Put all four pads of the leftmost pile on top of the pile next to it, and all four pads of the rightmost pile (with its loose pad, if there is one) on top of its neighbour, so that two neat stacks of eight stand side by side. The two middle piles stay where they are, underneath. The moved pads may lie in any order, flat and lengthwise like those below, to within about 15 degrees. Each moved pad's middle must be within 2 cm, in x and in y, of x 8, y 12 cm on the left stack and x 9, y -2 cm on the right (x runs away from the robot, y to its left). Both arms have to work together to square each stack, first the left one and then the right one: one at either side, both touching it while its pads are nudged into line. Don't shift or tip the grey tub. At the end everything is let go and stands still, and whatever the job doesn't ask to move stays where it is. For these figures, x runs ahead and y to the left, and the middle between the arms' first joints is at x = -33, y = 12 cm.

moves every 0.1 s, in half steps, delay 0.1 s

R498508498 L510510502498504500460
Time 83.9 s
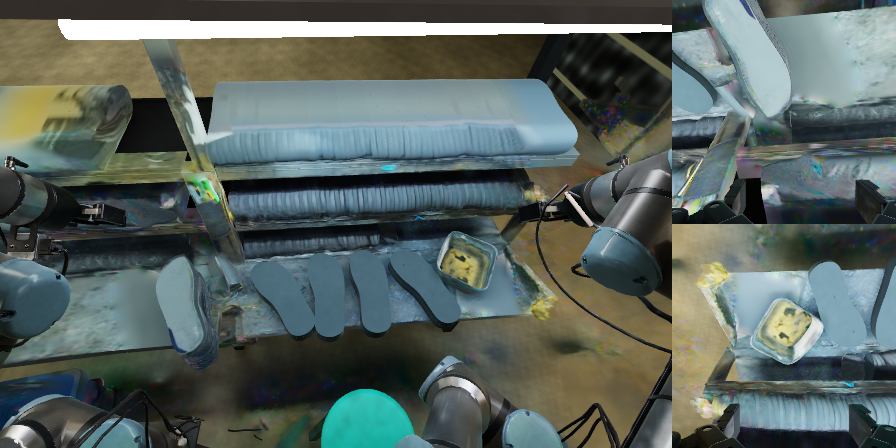C552 R608629358502587549400504496087 L385634355498588547400499498088

R496516497498498500500 L520518503498506502460
R493540495494494499500 L551546510493516503460
R487560490490492498500 L576568516489524506490
R482592485484486496500 L608596521487536508460
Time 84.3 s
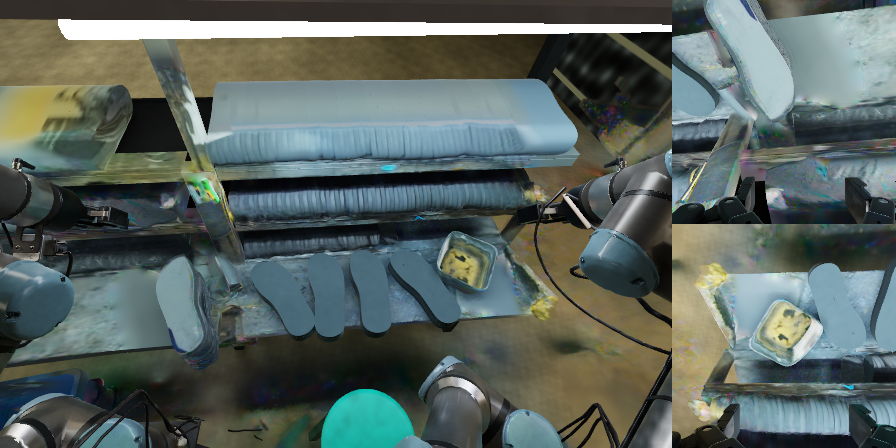C552 R607631358501588548400504495087 L388636356499589546400499501068

R476618482481484495500 L630618524482542511460
R473638478479480495500 L646632527480548511460
R469652477477478494500 L656640528480552513460
R469660475475478494500 L659644529478552513464
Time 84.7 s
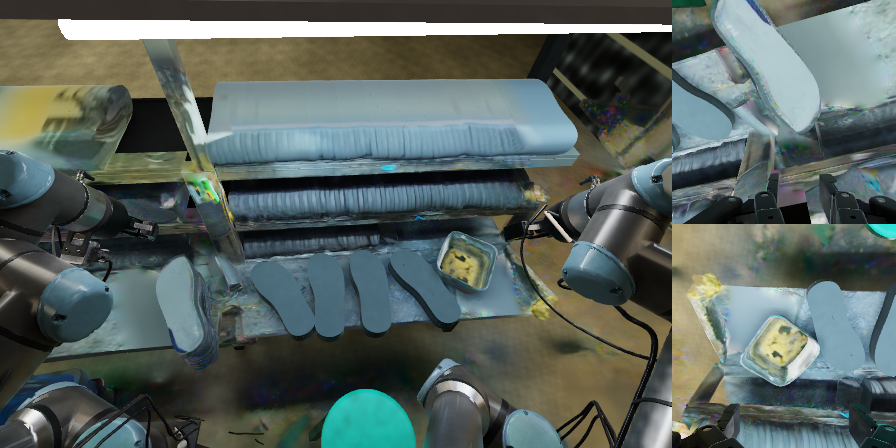C552 R605644356500591542401505488087 L402649359503592540402495517030

R467664475472478496500 L662646527478554513477
R468666473472476496500 L664648527478554513491
R468668473472476496500 L664648527478554513493
R468668473473476494500 L664648527478554513500
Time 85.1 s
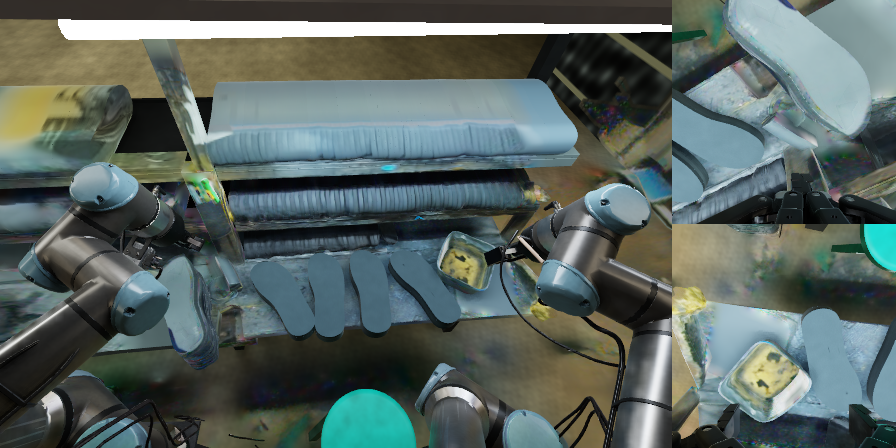C552 R601663353498595531402505478087 L422667362506595530408493539001

R468668473473476494500 L662648527478554513500
R468668473473476494500 L662648527478554513500
R468668473473476494500 L662648527478554513500
R468664473474478496500 L663646529478554513500
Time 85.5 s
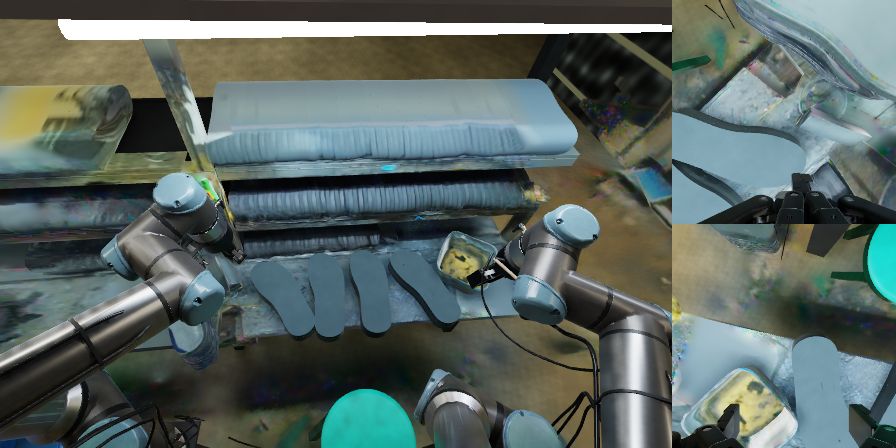C552 R597684350498598520405504468087 L441684366506598519420493559000

R468662473474478496500 L663646529478552513500
R469650475476480496500 L659642529480552511500
R471640475478480497500 L654640528480550511500
R477618478481484495500 L636624523482544509500
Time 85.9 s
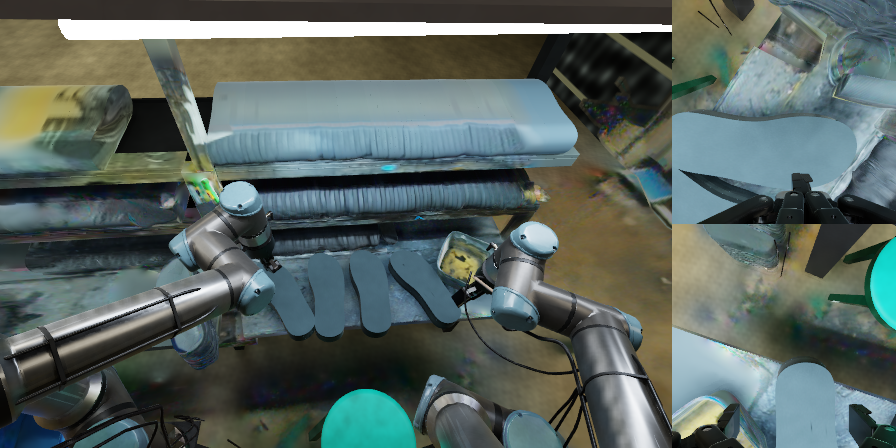C552 R593703347498600509409502459087 L461702370504600509435495576000

R481600481484486496500 L620608521485540508500
R486574486488488496500 L593584516487530506500
R489556490490492498500 L569562513491522505500
R493536495494494499500 L545540509493514503500
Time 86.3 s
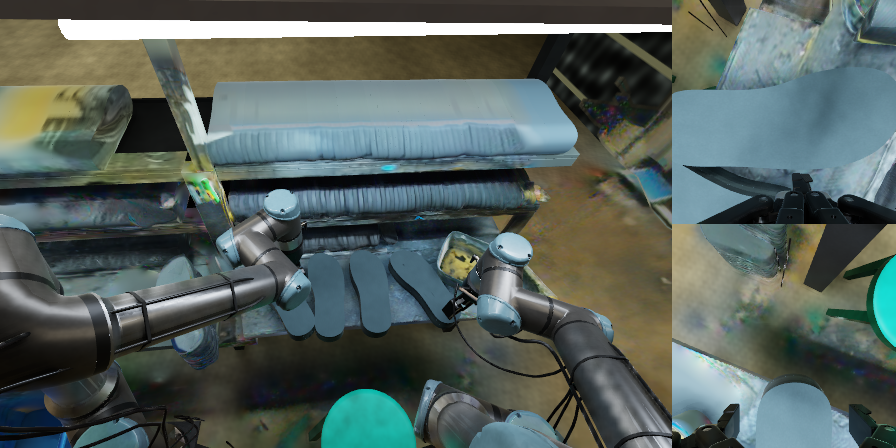C552 R591715345499600502411500454087 L475715372501600502449499586000

R496520497 L528524504498508502500
R498510498 L516512502
R498506498 L508506501
L504502501
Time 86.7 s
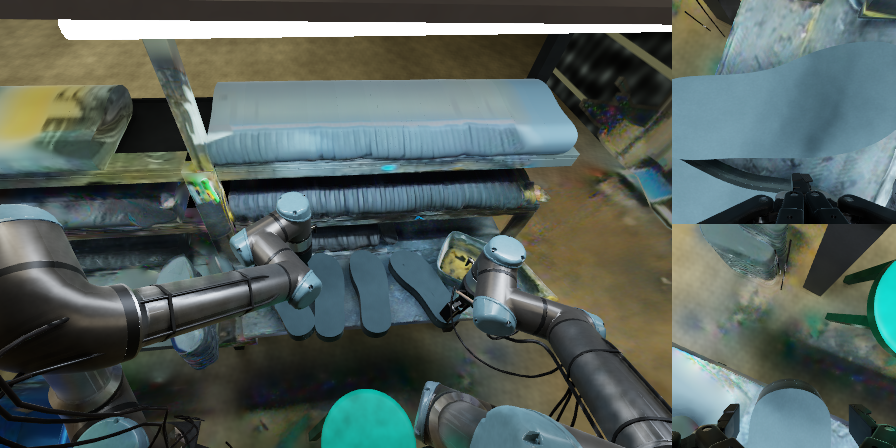C552 R590719344500600500412500452087 L479719373500600500453500588000

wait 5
R500510502 L498512502
R502520502 L498526502
R502550500 L496554501
R502578500 L494578501
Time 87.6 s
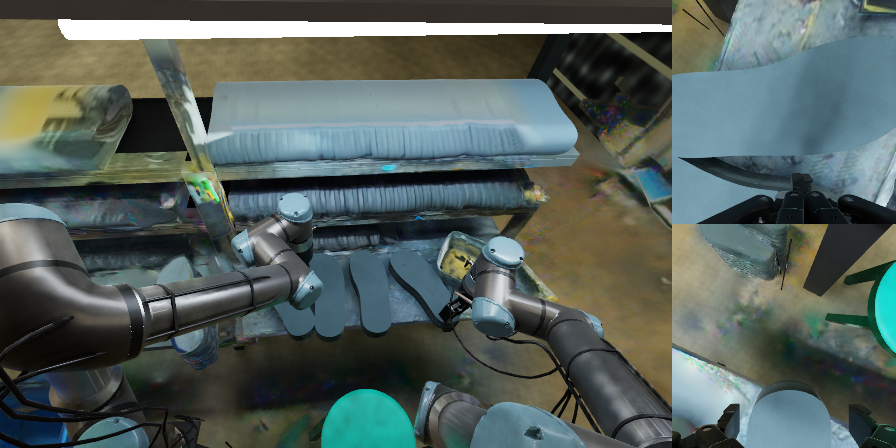C552 R590720344500600500412500452087 L480720373500600501453500588000

R500594500 L494588501
R500600500 L494590501
R497592508 L497572491
R494582513 L503556482
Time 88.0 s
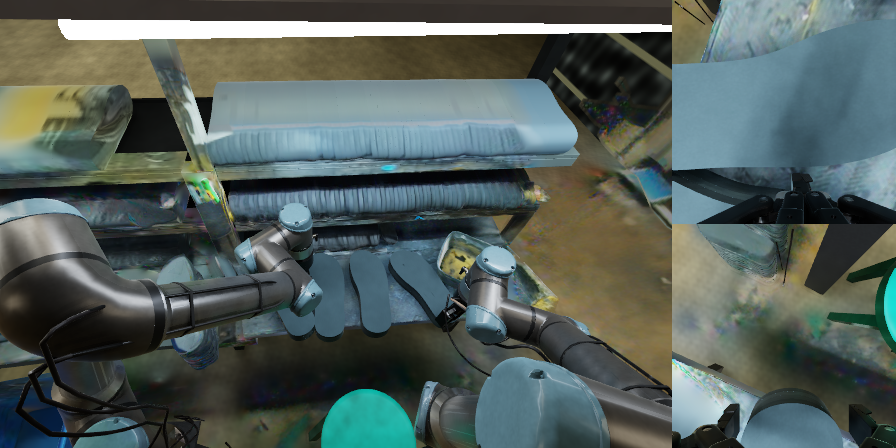C552 R590730345500600500412500452087 L480730373500600501453500588000

R488558524 L509536469
R482540536 L514522460
R482522538 L510512451498504502500
R484510540 L504506448498506502500
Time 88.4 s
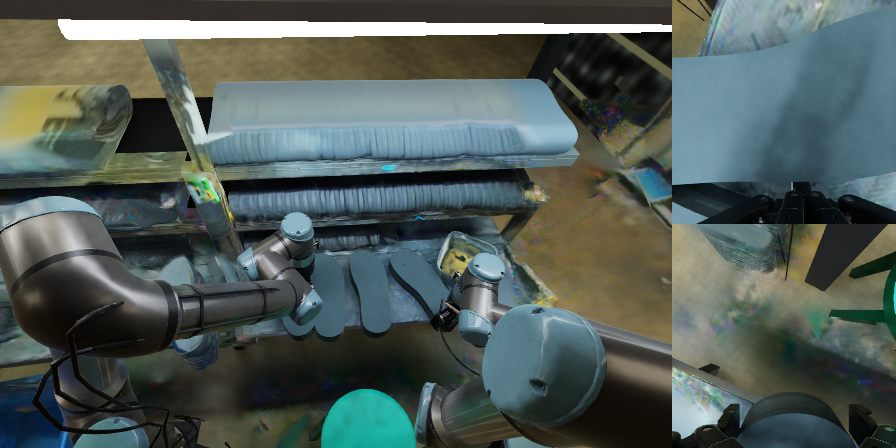C552 R589738347500600500412500452087 L480735370500600500453500589000

R487504530 L498500445500510500500
R493500521 L493500442500514500500
R496500512500500500460 L487500441500516500500
R499500508500500500460 L485500439500518500500
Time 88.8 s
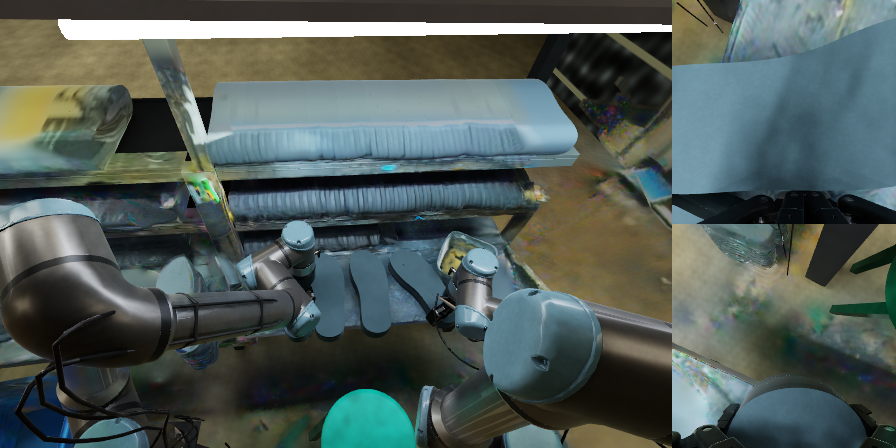C552 R587739350500600500412500452087 L481735364500600500457500590000

R499500506500500500460 L483500441500518500500
R499498504 L483500441500518500500
R499498494500502500460 L483500441500518500500
R500498486500504500460 L483500439498518500500
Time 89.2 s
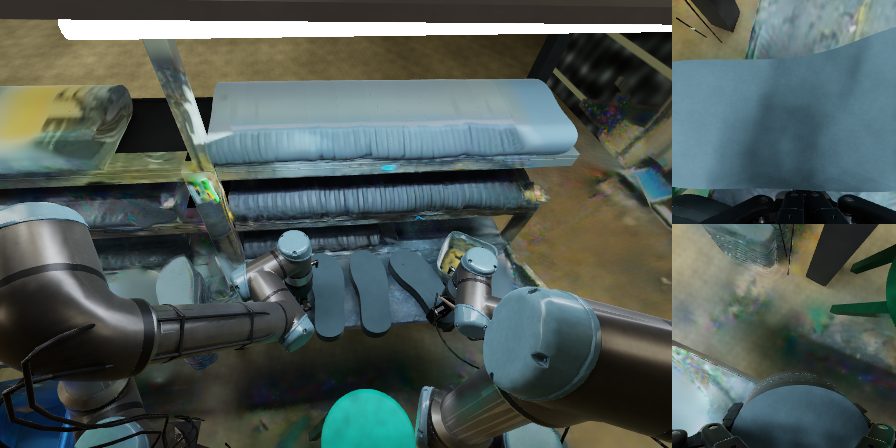C552 R587740351500600500412500452082 L479735357500600501464500593000

R499498465500510500460 L481500438498518500500
R500498445500514500490 L481500438498518500500
R502500434500516500490 L481500438500518500500
R503498430500518500490 L483500439500518500500
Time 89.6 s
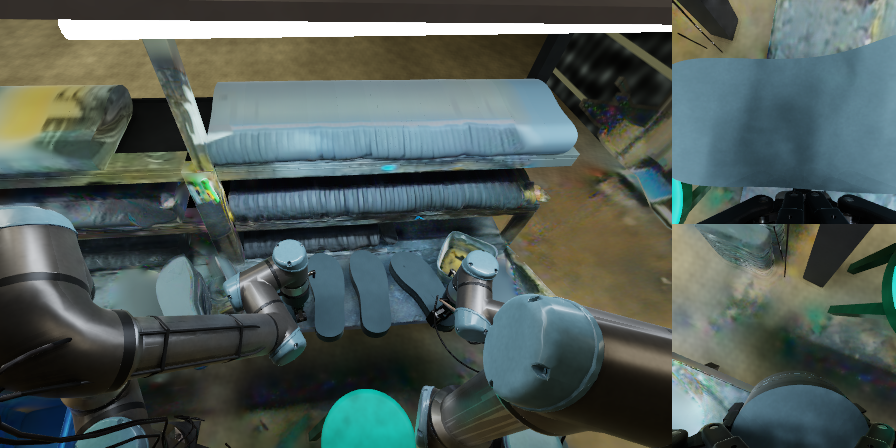C552 R587739347500600500411500454082 L477735350500600500471500596000

R501498439500514500490 L482502445500516502500
R502498450500512500490 L484502449500514502500
R501498466500508500490 L487502464498510502500
R501498478 L490502474498506502500
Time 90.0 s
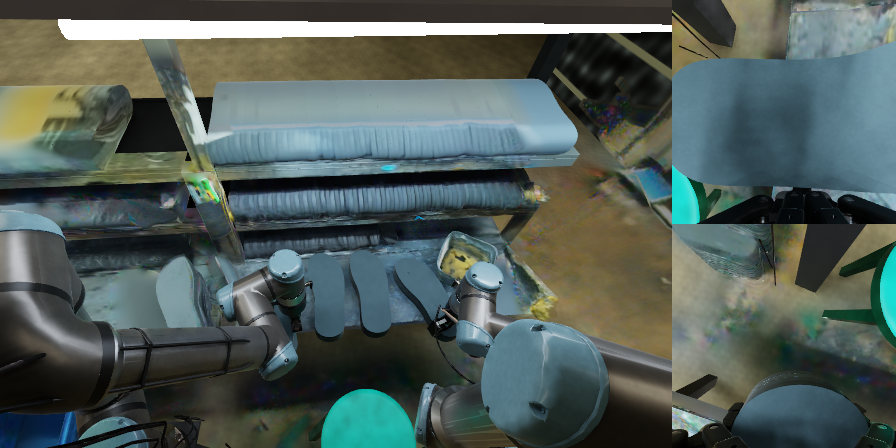C552 R587739340500600500408500460082 L476735344500600501478499597000

R502500488500504500514 L498494486
R501500494500502500506 L505486493
R501500496500502500506 L507460497
R500500498500500500506 L506434499
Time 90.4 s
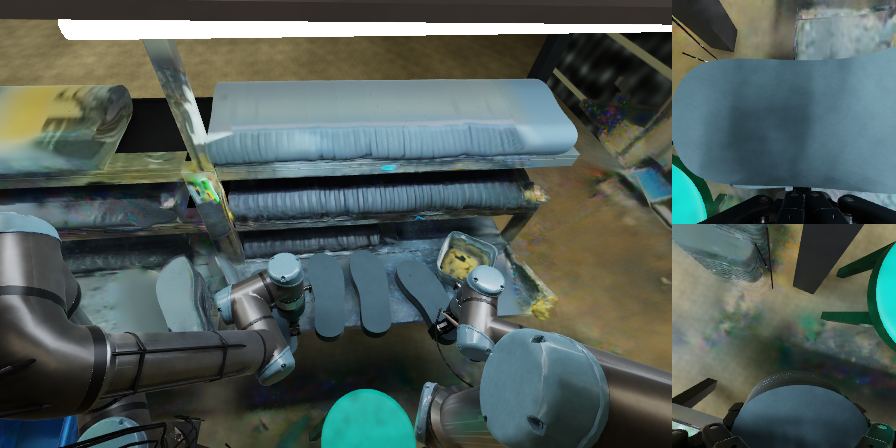C552 R587739338500600500408500461082 L475735342499600500480500598000

R502500500500500500505 L503428496500498498500
L499428492500496498500
L493444483500470500540
L490456476500446500540
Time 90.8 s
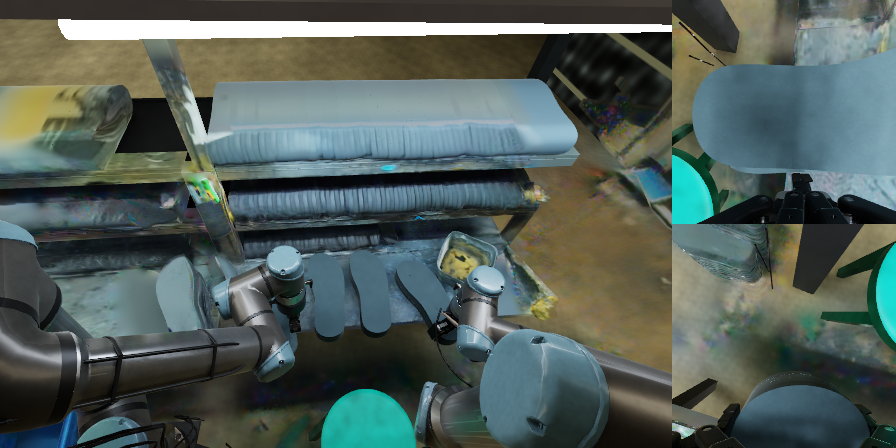C552 R587739338500600500408500461087 L476727342500600500479500598000

L482468461500404500540
L474476447500372500540
L467482436500348500540
L463484427500334500540
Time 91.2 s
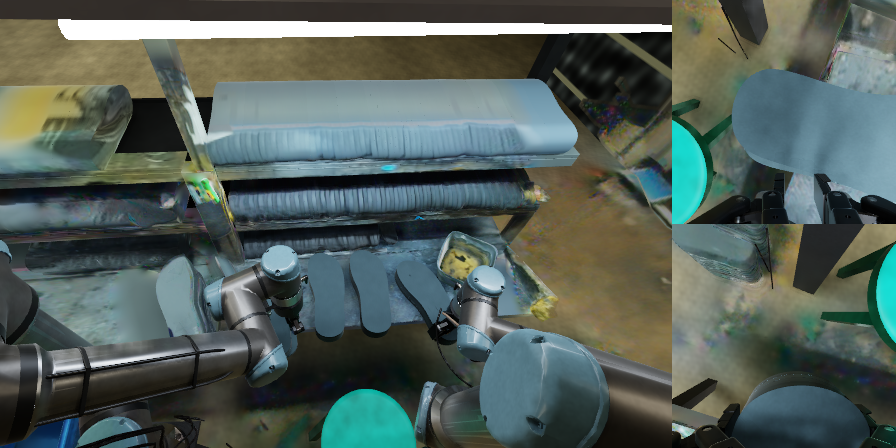C552 R587739338500600500408500461087 L474722338500600500447500585034

L463484425500328500540
L461486425500326500540
L464486430500340500536
L467488436500352500522
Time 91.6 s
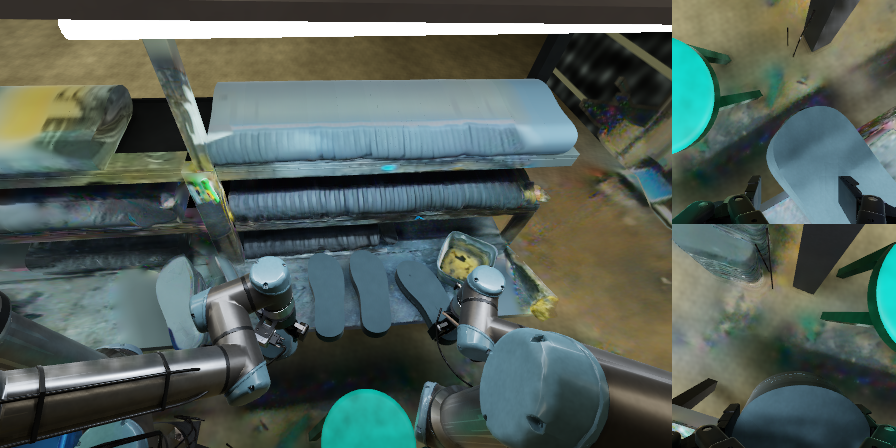C552 R587739338500600499408500461087 L471720330500600500407500536072

L471492449500380500509
L478494460500410500507
L486496475500442500500
L490498484500466500500
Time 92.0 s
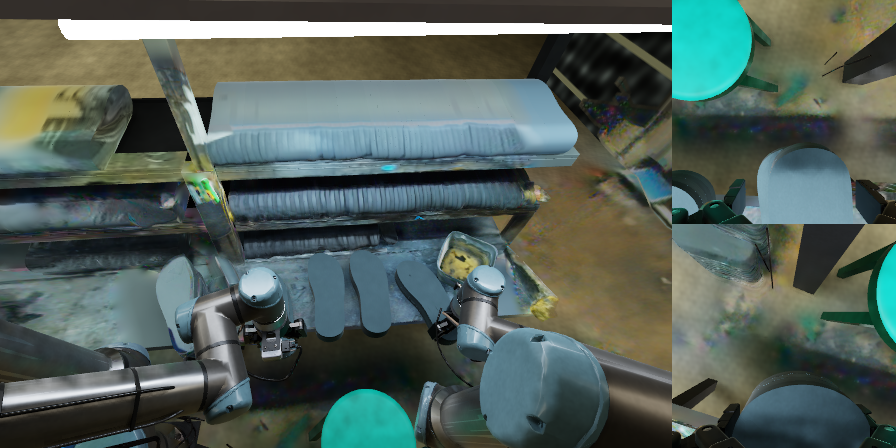C552 R587739338500600500408500461087 L467719323500600500401500484088

L493500491500482500500
L495500495500492500500
L496500497
hold
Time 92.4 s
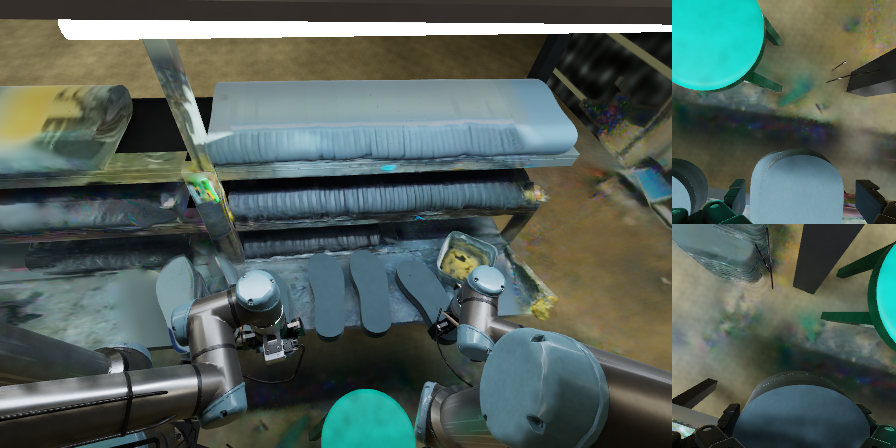C552 R587739338500600500408500461087 L467719322500600500404500474088

hold
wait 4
R498504498 L501510494
R498510498 L500518490500504500500
R500512498 L499542484
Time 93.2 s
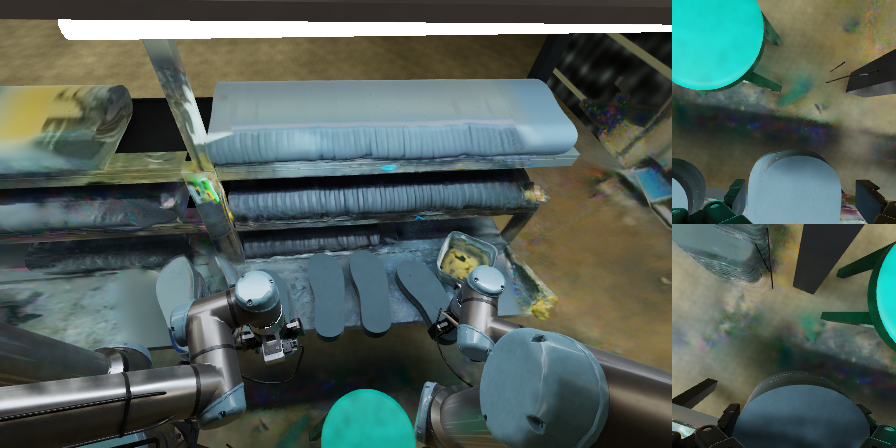C552 R587739338500600500408500461087 L466719322500600500404500473088

R500516498 L497566479500506500500
R500512498 L499580484
R500510500 L498586490
R500506500500500500460 L497580504
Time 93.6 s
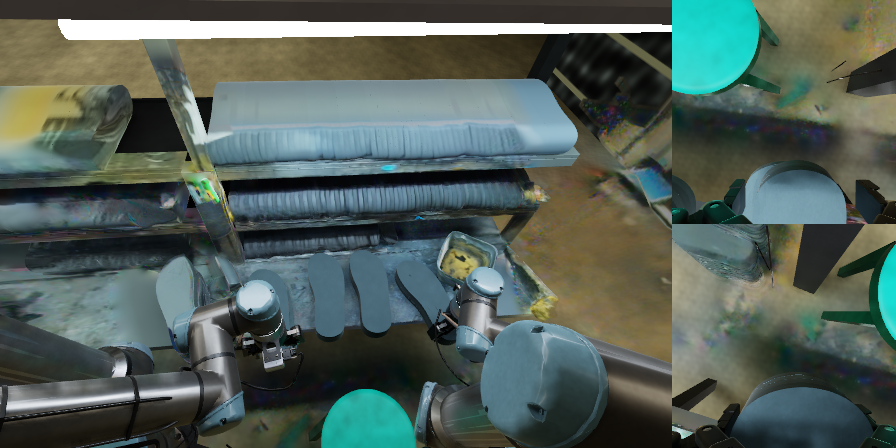C552 R587741338500600500408500461087 L466726320500600500403500475088

R500504500500500500460 L496570516
R500504498500500500460 L493550529
L492534539
R498492498500500500460 L492518541
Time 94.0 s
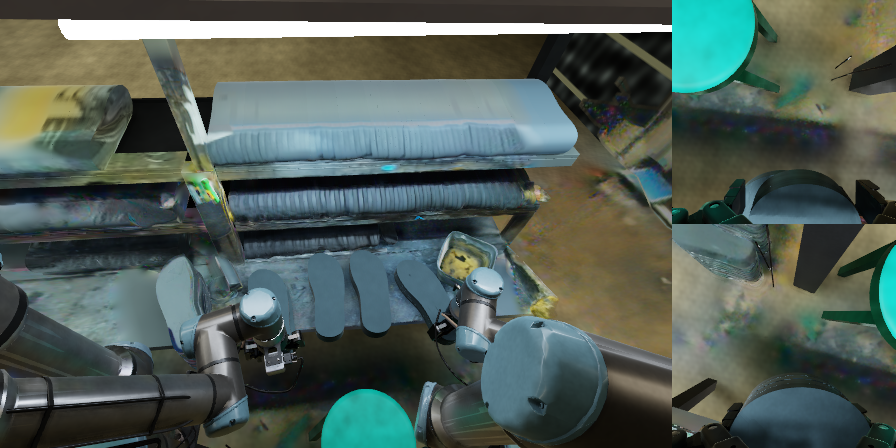C552 R587741338500600500408500461083 L466734321500600500403500476088

R497480495500500500460 L494508540
R497450495500500500460 L497502530
R496422497 L499500520
R498408502 L500500512500500500460
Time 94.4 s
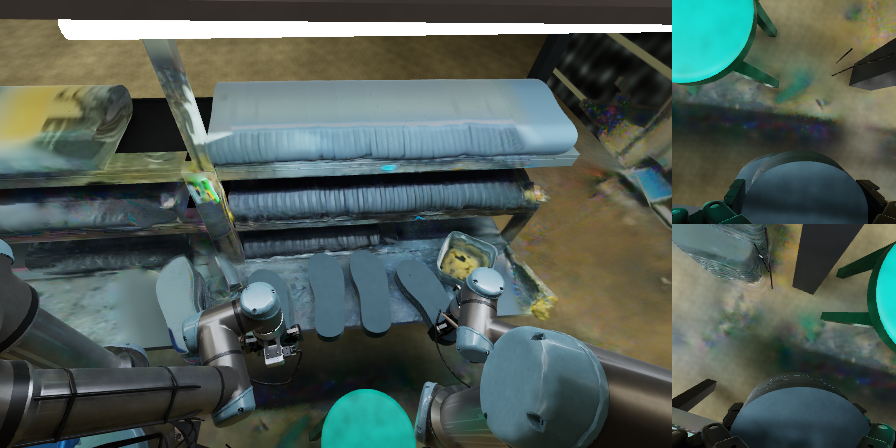C552 R587739338500600500408500461082 L465736325500600500403500476088

R497400504 L501500506500500500460
R499416504 L502502502500500500460
R500432502
R500454502 L500492500500500500460
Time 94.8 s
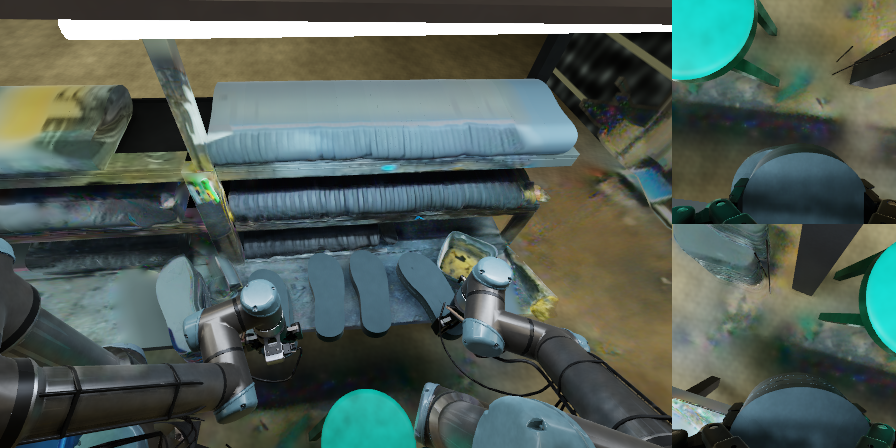C552 R587728338500600500408500461082 L464736326500600500403500476082

R500472502 L500482500502500500460
R500484502 L500458498504500501460
R500492502 L500436498506500501490
R500494502 L500426498508500501490
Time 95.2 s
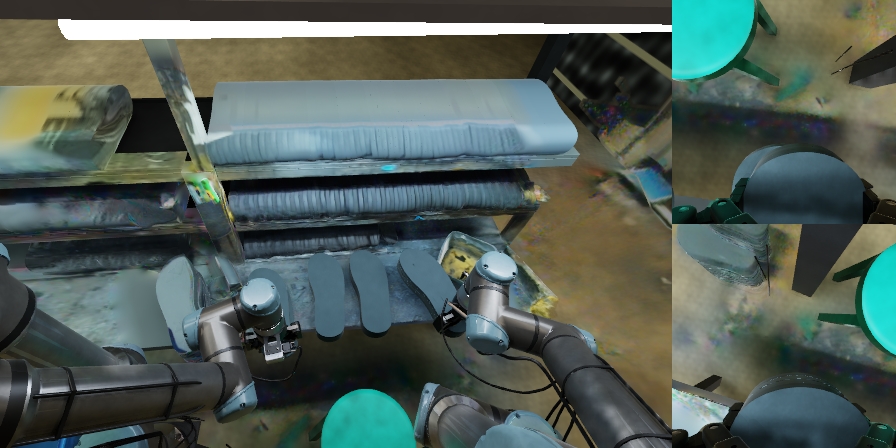C552 R587724338500600500408500461082 L464734327500600501403500476081

L500422498508500501490
L500434498508500501490
L500446498
L501464496
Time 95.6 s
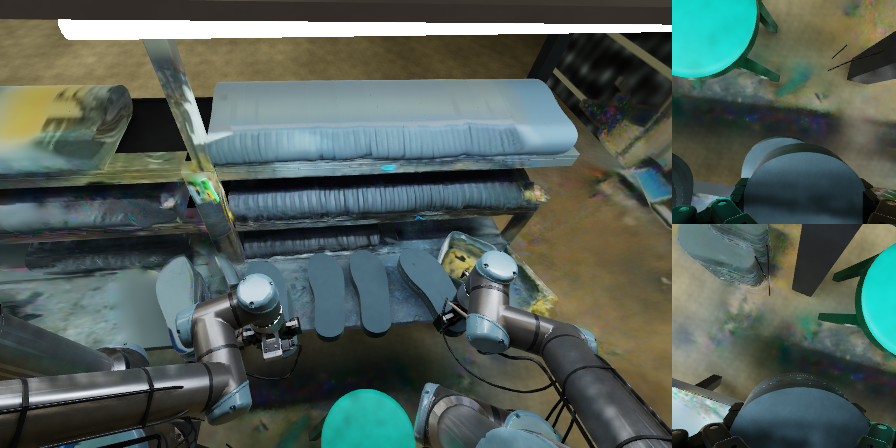C552 R587724338500600500408500461082 L464725327499600504403500476081

L501478496
L501488496
L501494496
L500498498
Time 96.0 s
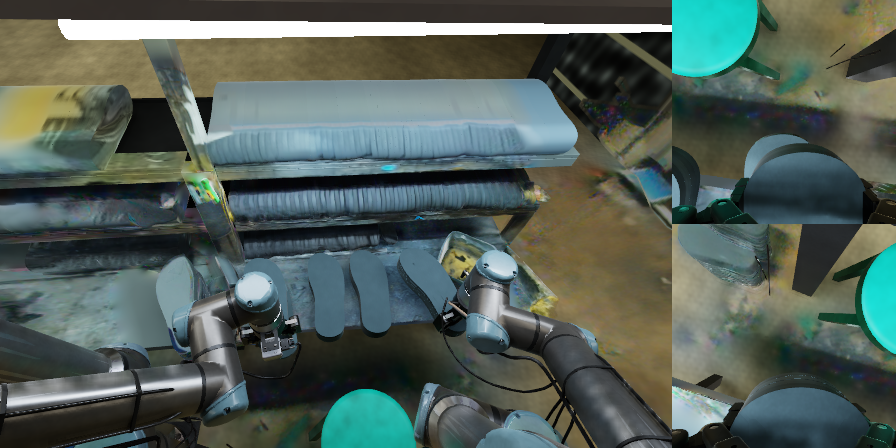C552 R587723338500600500408500461082 L464722327499600505403500476081

L500498498
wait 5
L510502504
L519502507500502502490
L550502518500506502490
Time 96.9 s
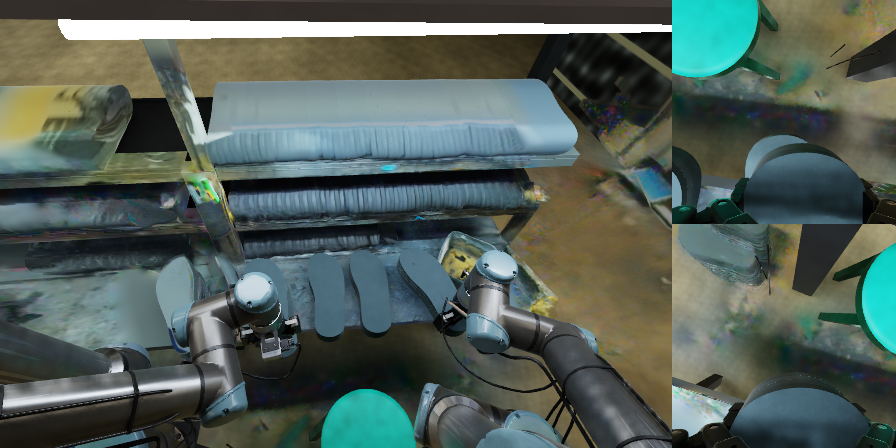C552 R587723338500600500408500461082 L465722326499600505403500476081

L579502528500510500490
L611502540500516500490
L636502548500518500490
L648502551500520500490
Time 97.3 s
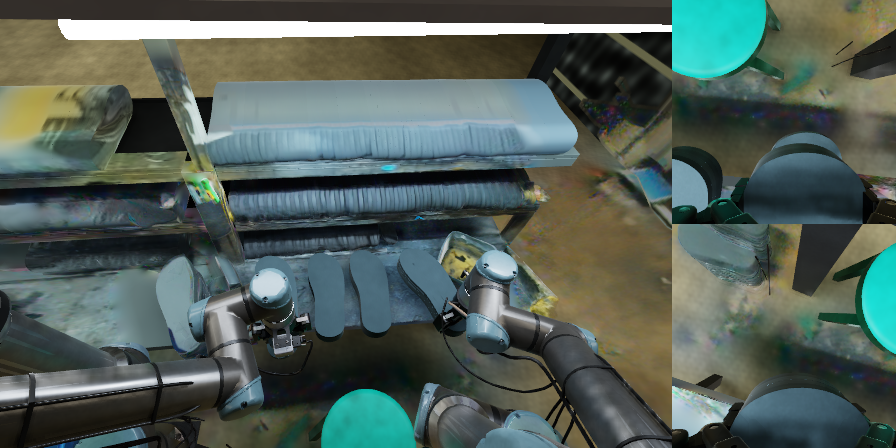C552 R587723338500600500408500461082 L473722329498600505402500480081

L652502552500520500490
L636506548500518500490
L621508543500516500490
L590520536500512500490
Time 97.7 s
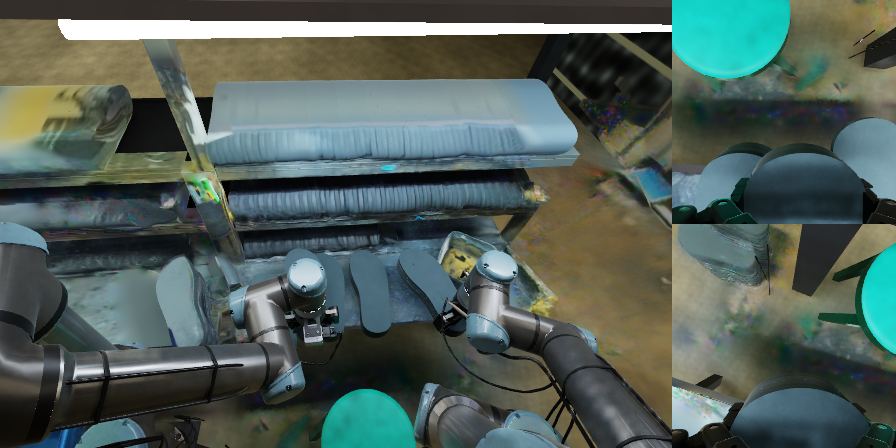C552 R587723338500600500408500461082 L490722335499600505401499488081

L562530530500508500490
L539534522
L522534518
L512526514
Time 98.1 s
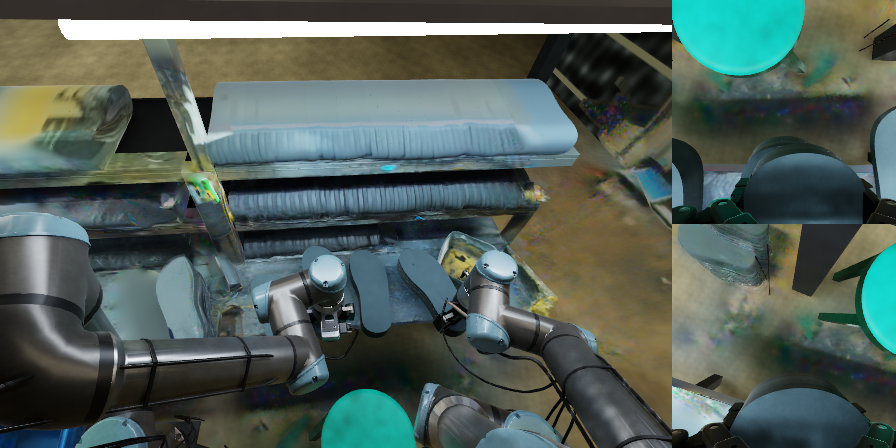C552 R587723338500600500408500461082 L499725339499600505400499492081

L507516509
L503510507500500500514
L501506504500500500507
L502502502500500500507
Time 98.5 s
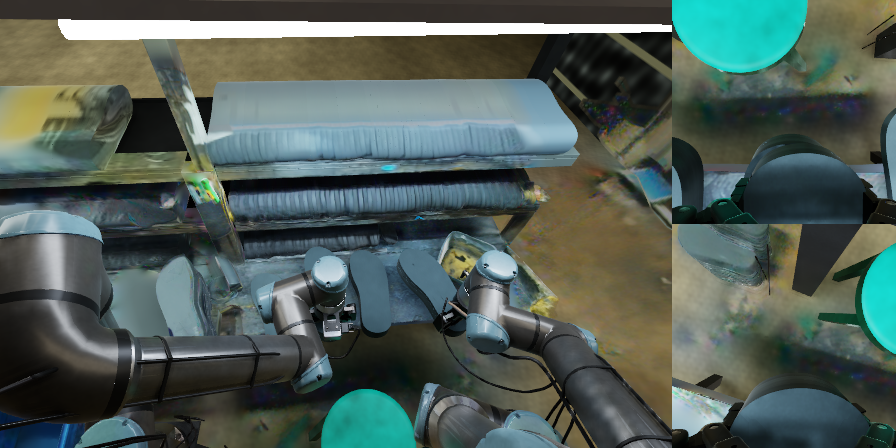C552 R587723338500600500408500461082 L500728340499600505400499492081

L502502502500500500507
L502500502500500500506
hold
hold
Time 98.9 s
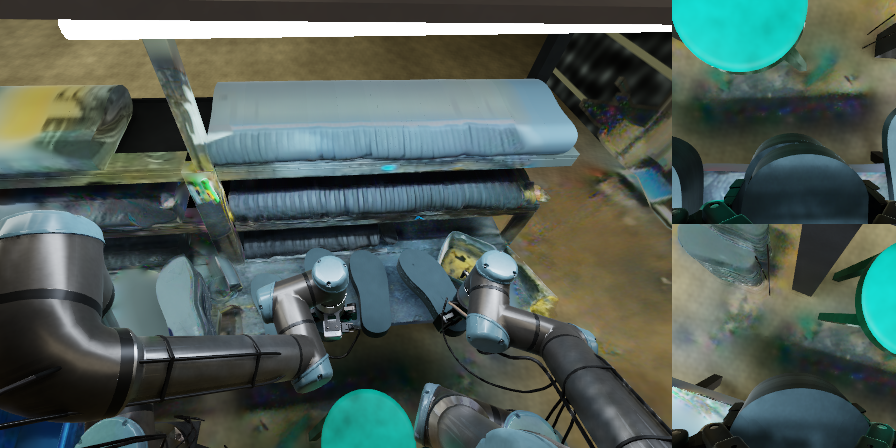C552 R587723338500600500408500461082 L500728340499600505400499492088

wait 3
R488502500500502500490 L500492490
R473502502500506500490 L501484480
R435502504500512500490 L501464466
R402502507500518500490 L503446454
R363502511500524500490 L491440452498498498500
R336502511500530500490 L479440454498496498500
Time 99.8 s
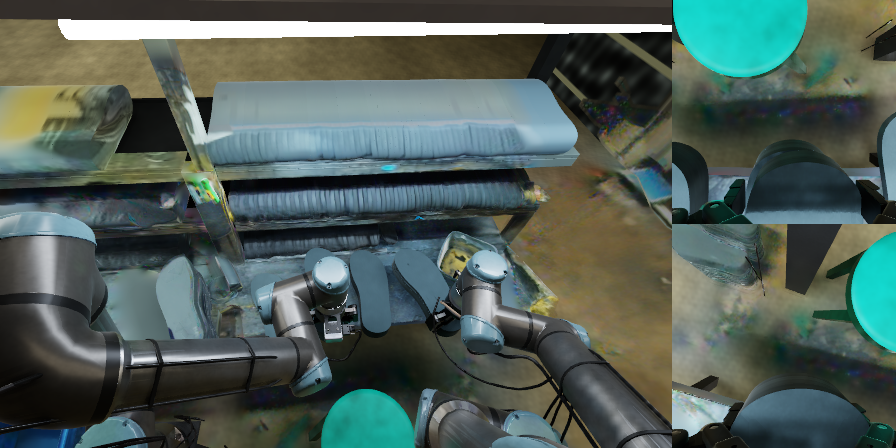C552 R580724338500600500406500465082 L500724337499600505400499492088

R318502512500534500490 L441454450496488497500
R308502511502534500490 L407470445496480499500
R314502510502534500490 L378482439494472499500
R325502509502532500490 L359492433492468499500
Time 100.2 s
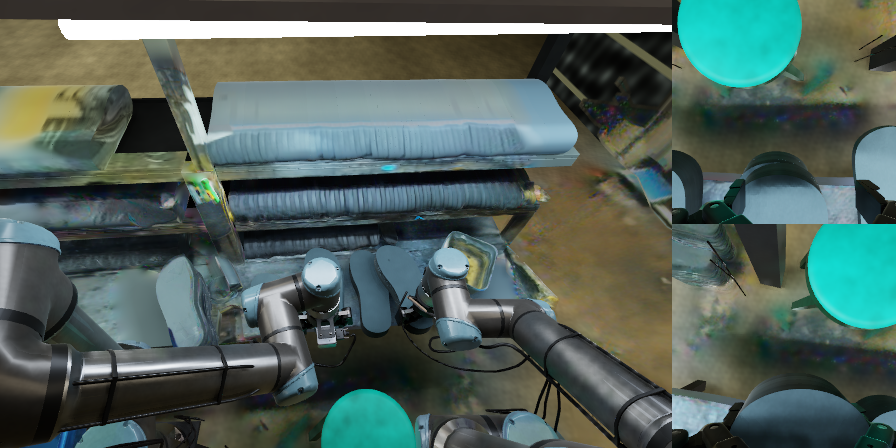C552 R560724340500600499402500478082 L494718332499600504401500488088

R355510510502526500490 L364496436492468499500
R383516512500520500490 L373500442494472499500
R421524514500514500490 L402502456494478499500
R451528515500508500490 L424502466496484499500
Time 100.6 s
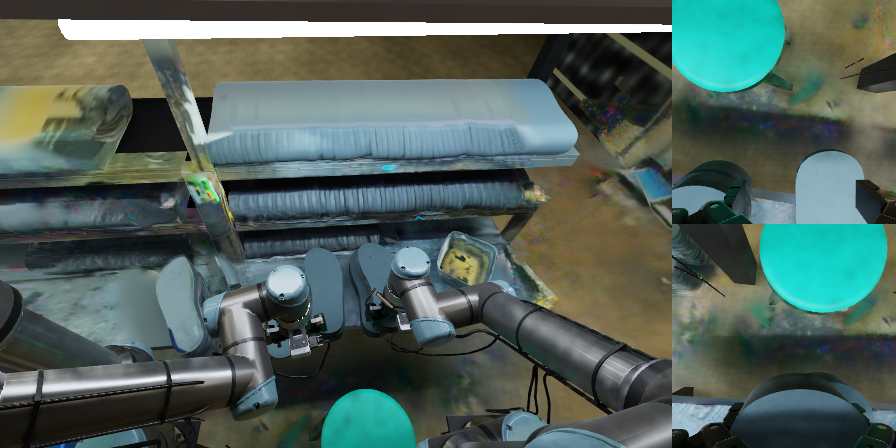C552 R542725341500600500401500489082 L478717324500600501403500475088

R474522512 L451502478498488500500
R487516508 L470502487498494500500
R493508507502500500514 L485500494
R495504503502500500506 L492500497
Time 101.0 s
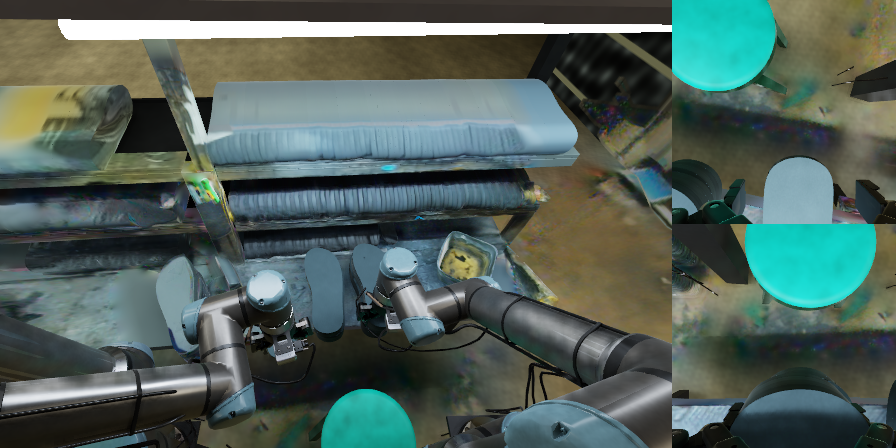C552 R537728342500600499400500492081 L471718321500600500405500470088

R497502504500500500506 L496500497
R498500502500500500506
R500500502500500500505
hold
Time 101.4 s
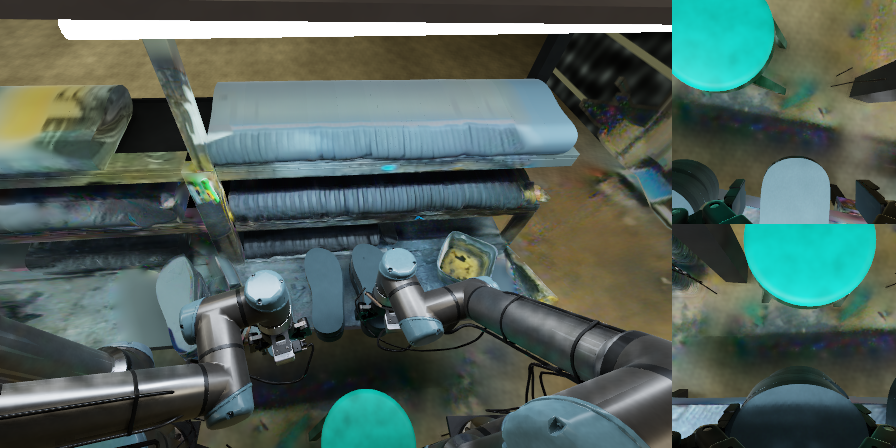C552 R537729342500600500400500492087 L471717321500600500405500470088

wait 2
R502492490 L500510500
R501484480 L500522502
R503462466 L500550502
R503442454 L499578504
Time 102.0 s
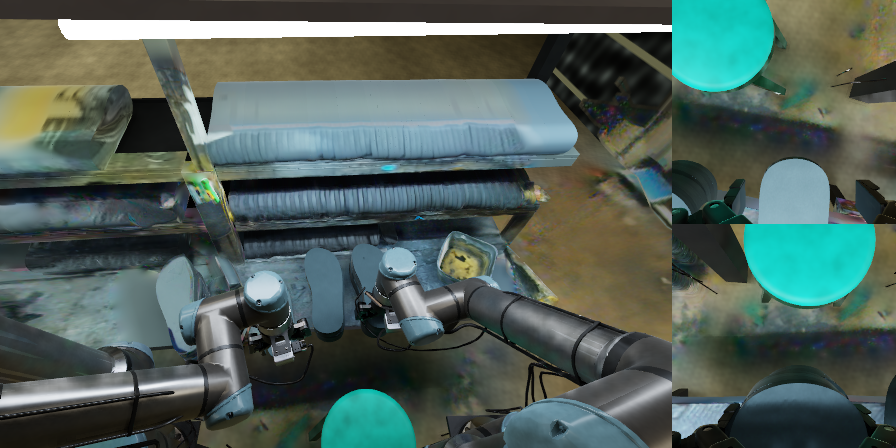C552 R537728342500600500400500492087 L471719321500600500405500470088

R506428460 L499594504
R507420471 L499602504
R506432485500484500465 L496596510
R507446497502468502465 L496588514
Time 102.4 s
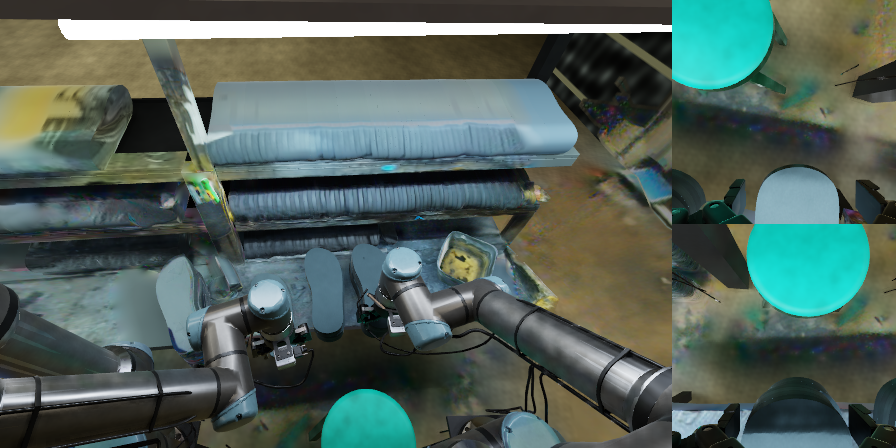C552 R537720337500600500400500492087 L471729321500600500405500470088

R509462505502432502465 L492564525
R510472512503400505490 L491546535
R513478520503370505479 L490526539
R514482525503352505494 L490514537
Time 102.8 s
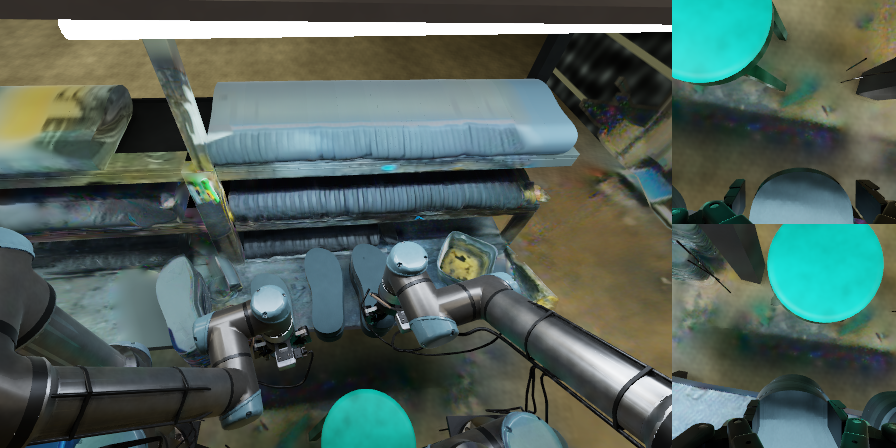C552 R538715338499600500405499468055 L470737324500600500405500470088

R518484529505342505500 L493506529
R517484531505336505500 L497502520
R518486529505348505500 L500502512500500500460
R516488527503360505500 L501502506500500500460
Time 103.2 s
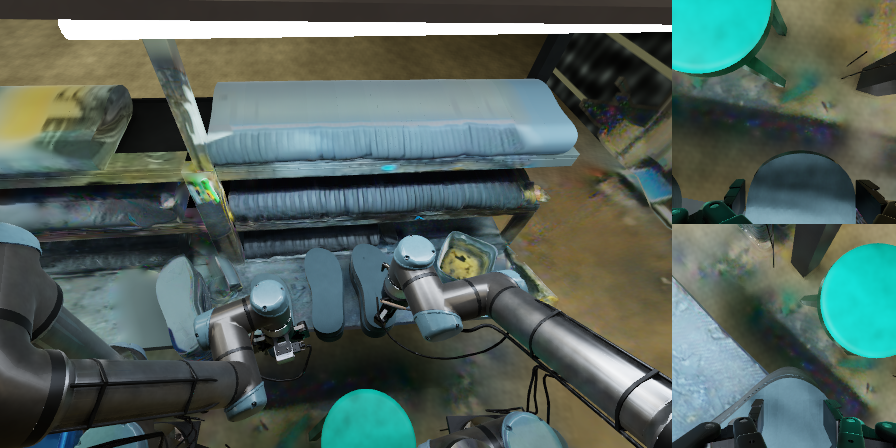C552 R540713341497600501443499418052 L468739327500600499405499470088

R513490520504390503500 L501500504500500500460
R510492516502416502500
R507496509502448502500 L502490500502500500460
R503498507500470502500 L502480500502500500460
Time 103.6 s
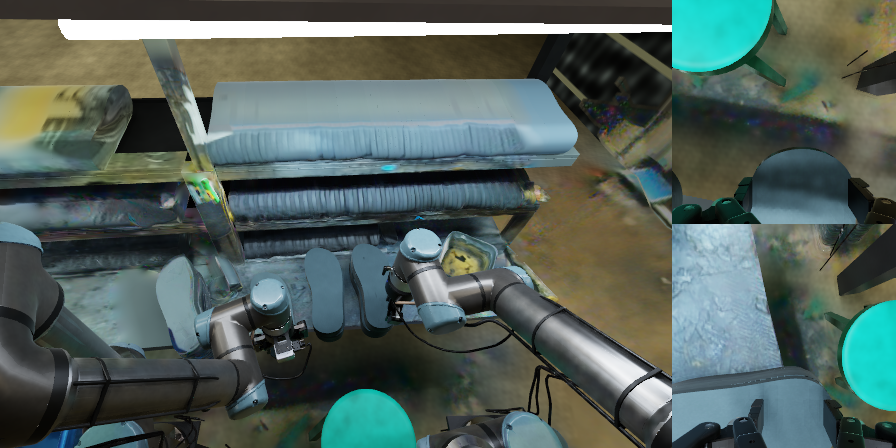C552 R542712344495600500489500401052 L469739328500600499405499469077

R502500502500484500500 L500452500504500501460
R502500502500492500500 L500426500506500501460
L500400500506500501490
L500384500508500501490
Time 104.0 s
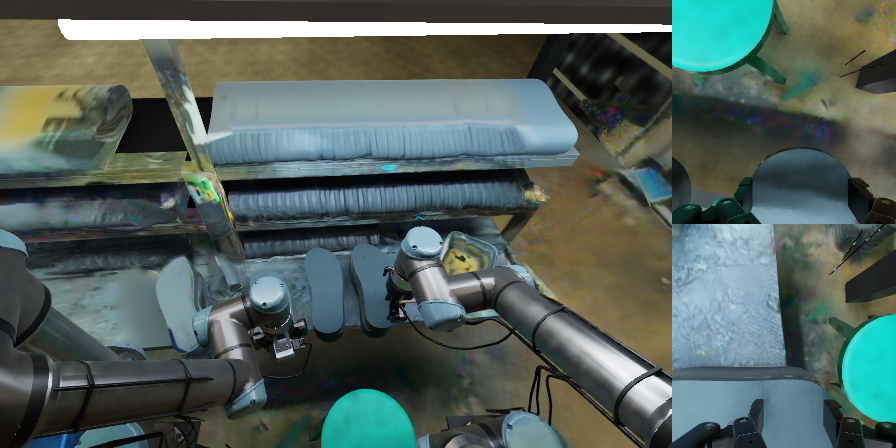C552 R542711344495600500499500400052 L469734328499600501405500469077

L500384498506500501490
L500392498506500501490
L500414498
L500434498
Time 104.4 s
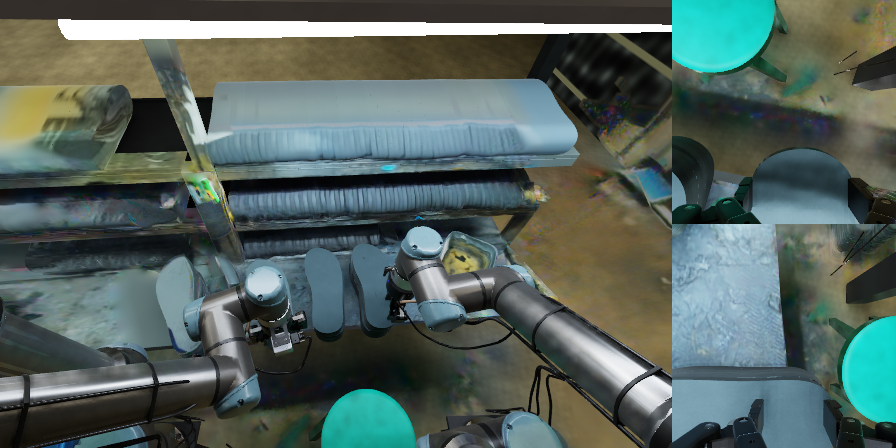C552 R542711344495600500500500400052 L469721328499600503405500469077

L500456498
L500474498
L500486498
L500492498
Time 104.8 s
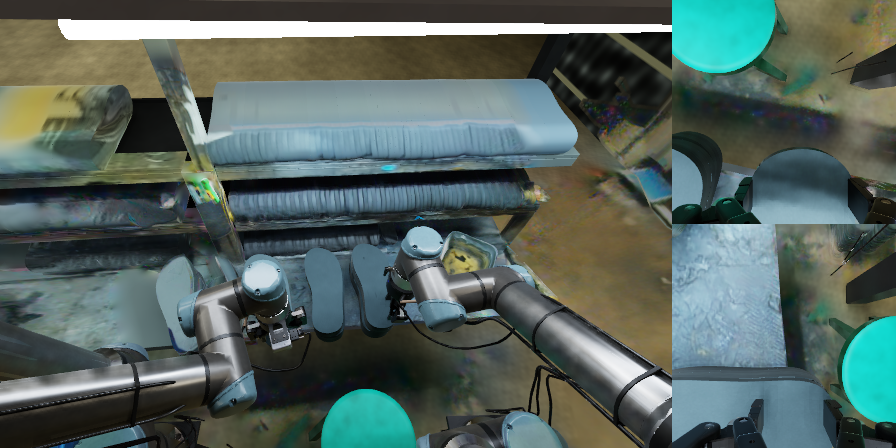C552 R542711344495600500500500400052 L469715328499600504405500469075

L500496498502500500460
L500498498502500500460
L500498498502500500460
L500500500500500500460
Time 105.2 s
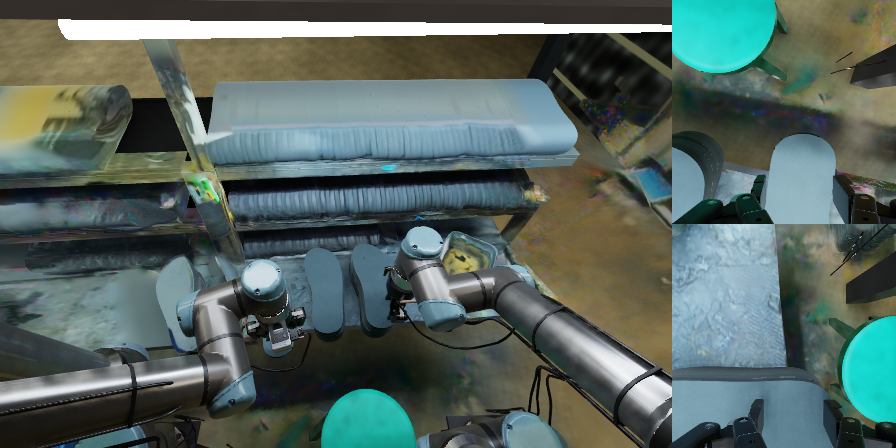C552 R542711344495600500499500400052 L469714328499600505405500469055

L500500500500500500460
L500500500500500500460
L500500500500500500461
L500500500500500500475
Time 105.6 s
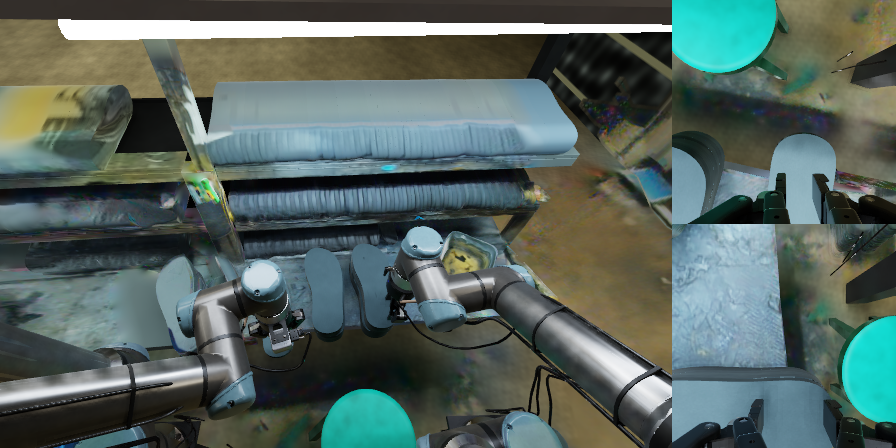C552 R542711344495600500499500400052 L469714328499600505405500469019

L500500500500500500487
L500500500500500500493
hold
hold
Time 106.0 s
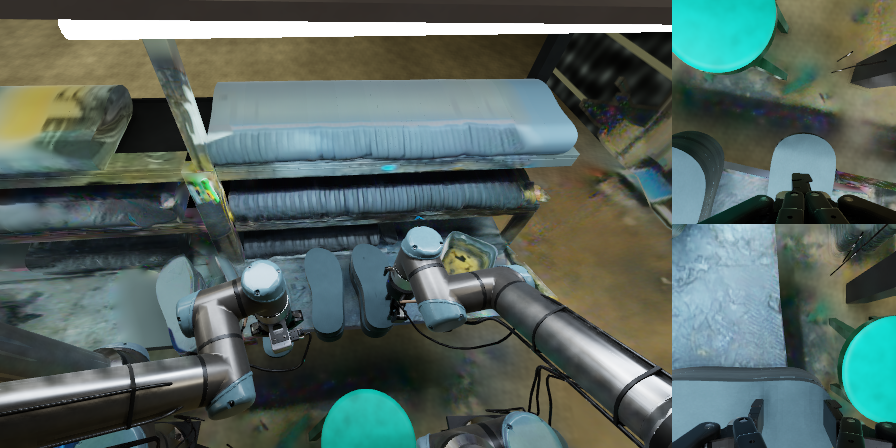C552 R542711344495600500499500400052 L469714328499600505405500469000

hold
L499510496498502500540
L497520491498504500540
L494534485496506499540
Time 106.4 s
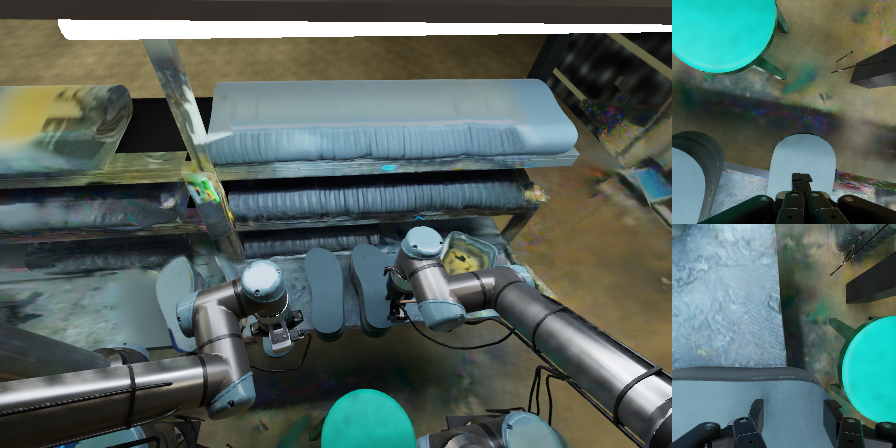C552 R542711344495600500500500400052 L469714328499600505405500470000

L493544481494506499540
L493552477494508499540
L492556474494508499540
L492558474494508499540
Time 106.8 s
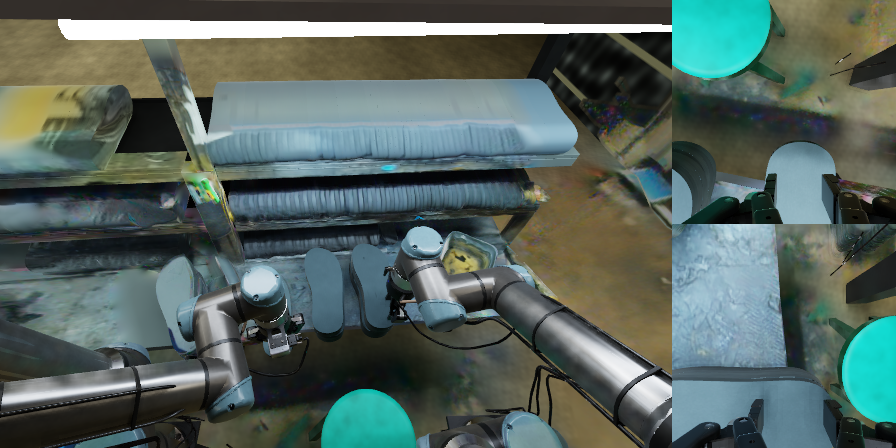C552 R542711344495600500500500400052 L468719326499600503404500472040

L492560474494508499540
L493572481494508499536
L496584485496506499523
L497590493498504500510
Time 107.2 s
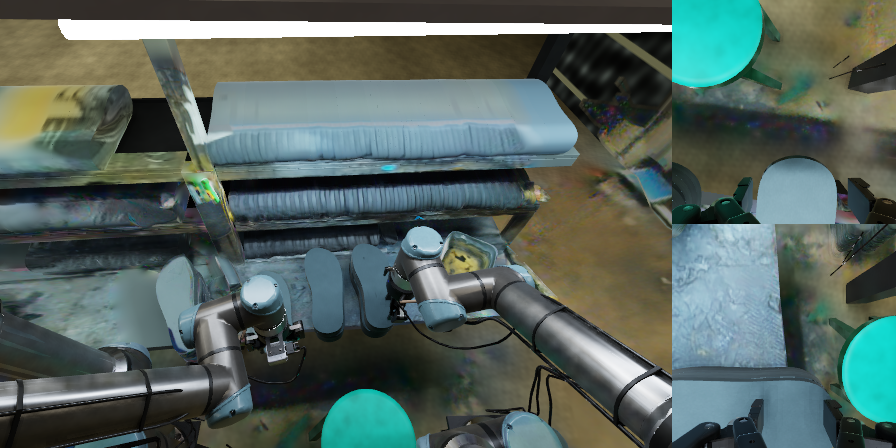C552 R542711344495600500500500400052 L467726323500600501403500475079

L498594500498502500508
L496576516
L493558531
L490536539
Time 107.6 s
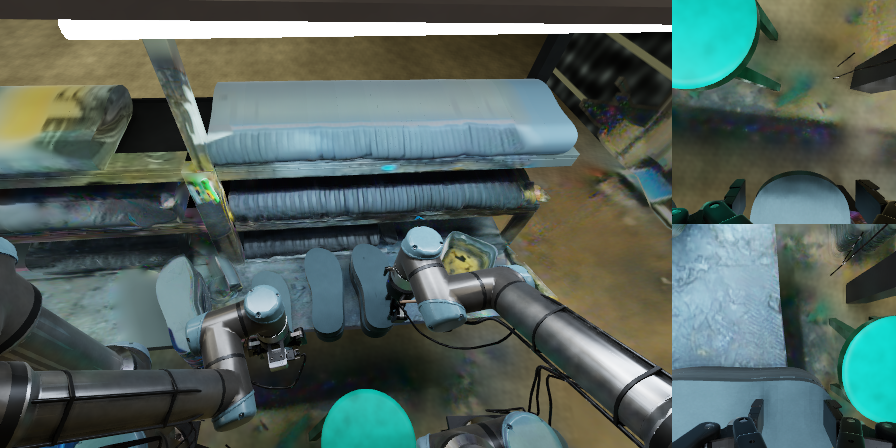C552 R542711344495600500500500400052 L467736323500600500403500476088

L490520541
L495510532
L497504522
L500502512500500500460
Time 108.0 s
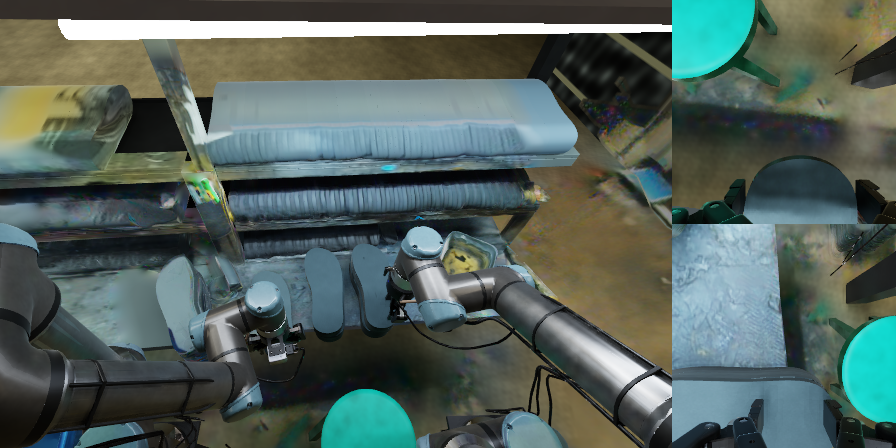C552 R542711344495600500500500400052 L465740327499600499403499476088

L501502506500500500460
L501500504500500500460
hold
L500490502500500500460
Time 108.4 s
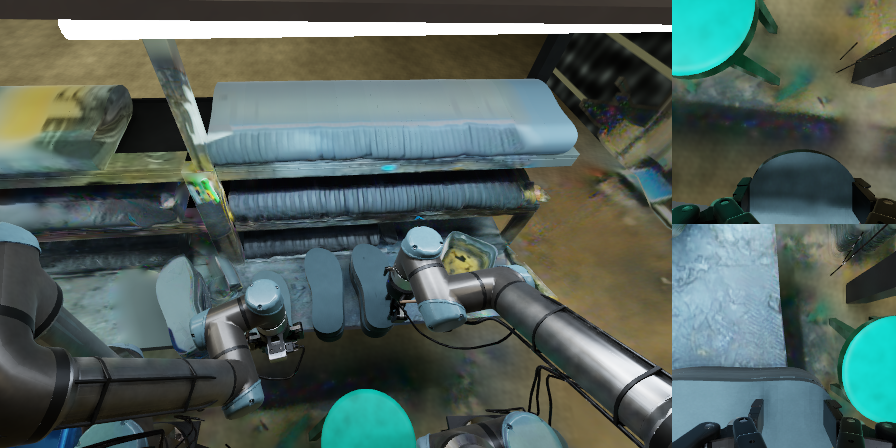C552 R542711344495600500500500400052 L465740328500600499403499476078

L500480502502500500460
L500450502504500501460
L502422502506500501460
L502396500506500501490
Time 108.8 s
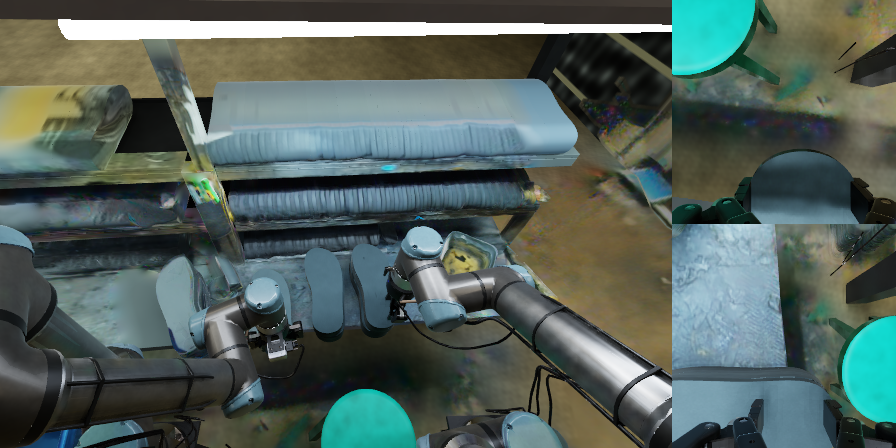C552 R542711344495600500500500400052 L465738329499600500403499476077

L502378500508500501490
L500378500506500501490
L500384500506500501490
L500408500
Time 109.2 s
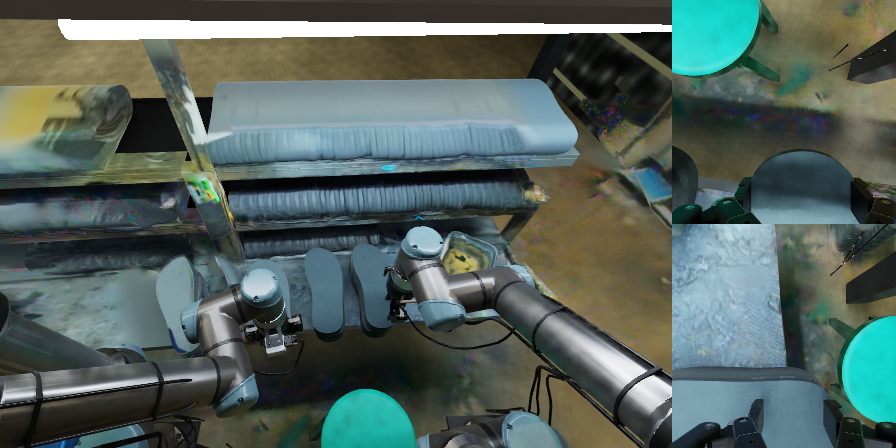C552 R542711344495600500500500400052 L466725329499600503403499476077

L500430498
L500454498
L500472498
L500484500
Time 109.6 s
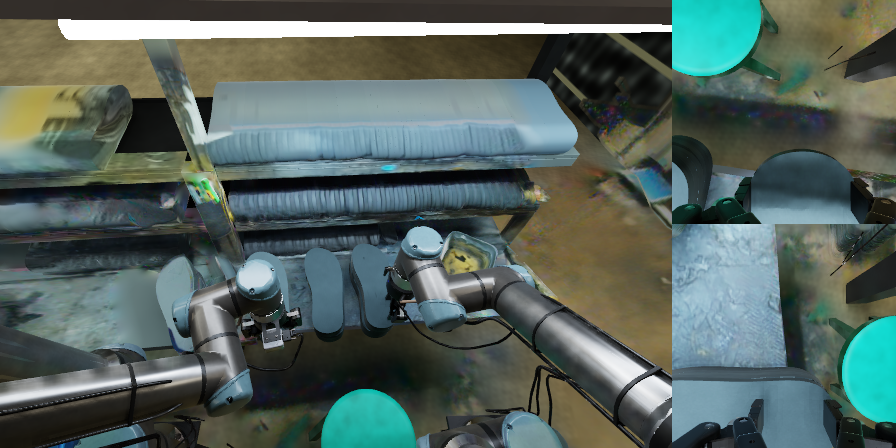C552 R542711344495600500500500400052 L465715329498600504403499476077

L500492500
L500496500
hold
hold
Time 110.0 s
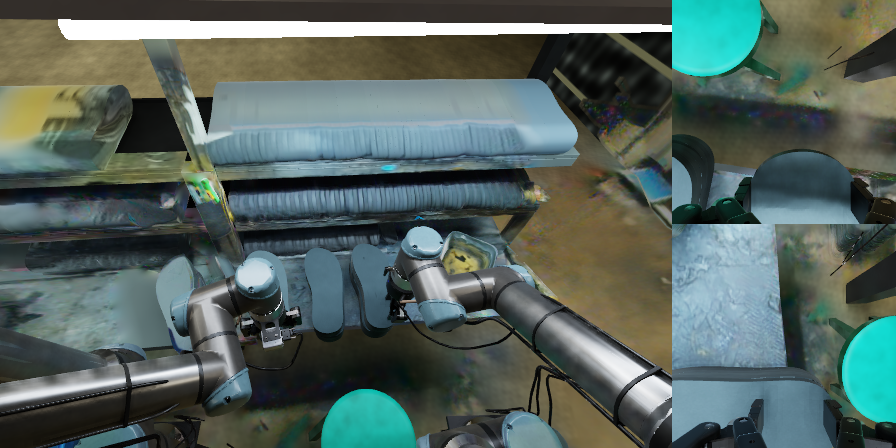C552 R542711344495600500500500400052 L465714329498600504403499476077

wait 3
L514502502
L527502506502504500490
L566504516502508500490
L599504528502514500490
L634506537500518500490
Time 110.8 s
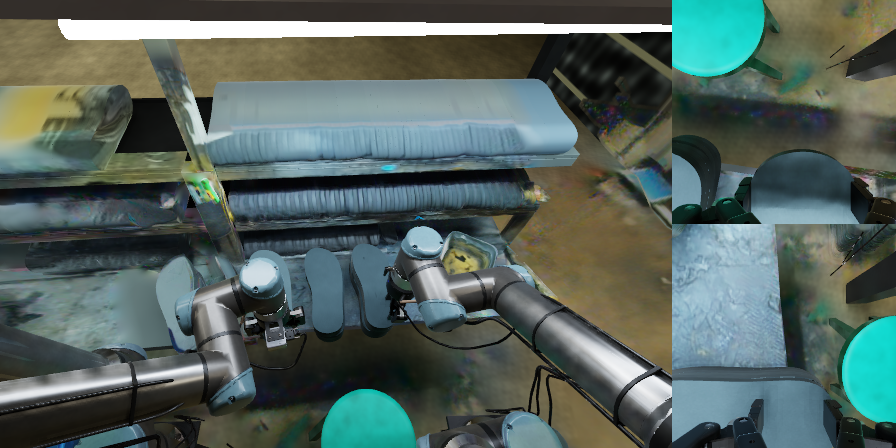C552 R542711344495600500500500400052 L469714330499600505403500477077

L659506543500522500490
L659508543500522500490
L652510540500522500490
L618522535500516500490
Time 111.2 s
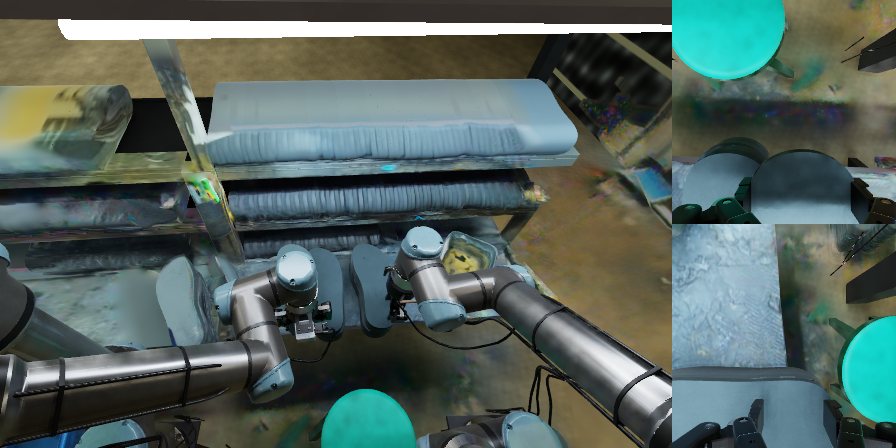C552 R542711344495600500500500400052 L486714334499600505401500486077

L588532530500512500490
L555538523500508500490
L532540517
L516532513
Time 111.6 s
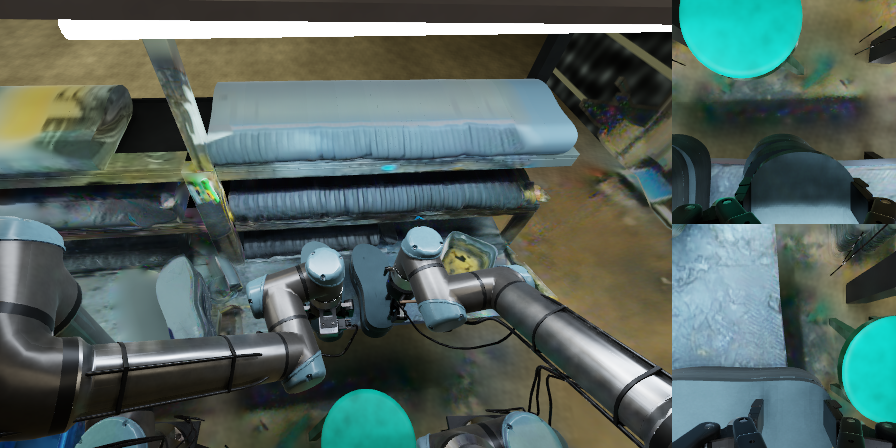C552 R542711344495600500500500400052 L498718338499600505400500491077

L507522507
L503514505500500500514
L501508504500500500511
L500504502500500500511
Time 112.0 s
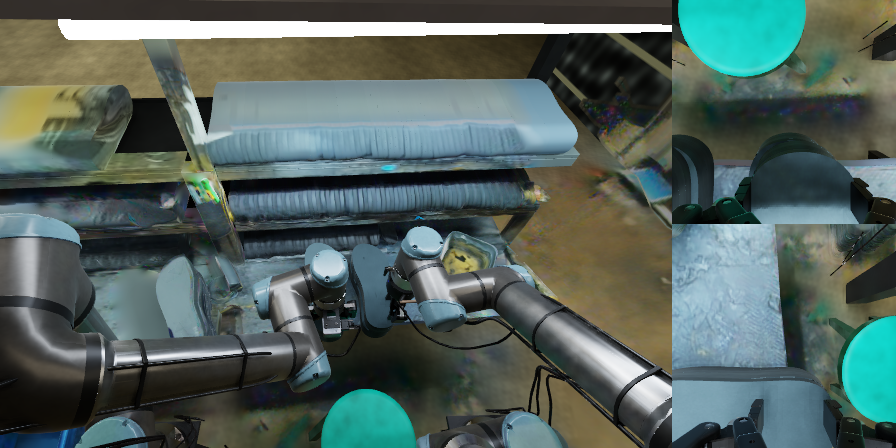C552 R542711344495600500500500400052 L500720339499600505400500492077

L500504502500500500511
L498502502500500500509
hold
hold
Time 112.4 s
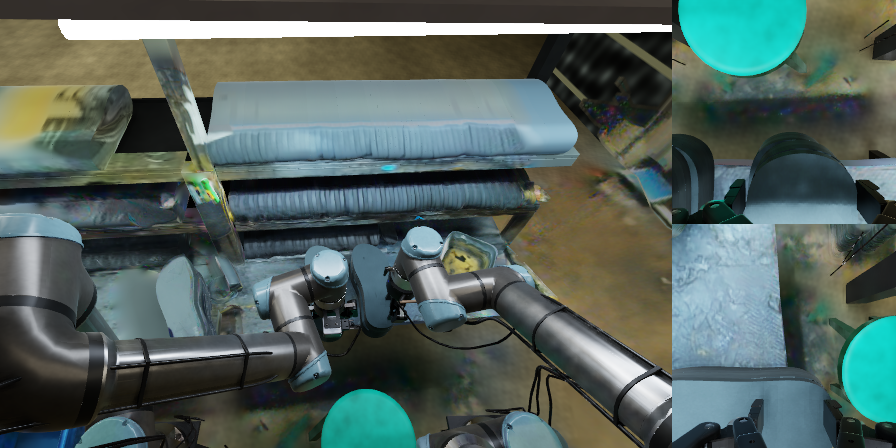C552 R542711344495600500500500400052 L500721339500600505400500492088

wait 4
L501490492
L502482484
L500468476
L499458467
R490500502 L493460477500520500465
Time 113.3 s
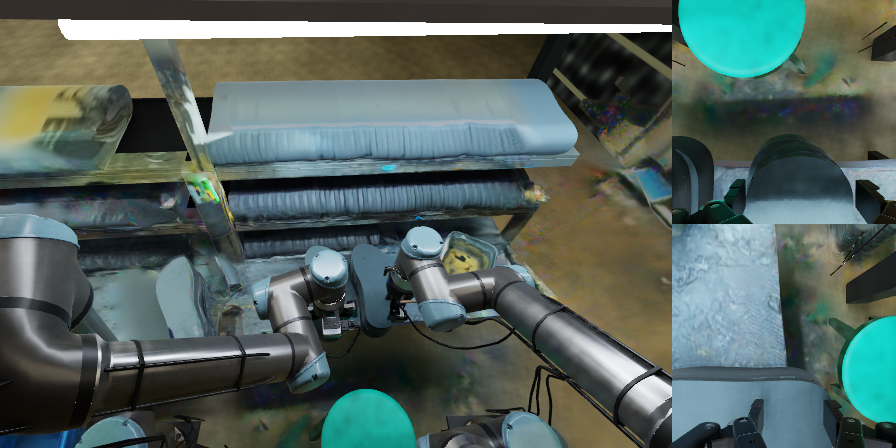C552 R542711344495600500500500400052 L499719338499600505400500492088

R479500503 L488466486500540500465
R446500510 L473474504500578500465
R419500516 L460480520500608500490
R389500521 L448482534498634500478
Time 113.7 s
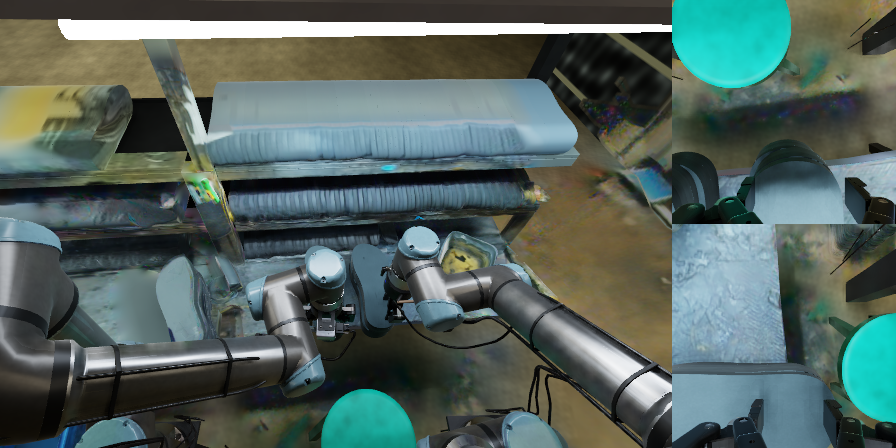C552 R539712345495600500500500400052 L498715336500600505400500508068

R369500524 L440484545500650500492
R371500522 L438486549500656500500
R380500520 L437486553500660498500
R404500516 L442488548500648498500
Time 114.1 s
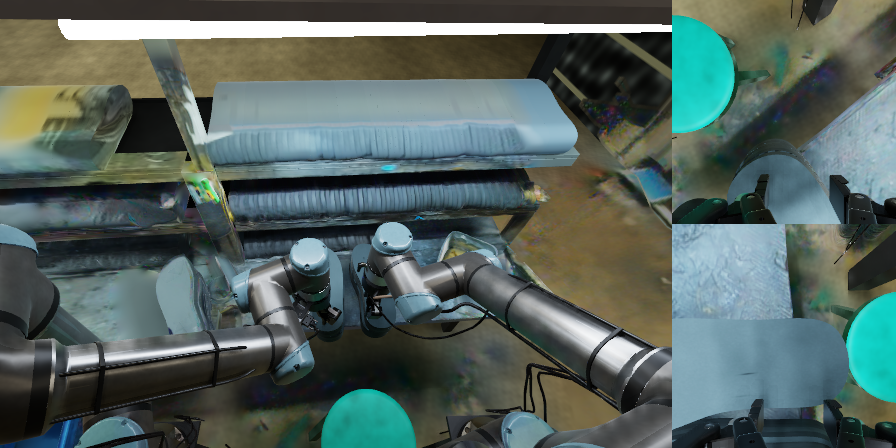C552 R526711347495600500500500400052 L491713341503600504421500561053

R427500513 L445490544500636498500
R454500509 L456492536500608498500
R473500506 L465494527500582500500
R485500504 L479496517500552500500
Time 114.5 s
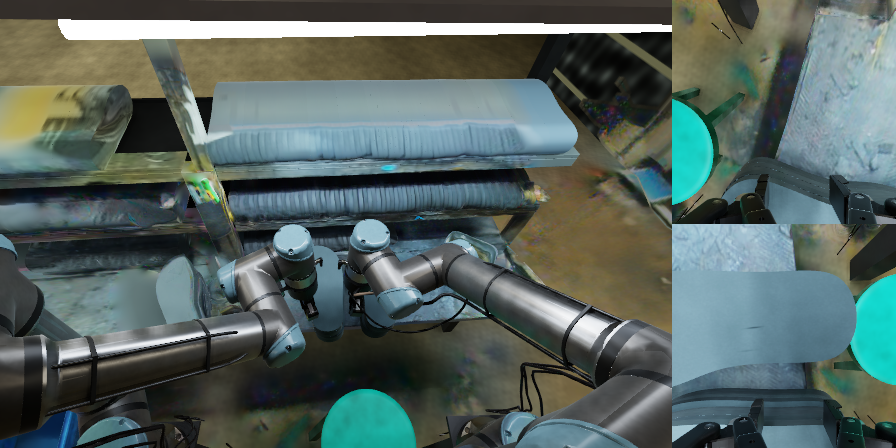C552 R516711348495600500500500400052 L485712346505600502465500594053

R491500503 L488496510500530500500
R495500503 L495496505500516500500
L499496504500508500500
L502496502
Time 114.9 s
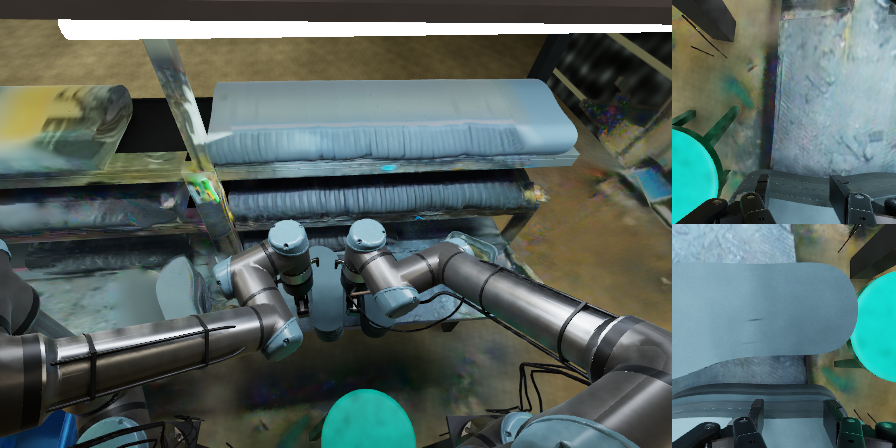C552 R515711349495600500500500400052 L482712348505600501482500598053

L502496500
hold
hold
hold
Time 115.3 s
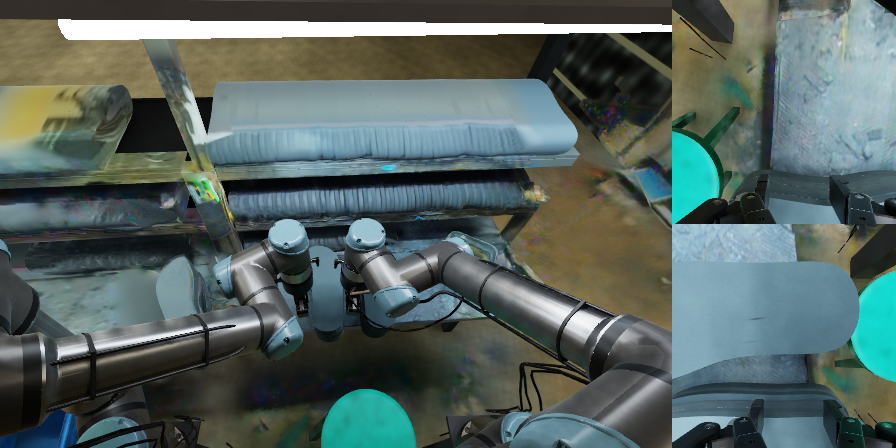C552 R514711349495600500500500400052 L483712348505600501483500599053

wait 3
R502512498 L500512500
R502522498 L500524500
R500546498 L500546500
R500566498 L498568500
R500576498 L498576500
R500578498 L498580500
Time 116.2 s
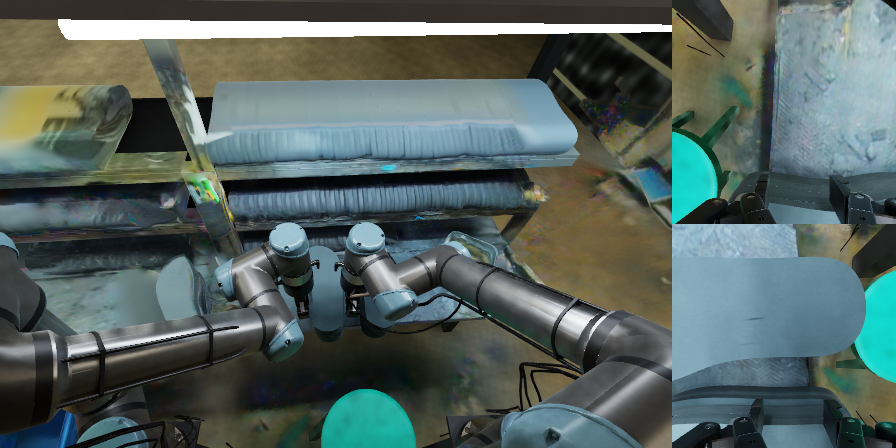C552 R514716349495600500500500400052 L483716348505600501483500599053

R500568498 L498570500
R500556498 L498558500
R498540498 L502540500
R494524499 L506526501
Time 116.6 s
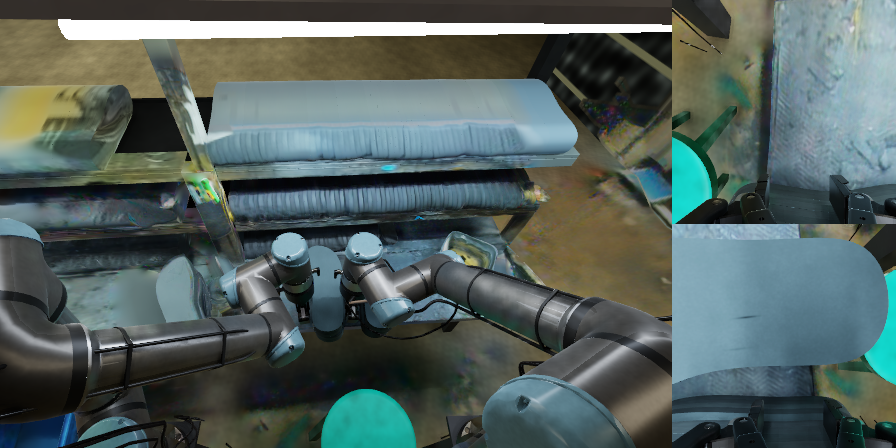C552 R514724349495600500500500400052 L483724348505600501483500599053

R492514499 L510516502
R488508498 L514508500
R486504498 L516504502
R486502500 L518502503
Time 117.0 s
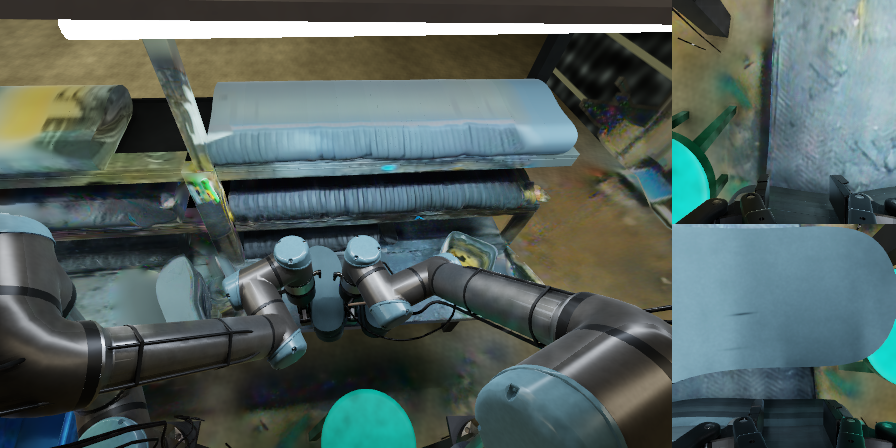C552 R514726349495600500499500400052 L484726348505600501483500599053

R490500500 L516502502
R496498499 L512502502
R500498500 L512500502
R500498498 L514498500
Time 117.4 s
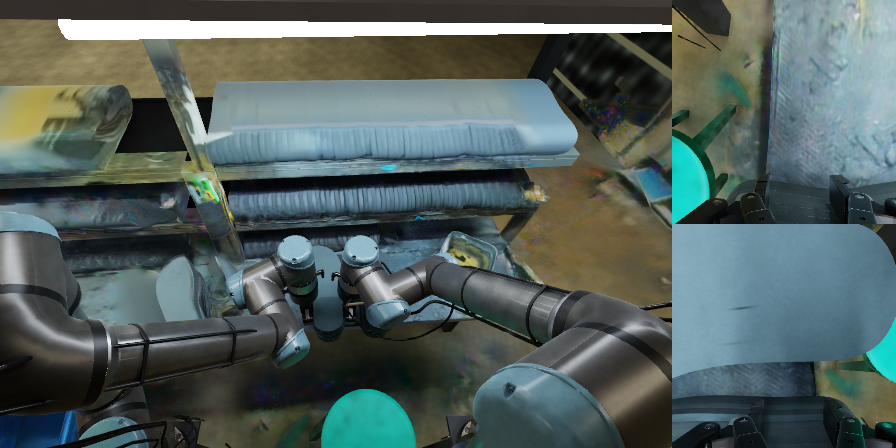C552 R513726349495600500499500400052 L485726348505600501483500598053

R502496498 L514498500
R504496499 L514498500
R502496498 L512498500
L510498500
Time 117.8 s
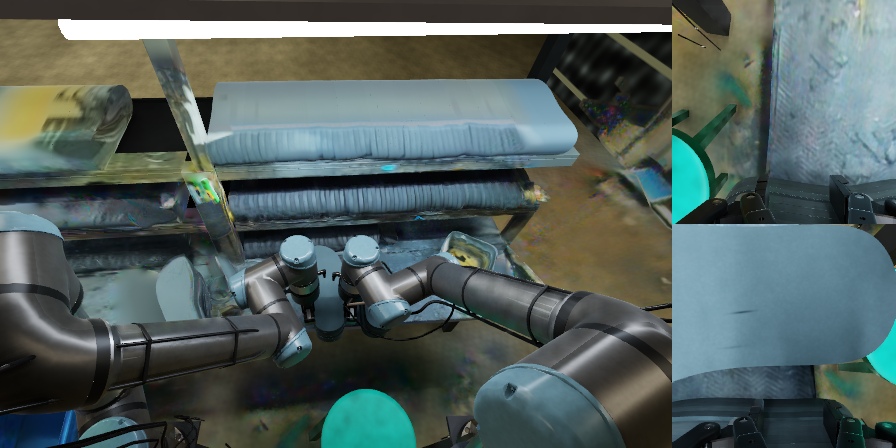C552 R514726349495600500499500400052 L486726348504600501482500598053

L508498499
R496498499 L506500501
R496498499 L506500501
R496498499 L506500501
R496498499 L506500501
R496498499 L506500501
R496498499 L506498501
R496498499 L506498501
R494498499 L506498501
R494498499 L506498501
R494498499 L506500501
R494498499 L504500501
R494498499 L504500499
R502496498 L496498497
R508492499 L486496496
R508466499 L484476496
R509440497 L484454496
R512420498 L488430498
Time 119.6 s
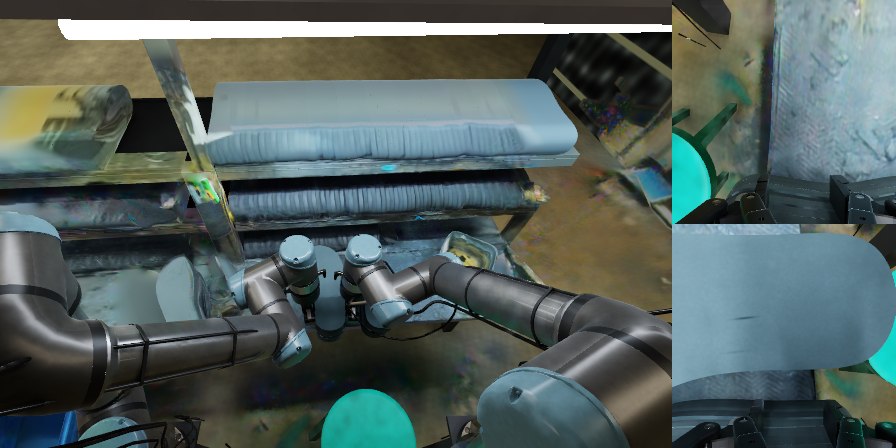C552 R515725349495600500500500400052 L486725348505600501483500599053

R512406500 L494410501
R538422504 L522418503
R564440506 L547434507
R608462511 L593456510
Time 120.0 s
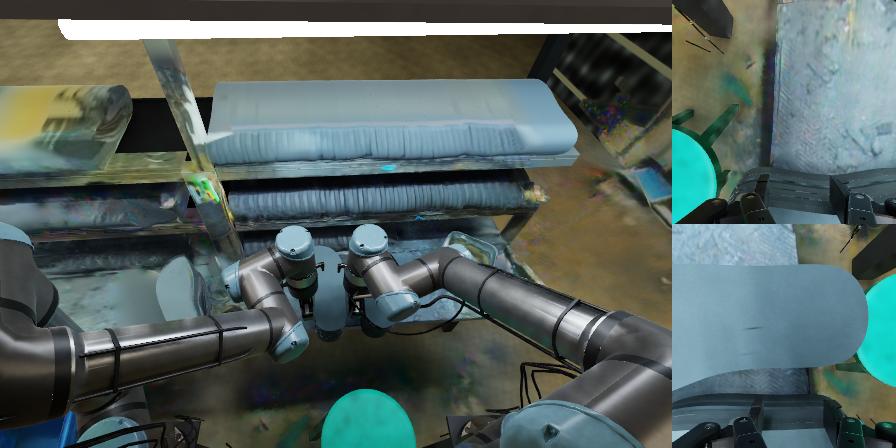C552 R517715349495600500500500400052 L486716348505600501483500599053

R644480514 L632474512
R662492513 L655488516
R668498512 L668496516
R650506509 L653506516
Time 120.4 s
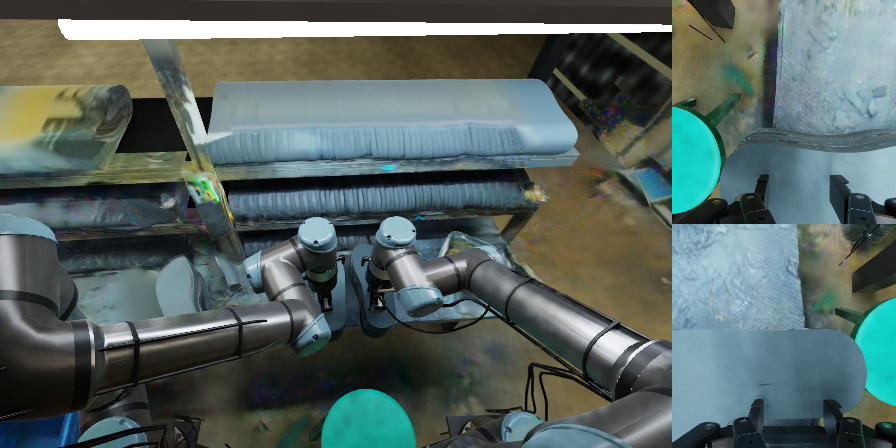C552 R533712351495600500500500400052 L500711349505600501483500599053

R628514508 L636514513
R590538504 L598540509
R560562503 L564564506
R534574501 L538578504
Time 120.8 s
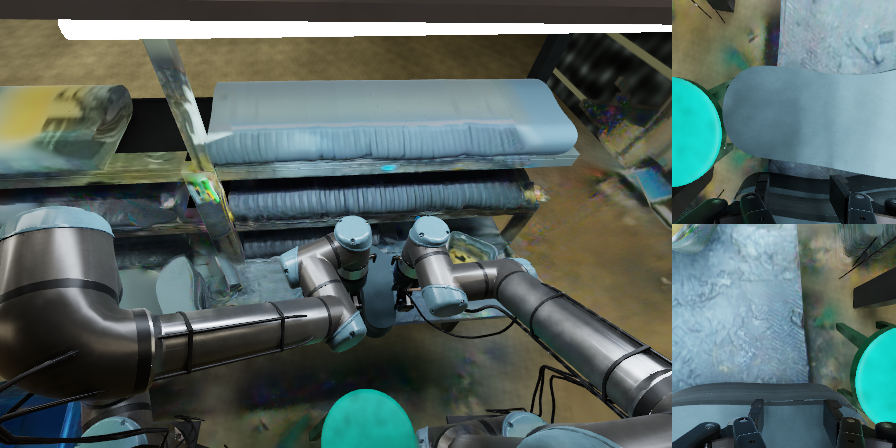C552 R549713352495600500500500400052 L516713351505600501483500599053

R516582499 L520584503
R508572499 L508574501
R502560498 L502566500
R496542497 L502546500
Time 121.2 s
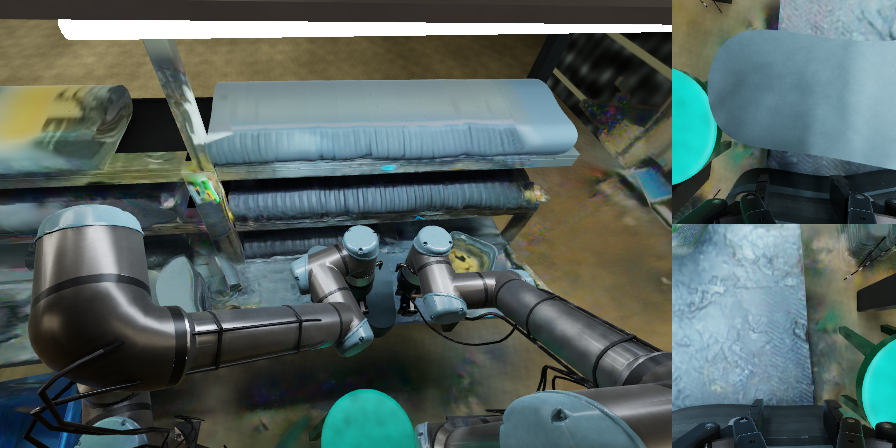C552 R552722353495600500500500400052 L520722351505600501483500599053

R492526499 L504530501
R488514498 L508518501
R484508498 L510510502
R482504497 L512506502
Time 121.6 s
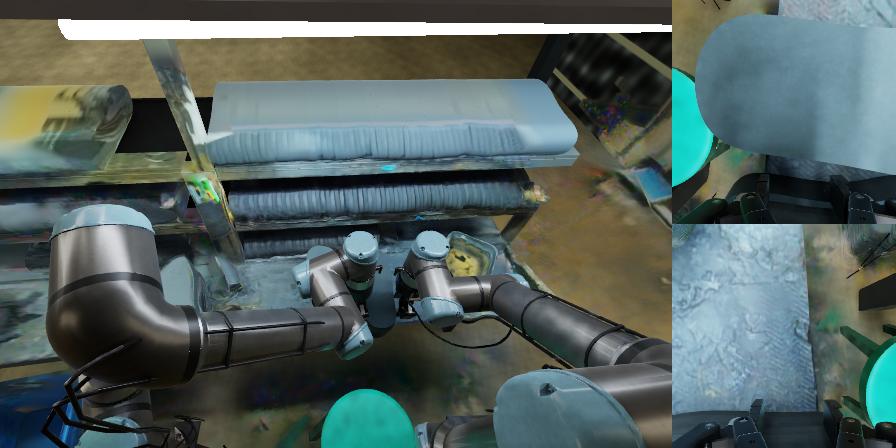C552 R551726353495600500499500400052 L521726351505600501483500599053

R482502497 L514504504
R484500500 L508502503
R486498500 L502502502
R486498500
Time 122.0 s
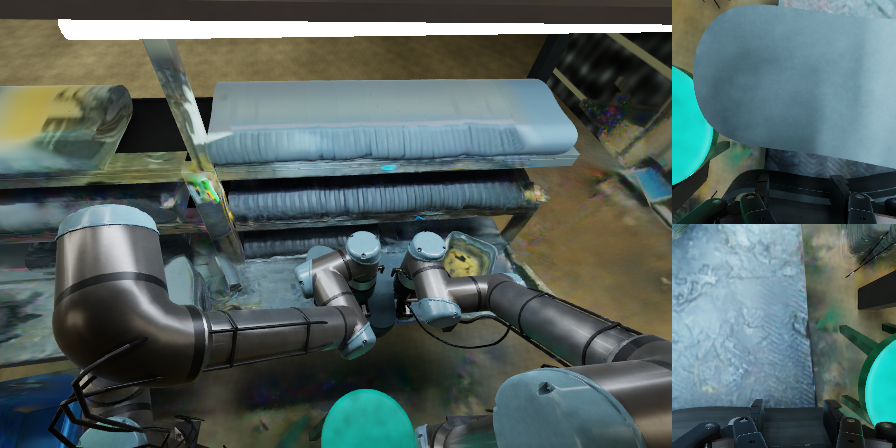C552 R550726352495600500499500400052 L522726352505600501483500598053

R484498501 L498500500
R484498501 L496500499
R484498500 L496498499
R486498500
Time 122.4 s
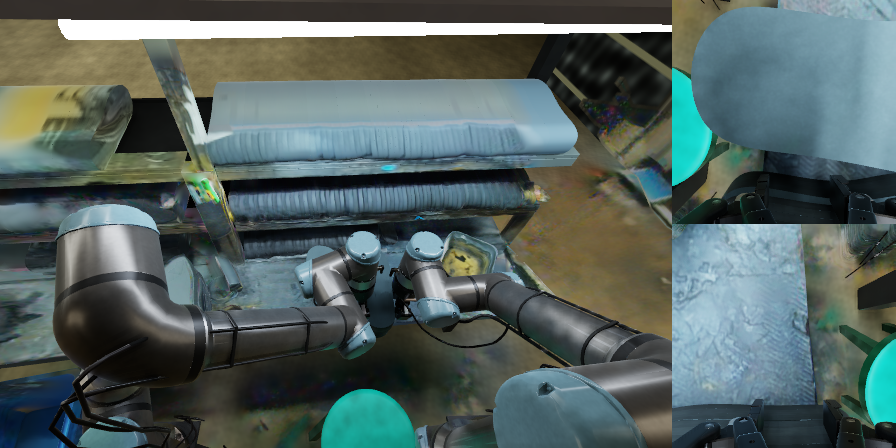C552 R549726352496600500499500400052 L521726352504600501483500598053

R488498500
R490498500
R490498500
R492498501
R492498501 L504498501
R492498501 L504498501
R492498501 L504498501
R492500501 L504498501
R492500501 L504498499
R492500501 L504498499
R492500501 L504498499
R492498501 L504498499
R492498501 L504498499
R492498501 L504498499
R502496500 L496496497
R510496500 L488492496
R512472500 L488464496
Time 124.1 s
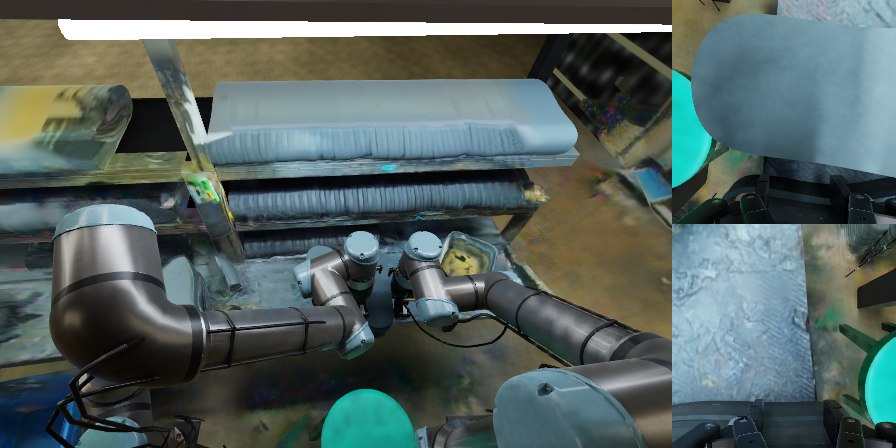C552 R548726352495600500499500400052 L520726352504600501483500598053

R512450500 L490440498
R513422496 L482414497
R512396498 L478394497
R538386490500500500535 L447388488500500500535
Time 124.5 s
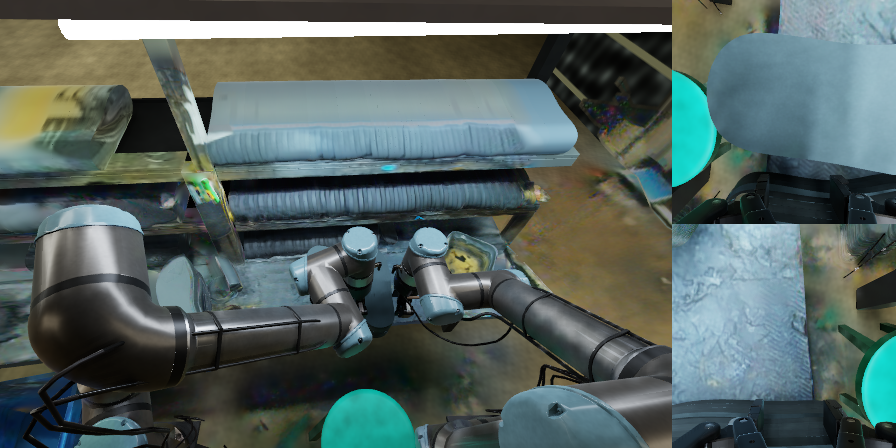C552 R550721352495600500500500400052 L519720351505600501483500599053

R564382482500500500535 L416388479500500500535
R591384472500500500535 L388392468500500500535
R609386464500500500535 L364396463500500500535
R609398464500500500521 L368408463500500500522
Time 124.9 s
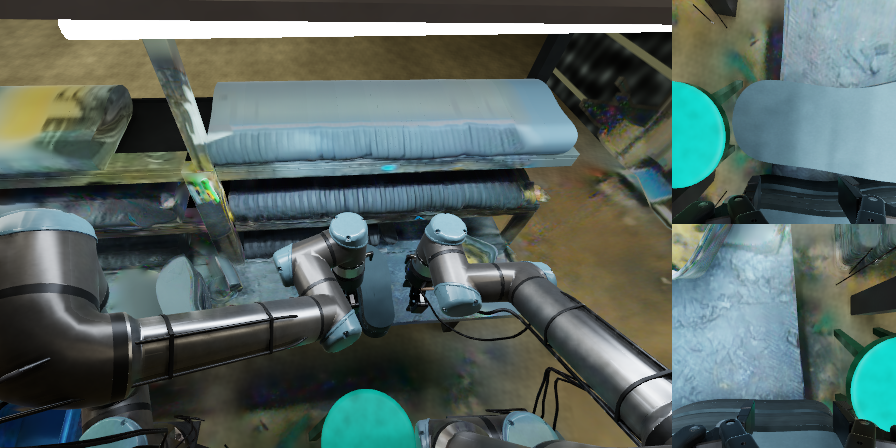C552 R556707351495600500500500400074 L511706349505600501483500599073

R601410465500500500506 L376418465500500500508
R579430472 L403438473
R560448479 L426454478
R538466488 L452472486
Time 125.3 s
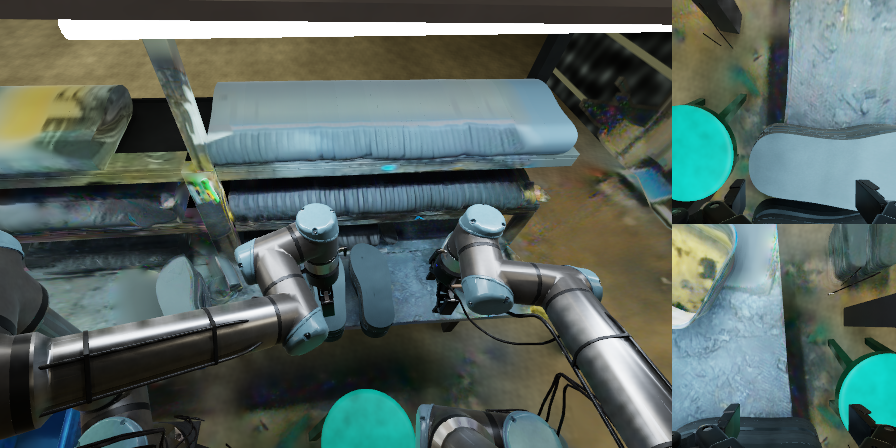C552 R569696347495600500500500400087 L496696345505600501483500598088

R521478493 L471484493
R511488496 L482494497
R506494499 L490498498
R502496498 L494500499
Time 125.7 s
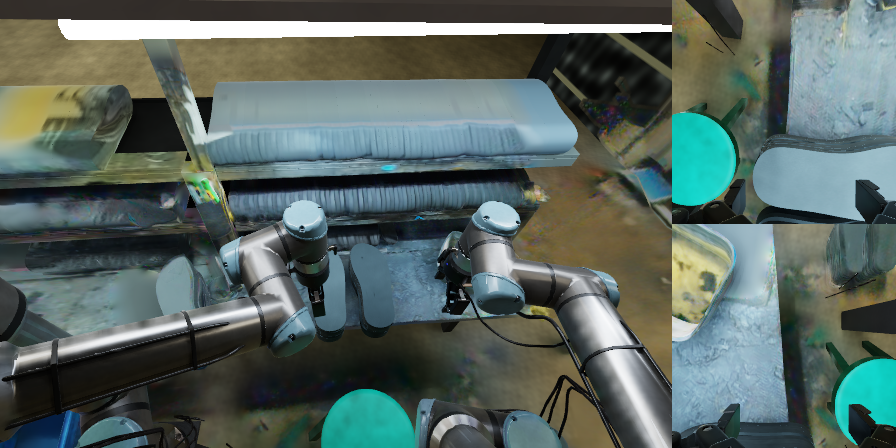C552 R572693345495600500500500400087 L492693343505600501483500598088

L496502499
hold
hold
hold
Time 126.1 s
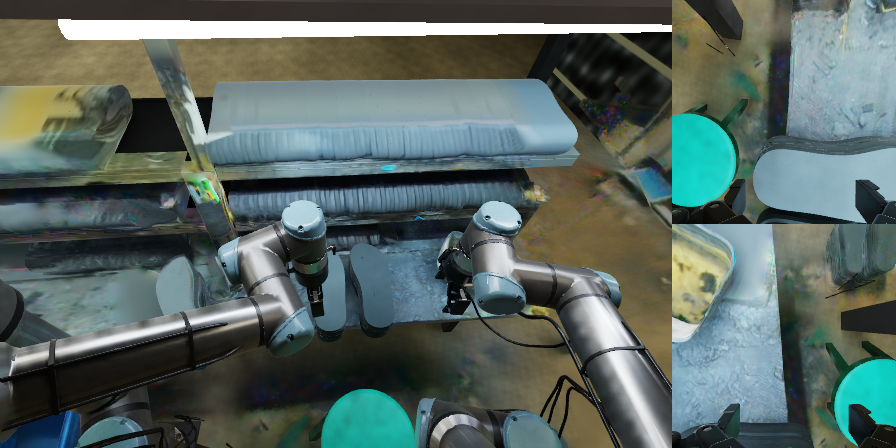C552 R572693345495600500500500400087 L492693343505600501483500599088

hold
hold
hold
hold
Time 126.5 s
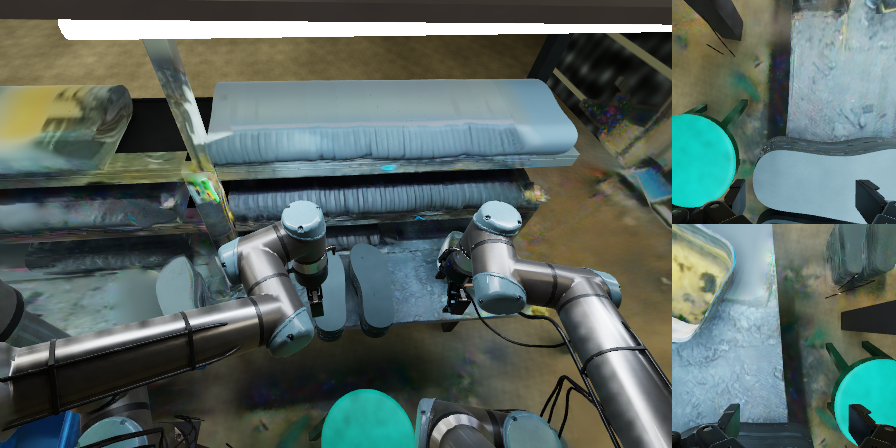C552 R572693345495600500500500400087 L491693343505600501483500599088

hold
hold
hold
hold
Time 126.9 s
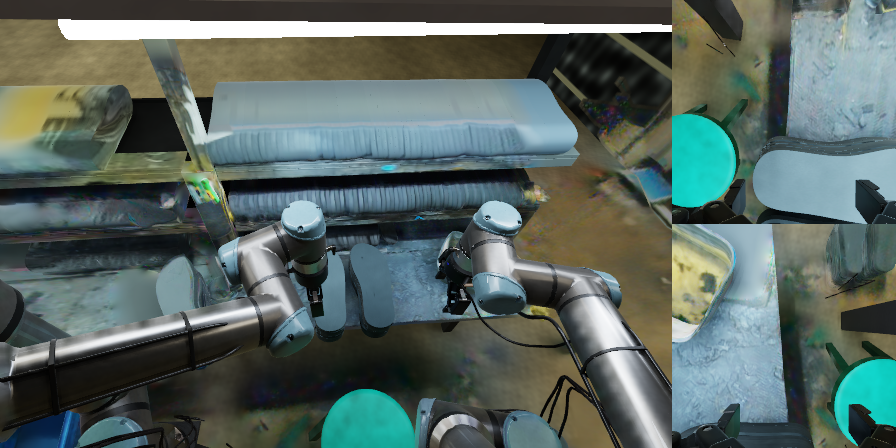C552 R572693345495600500500500400087 L491693343505600501483500599088

hold
hold
hold
hold
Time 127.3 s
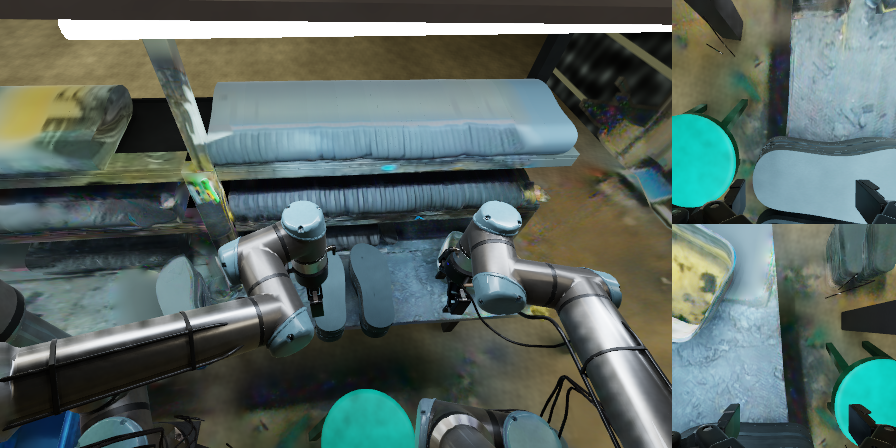C552 R572693345495600500500500400087 L491693343505600501483500599088

done
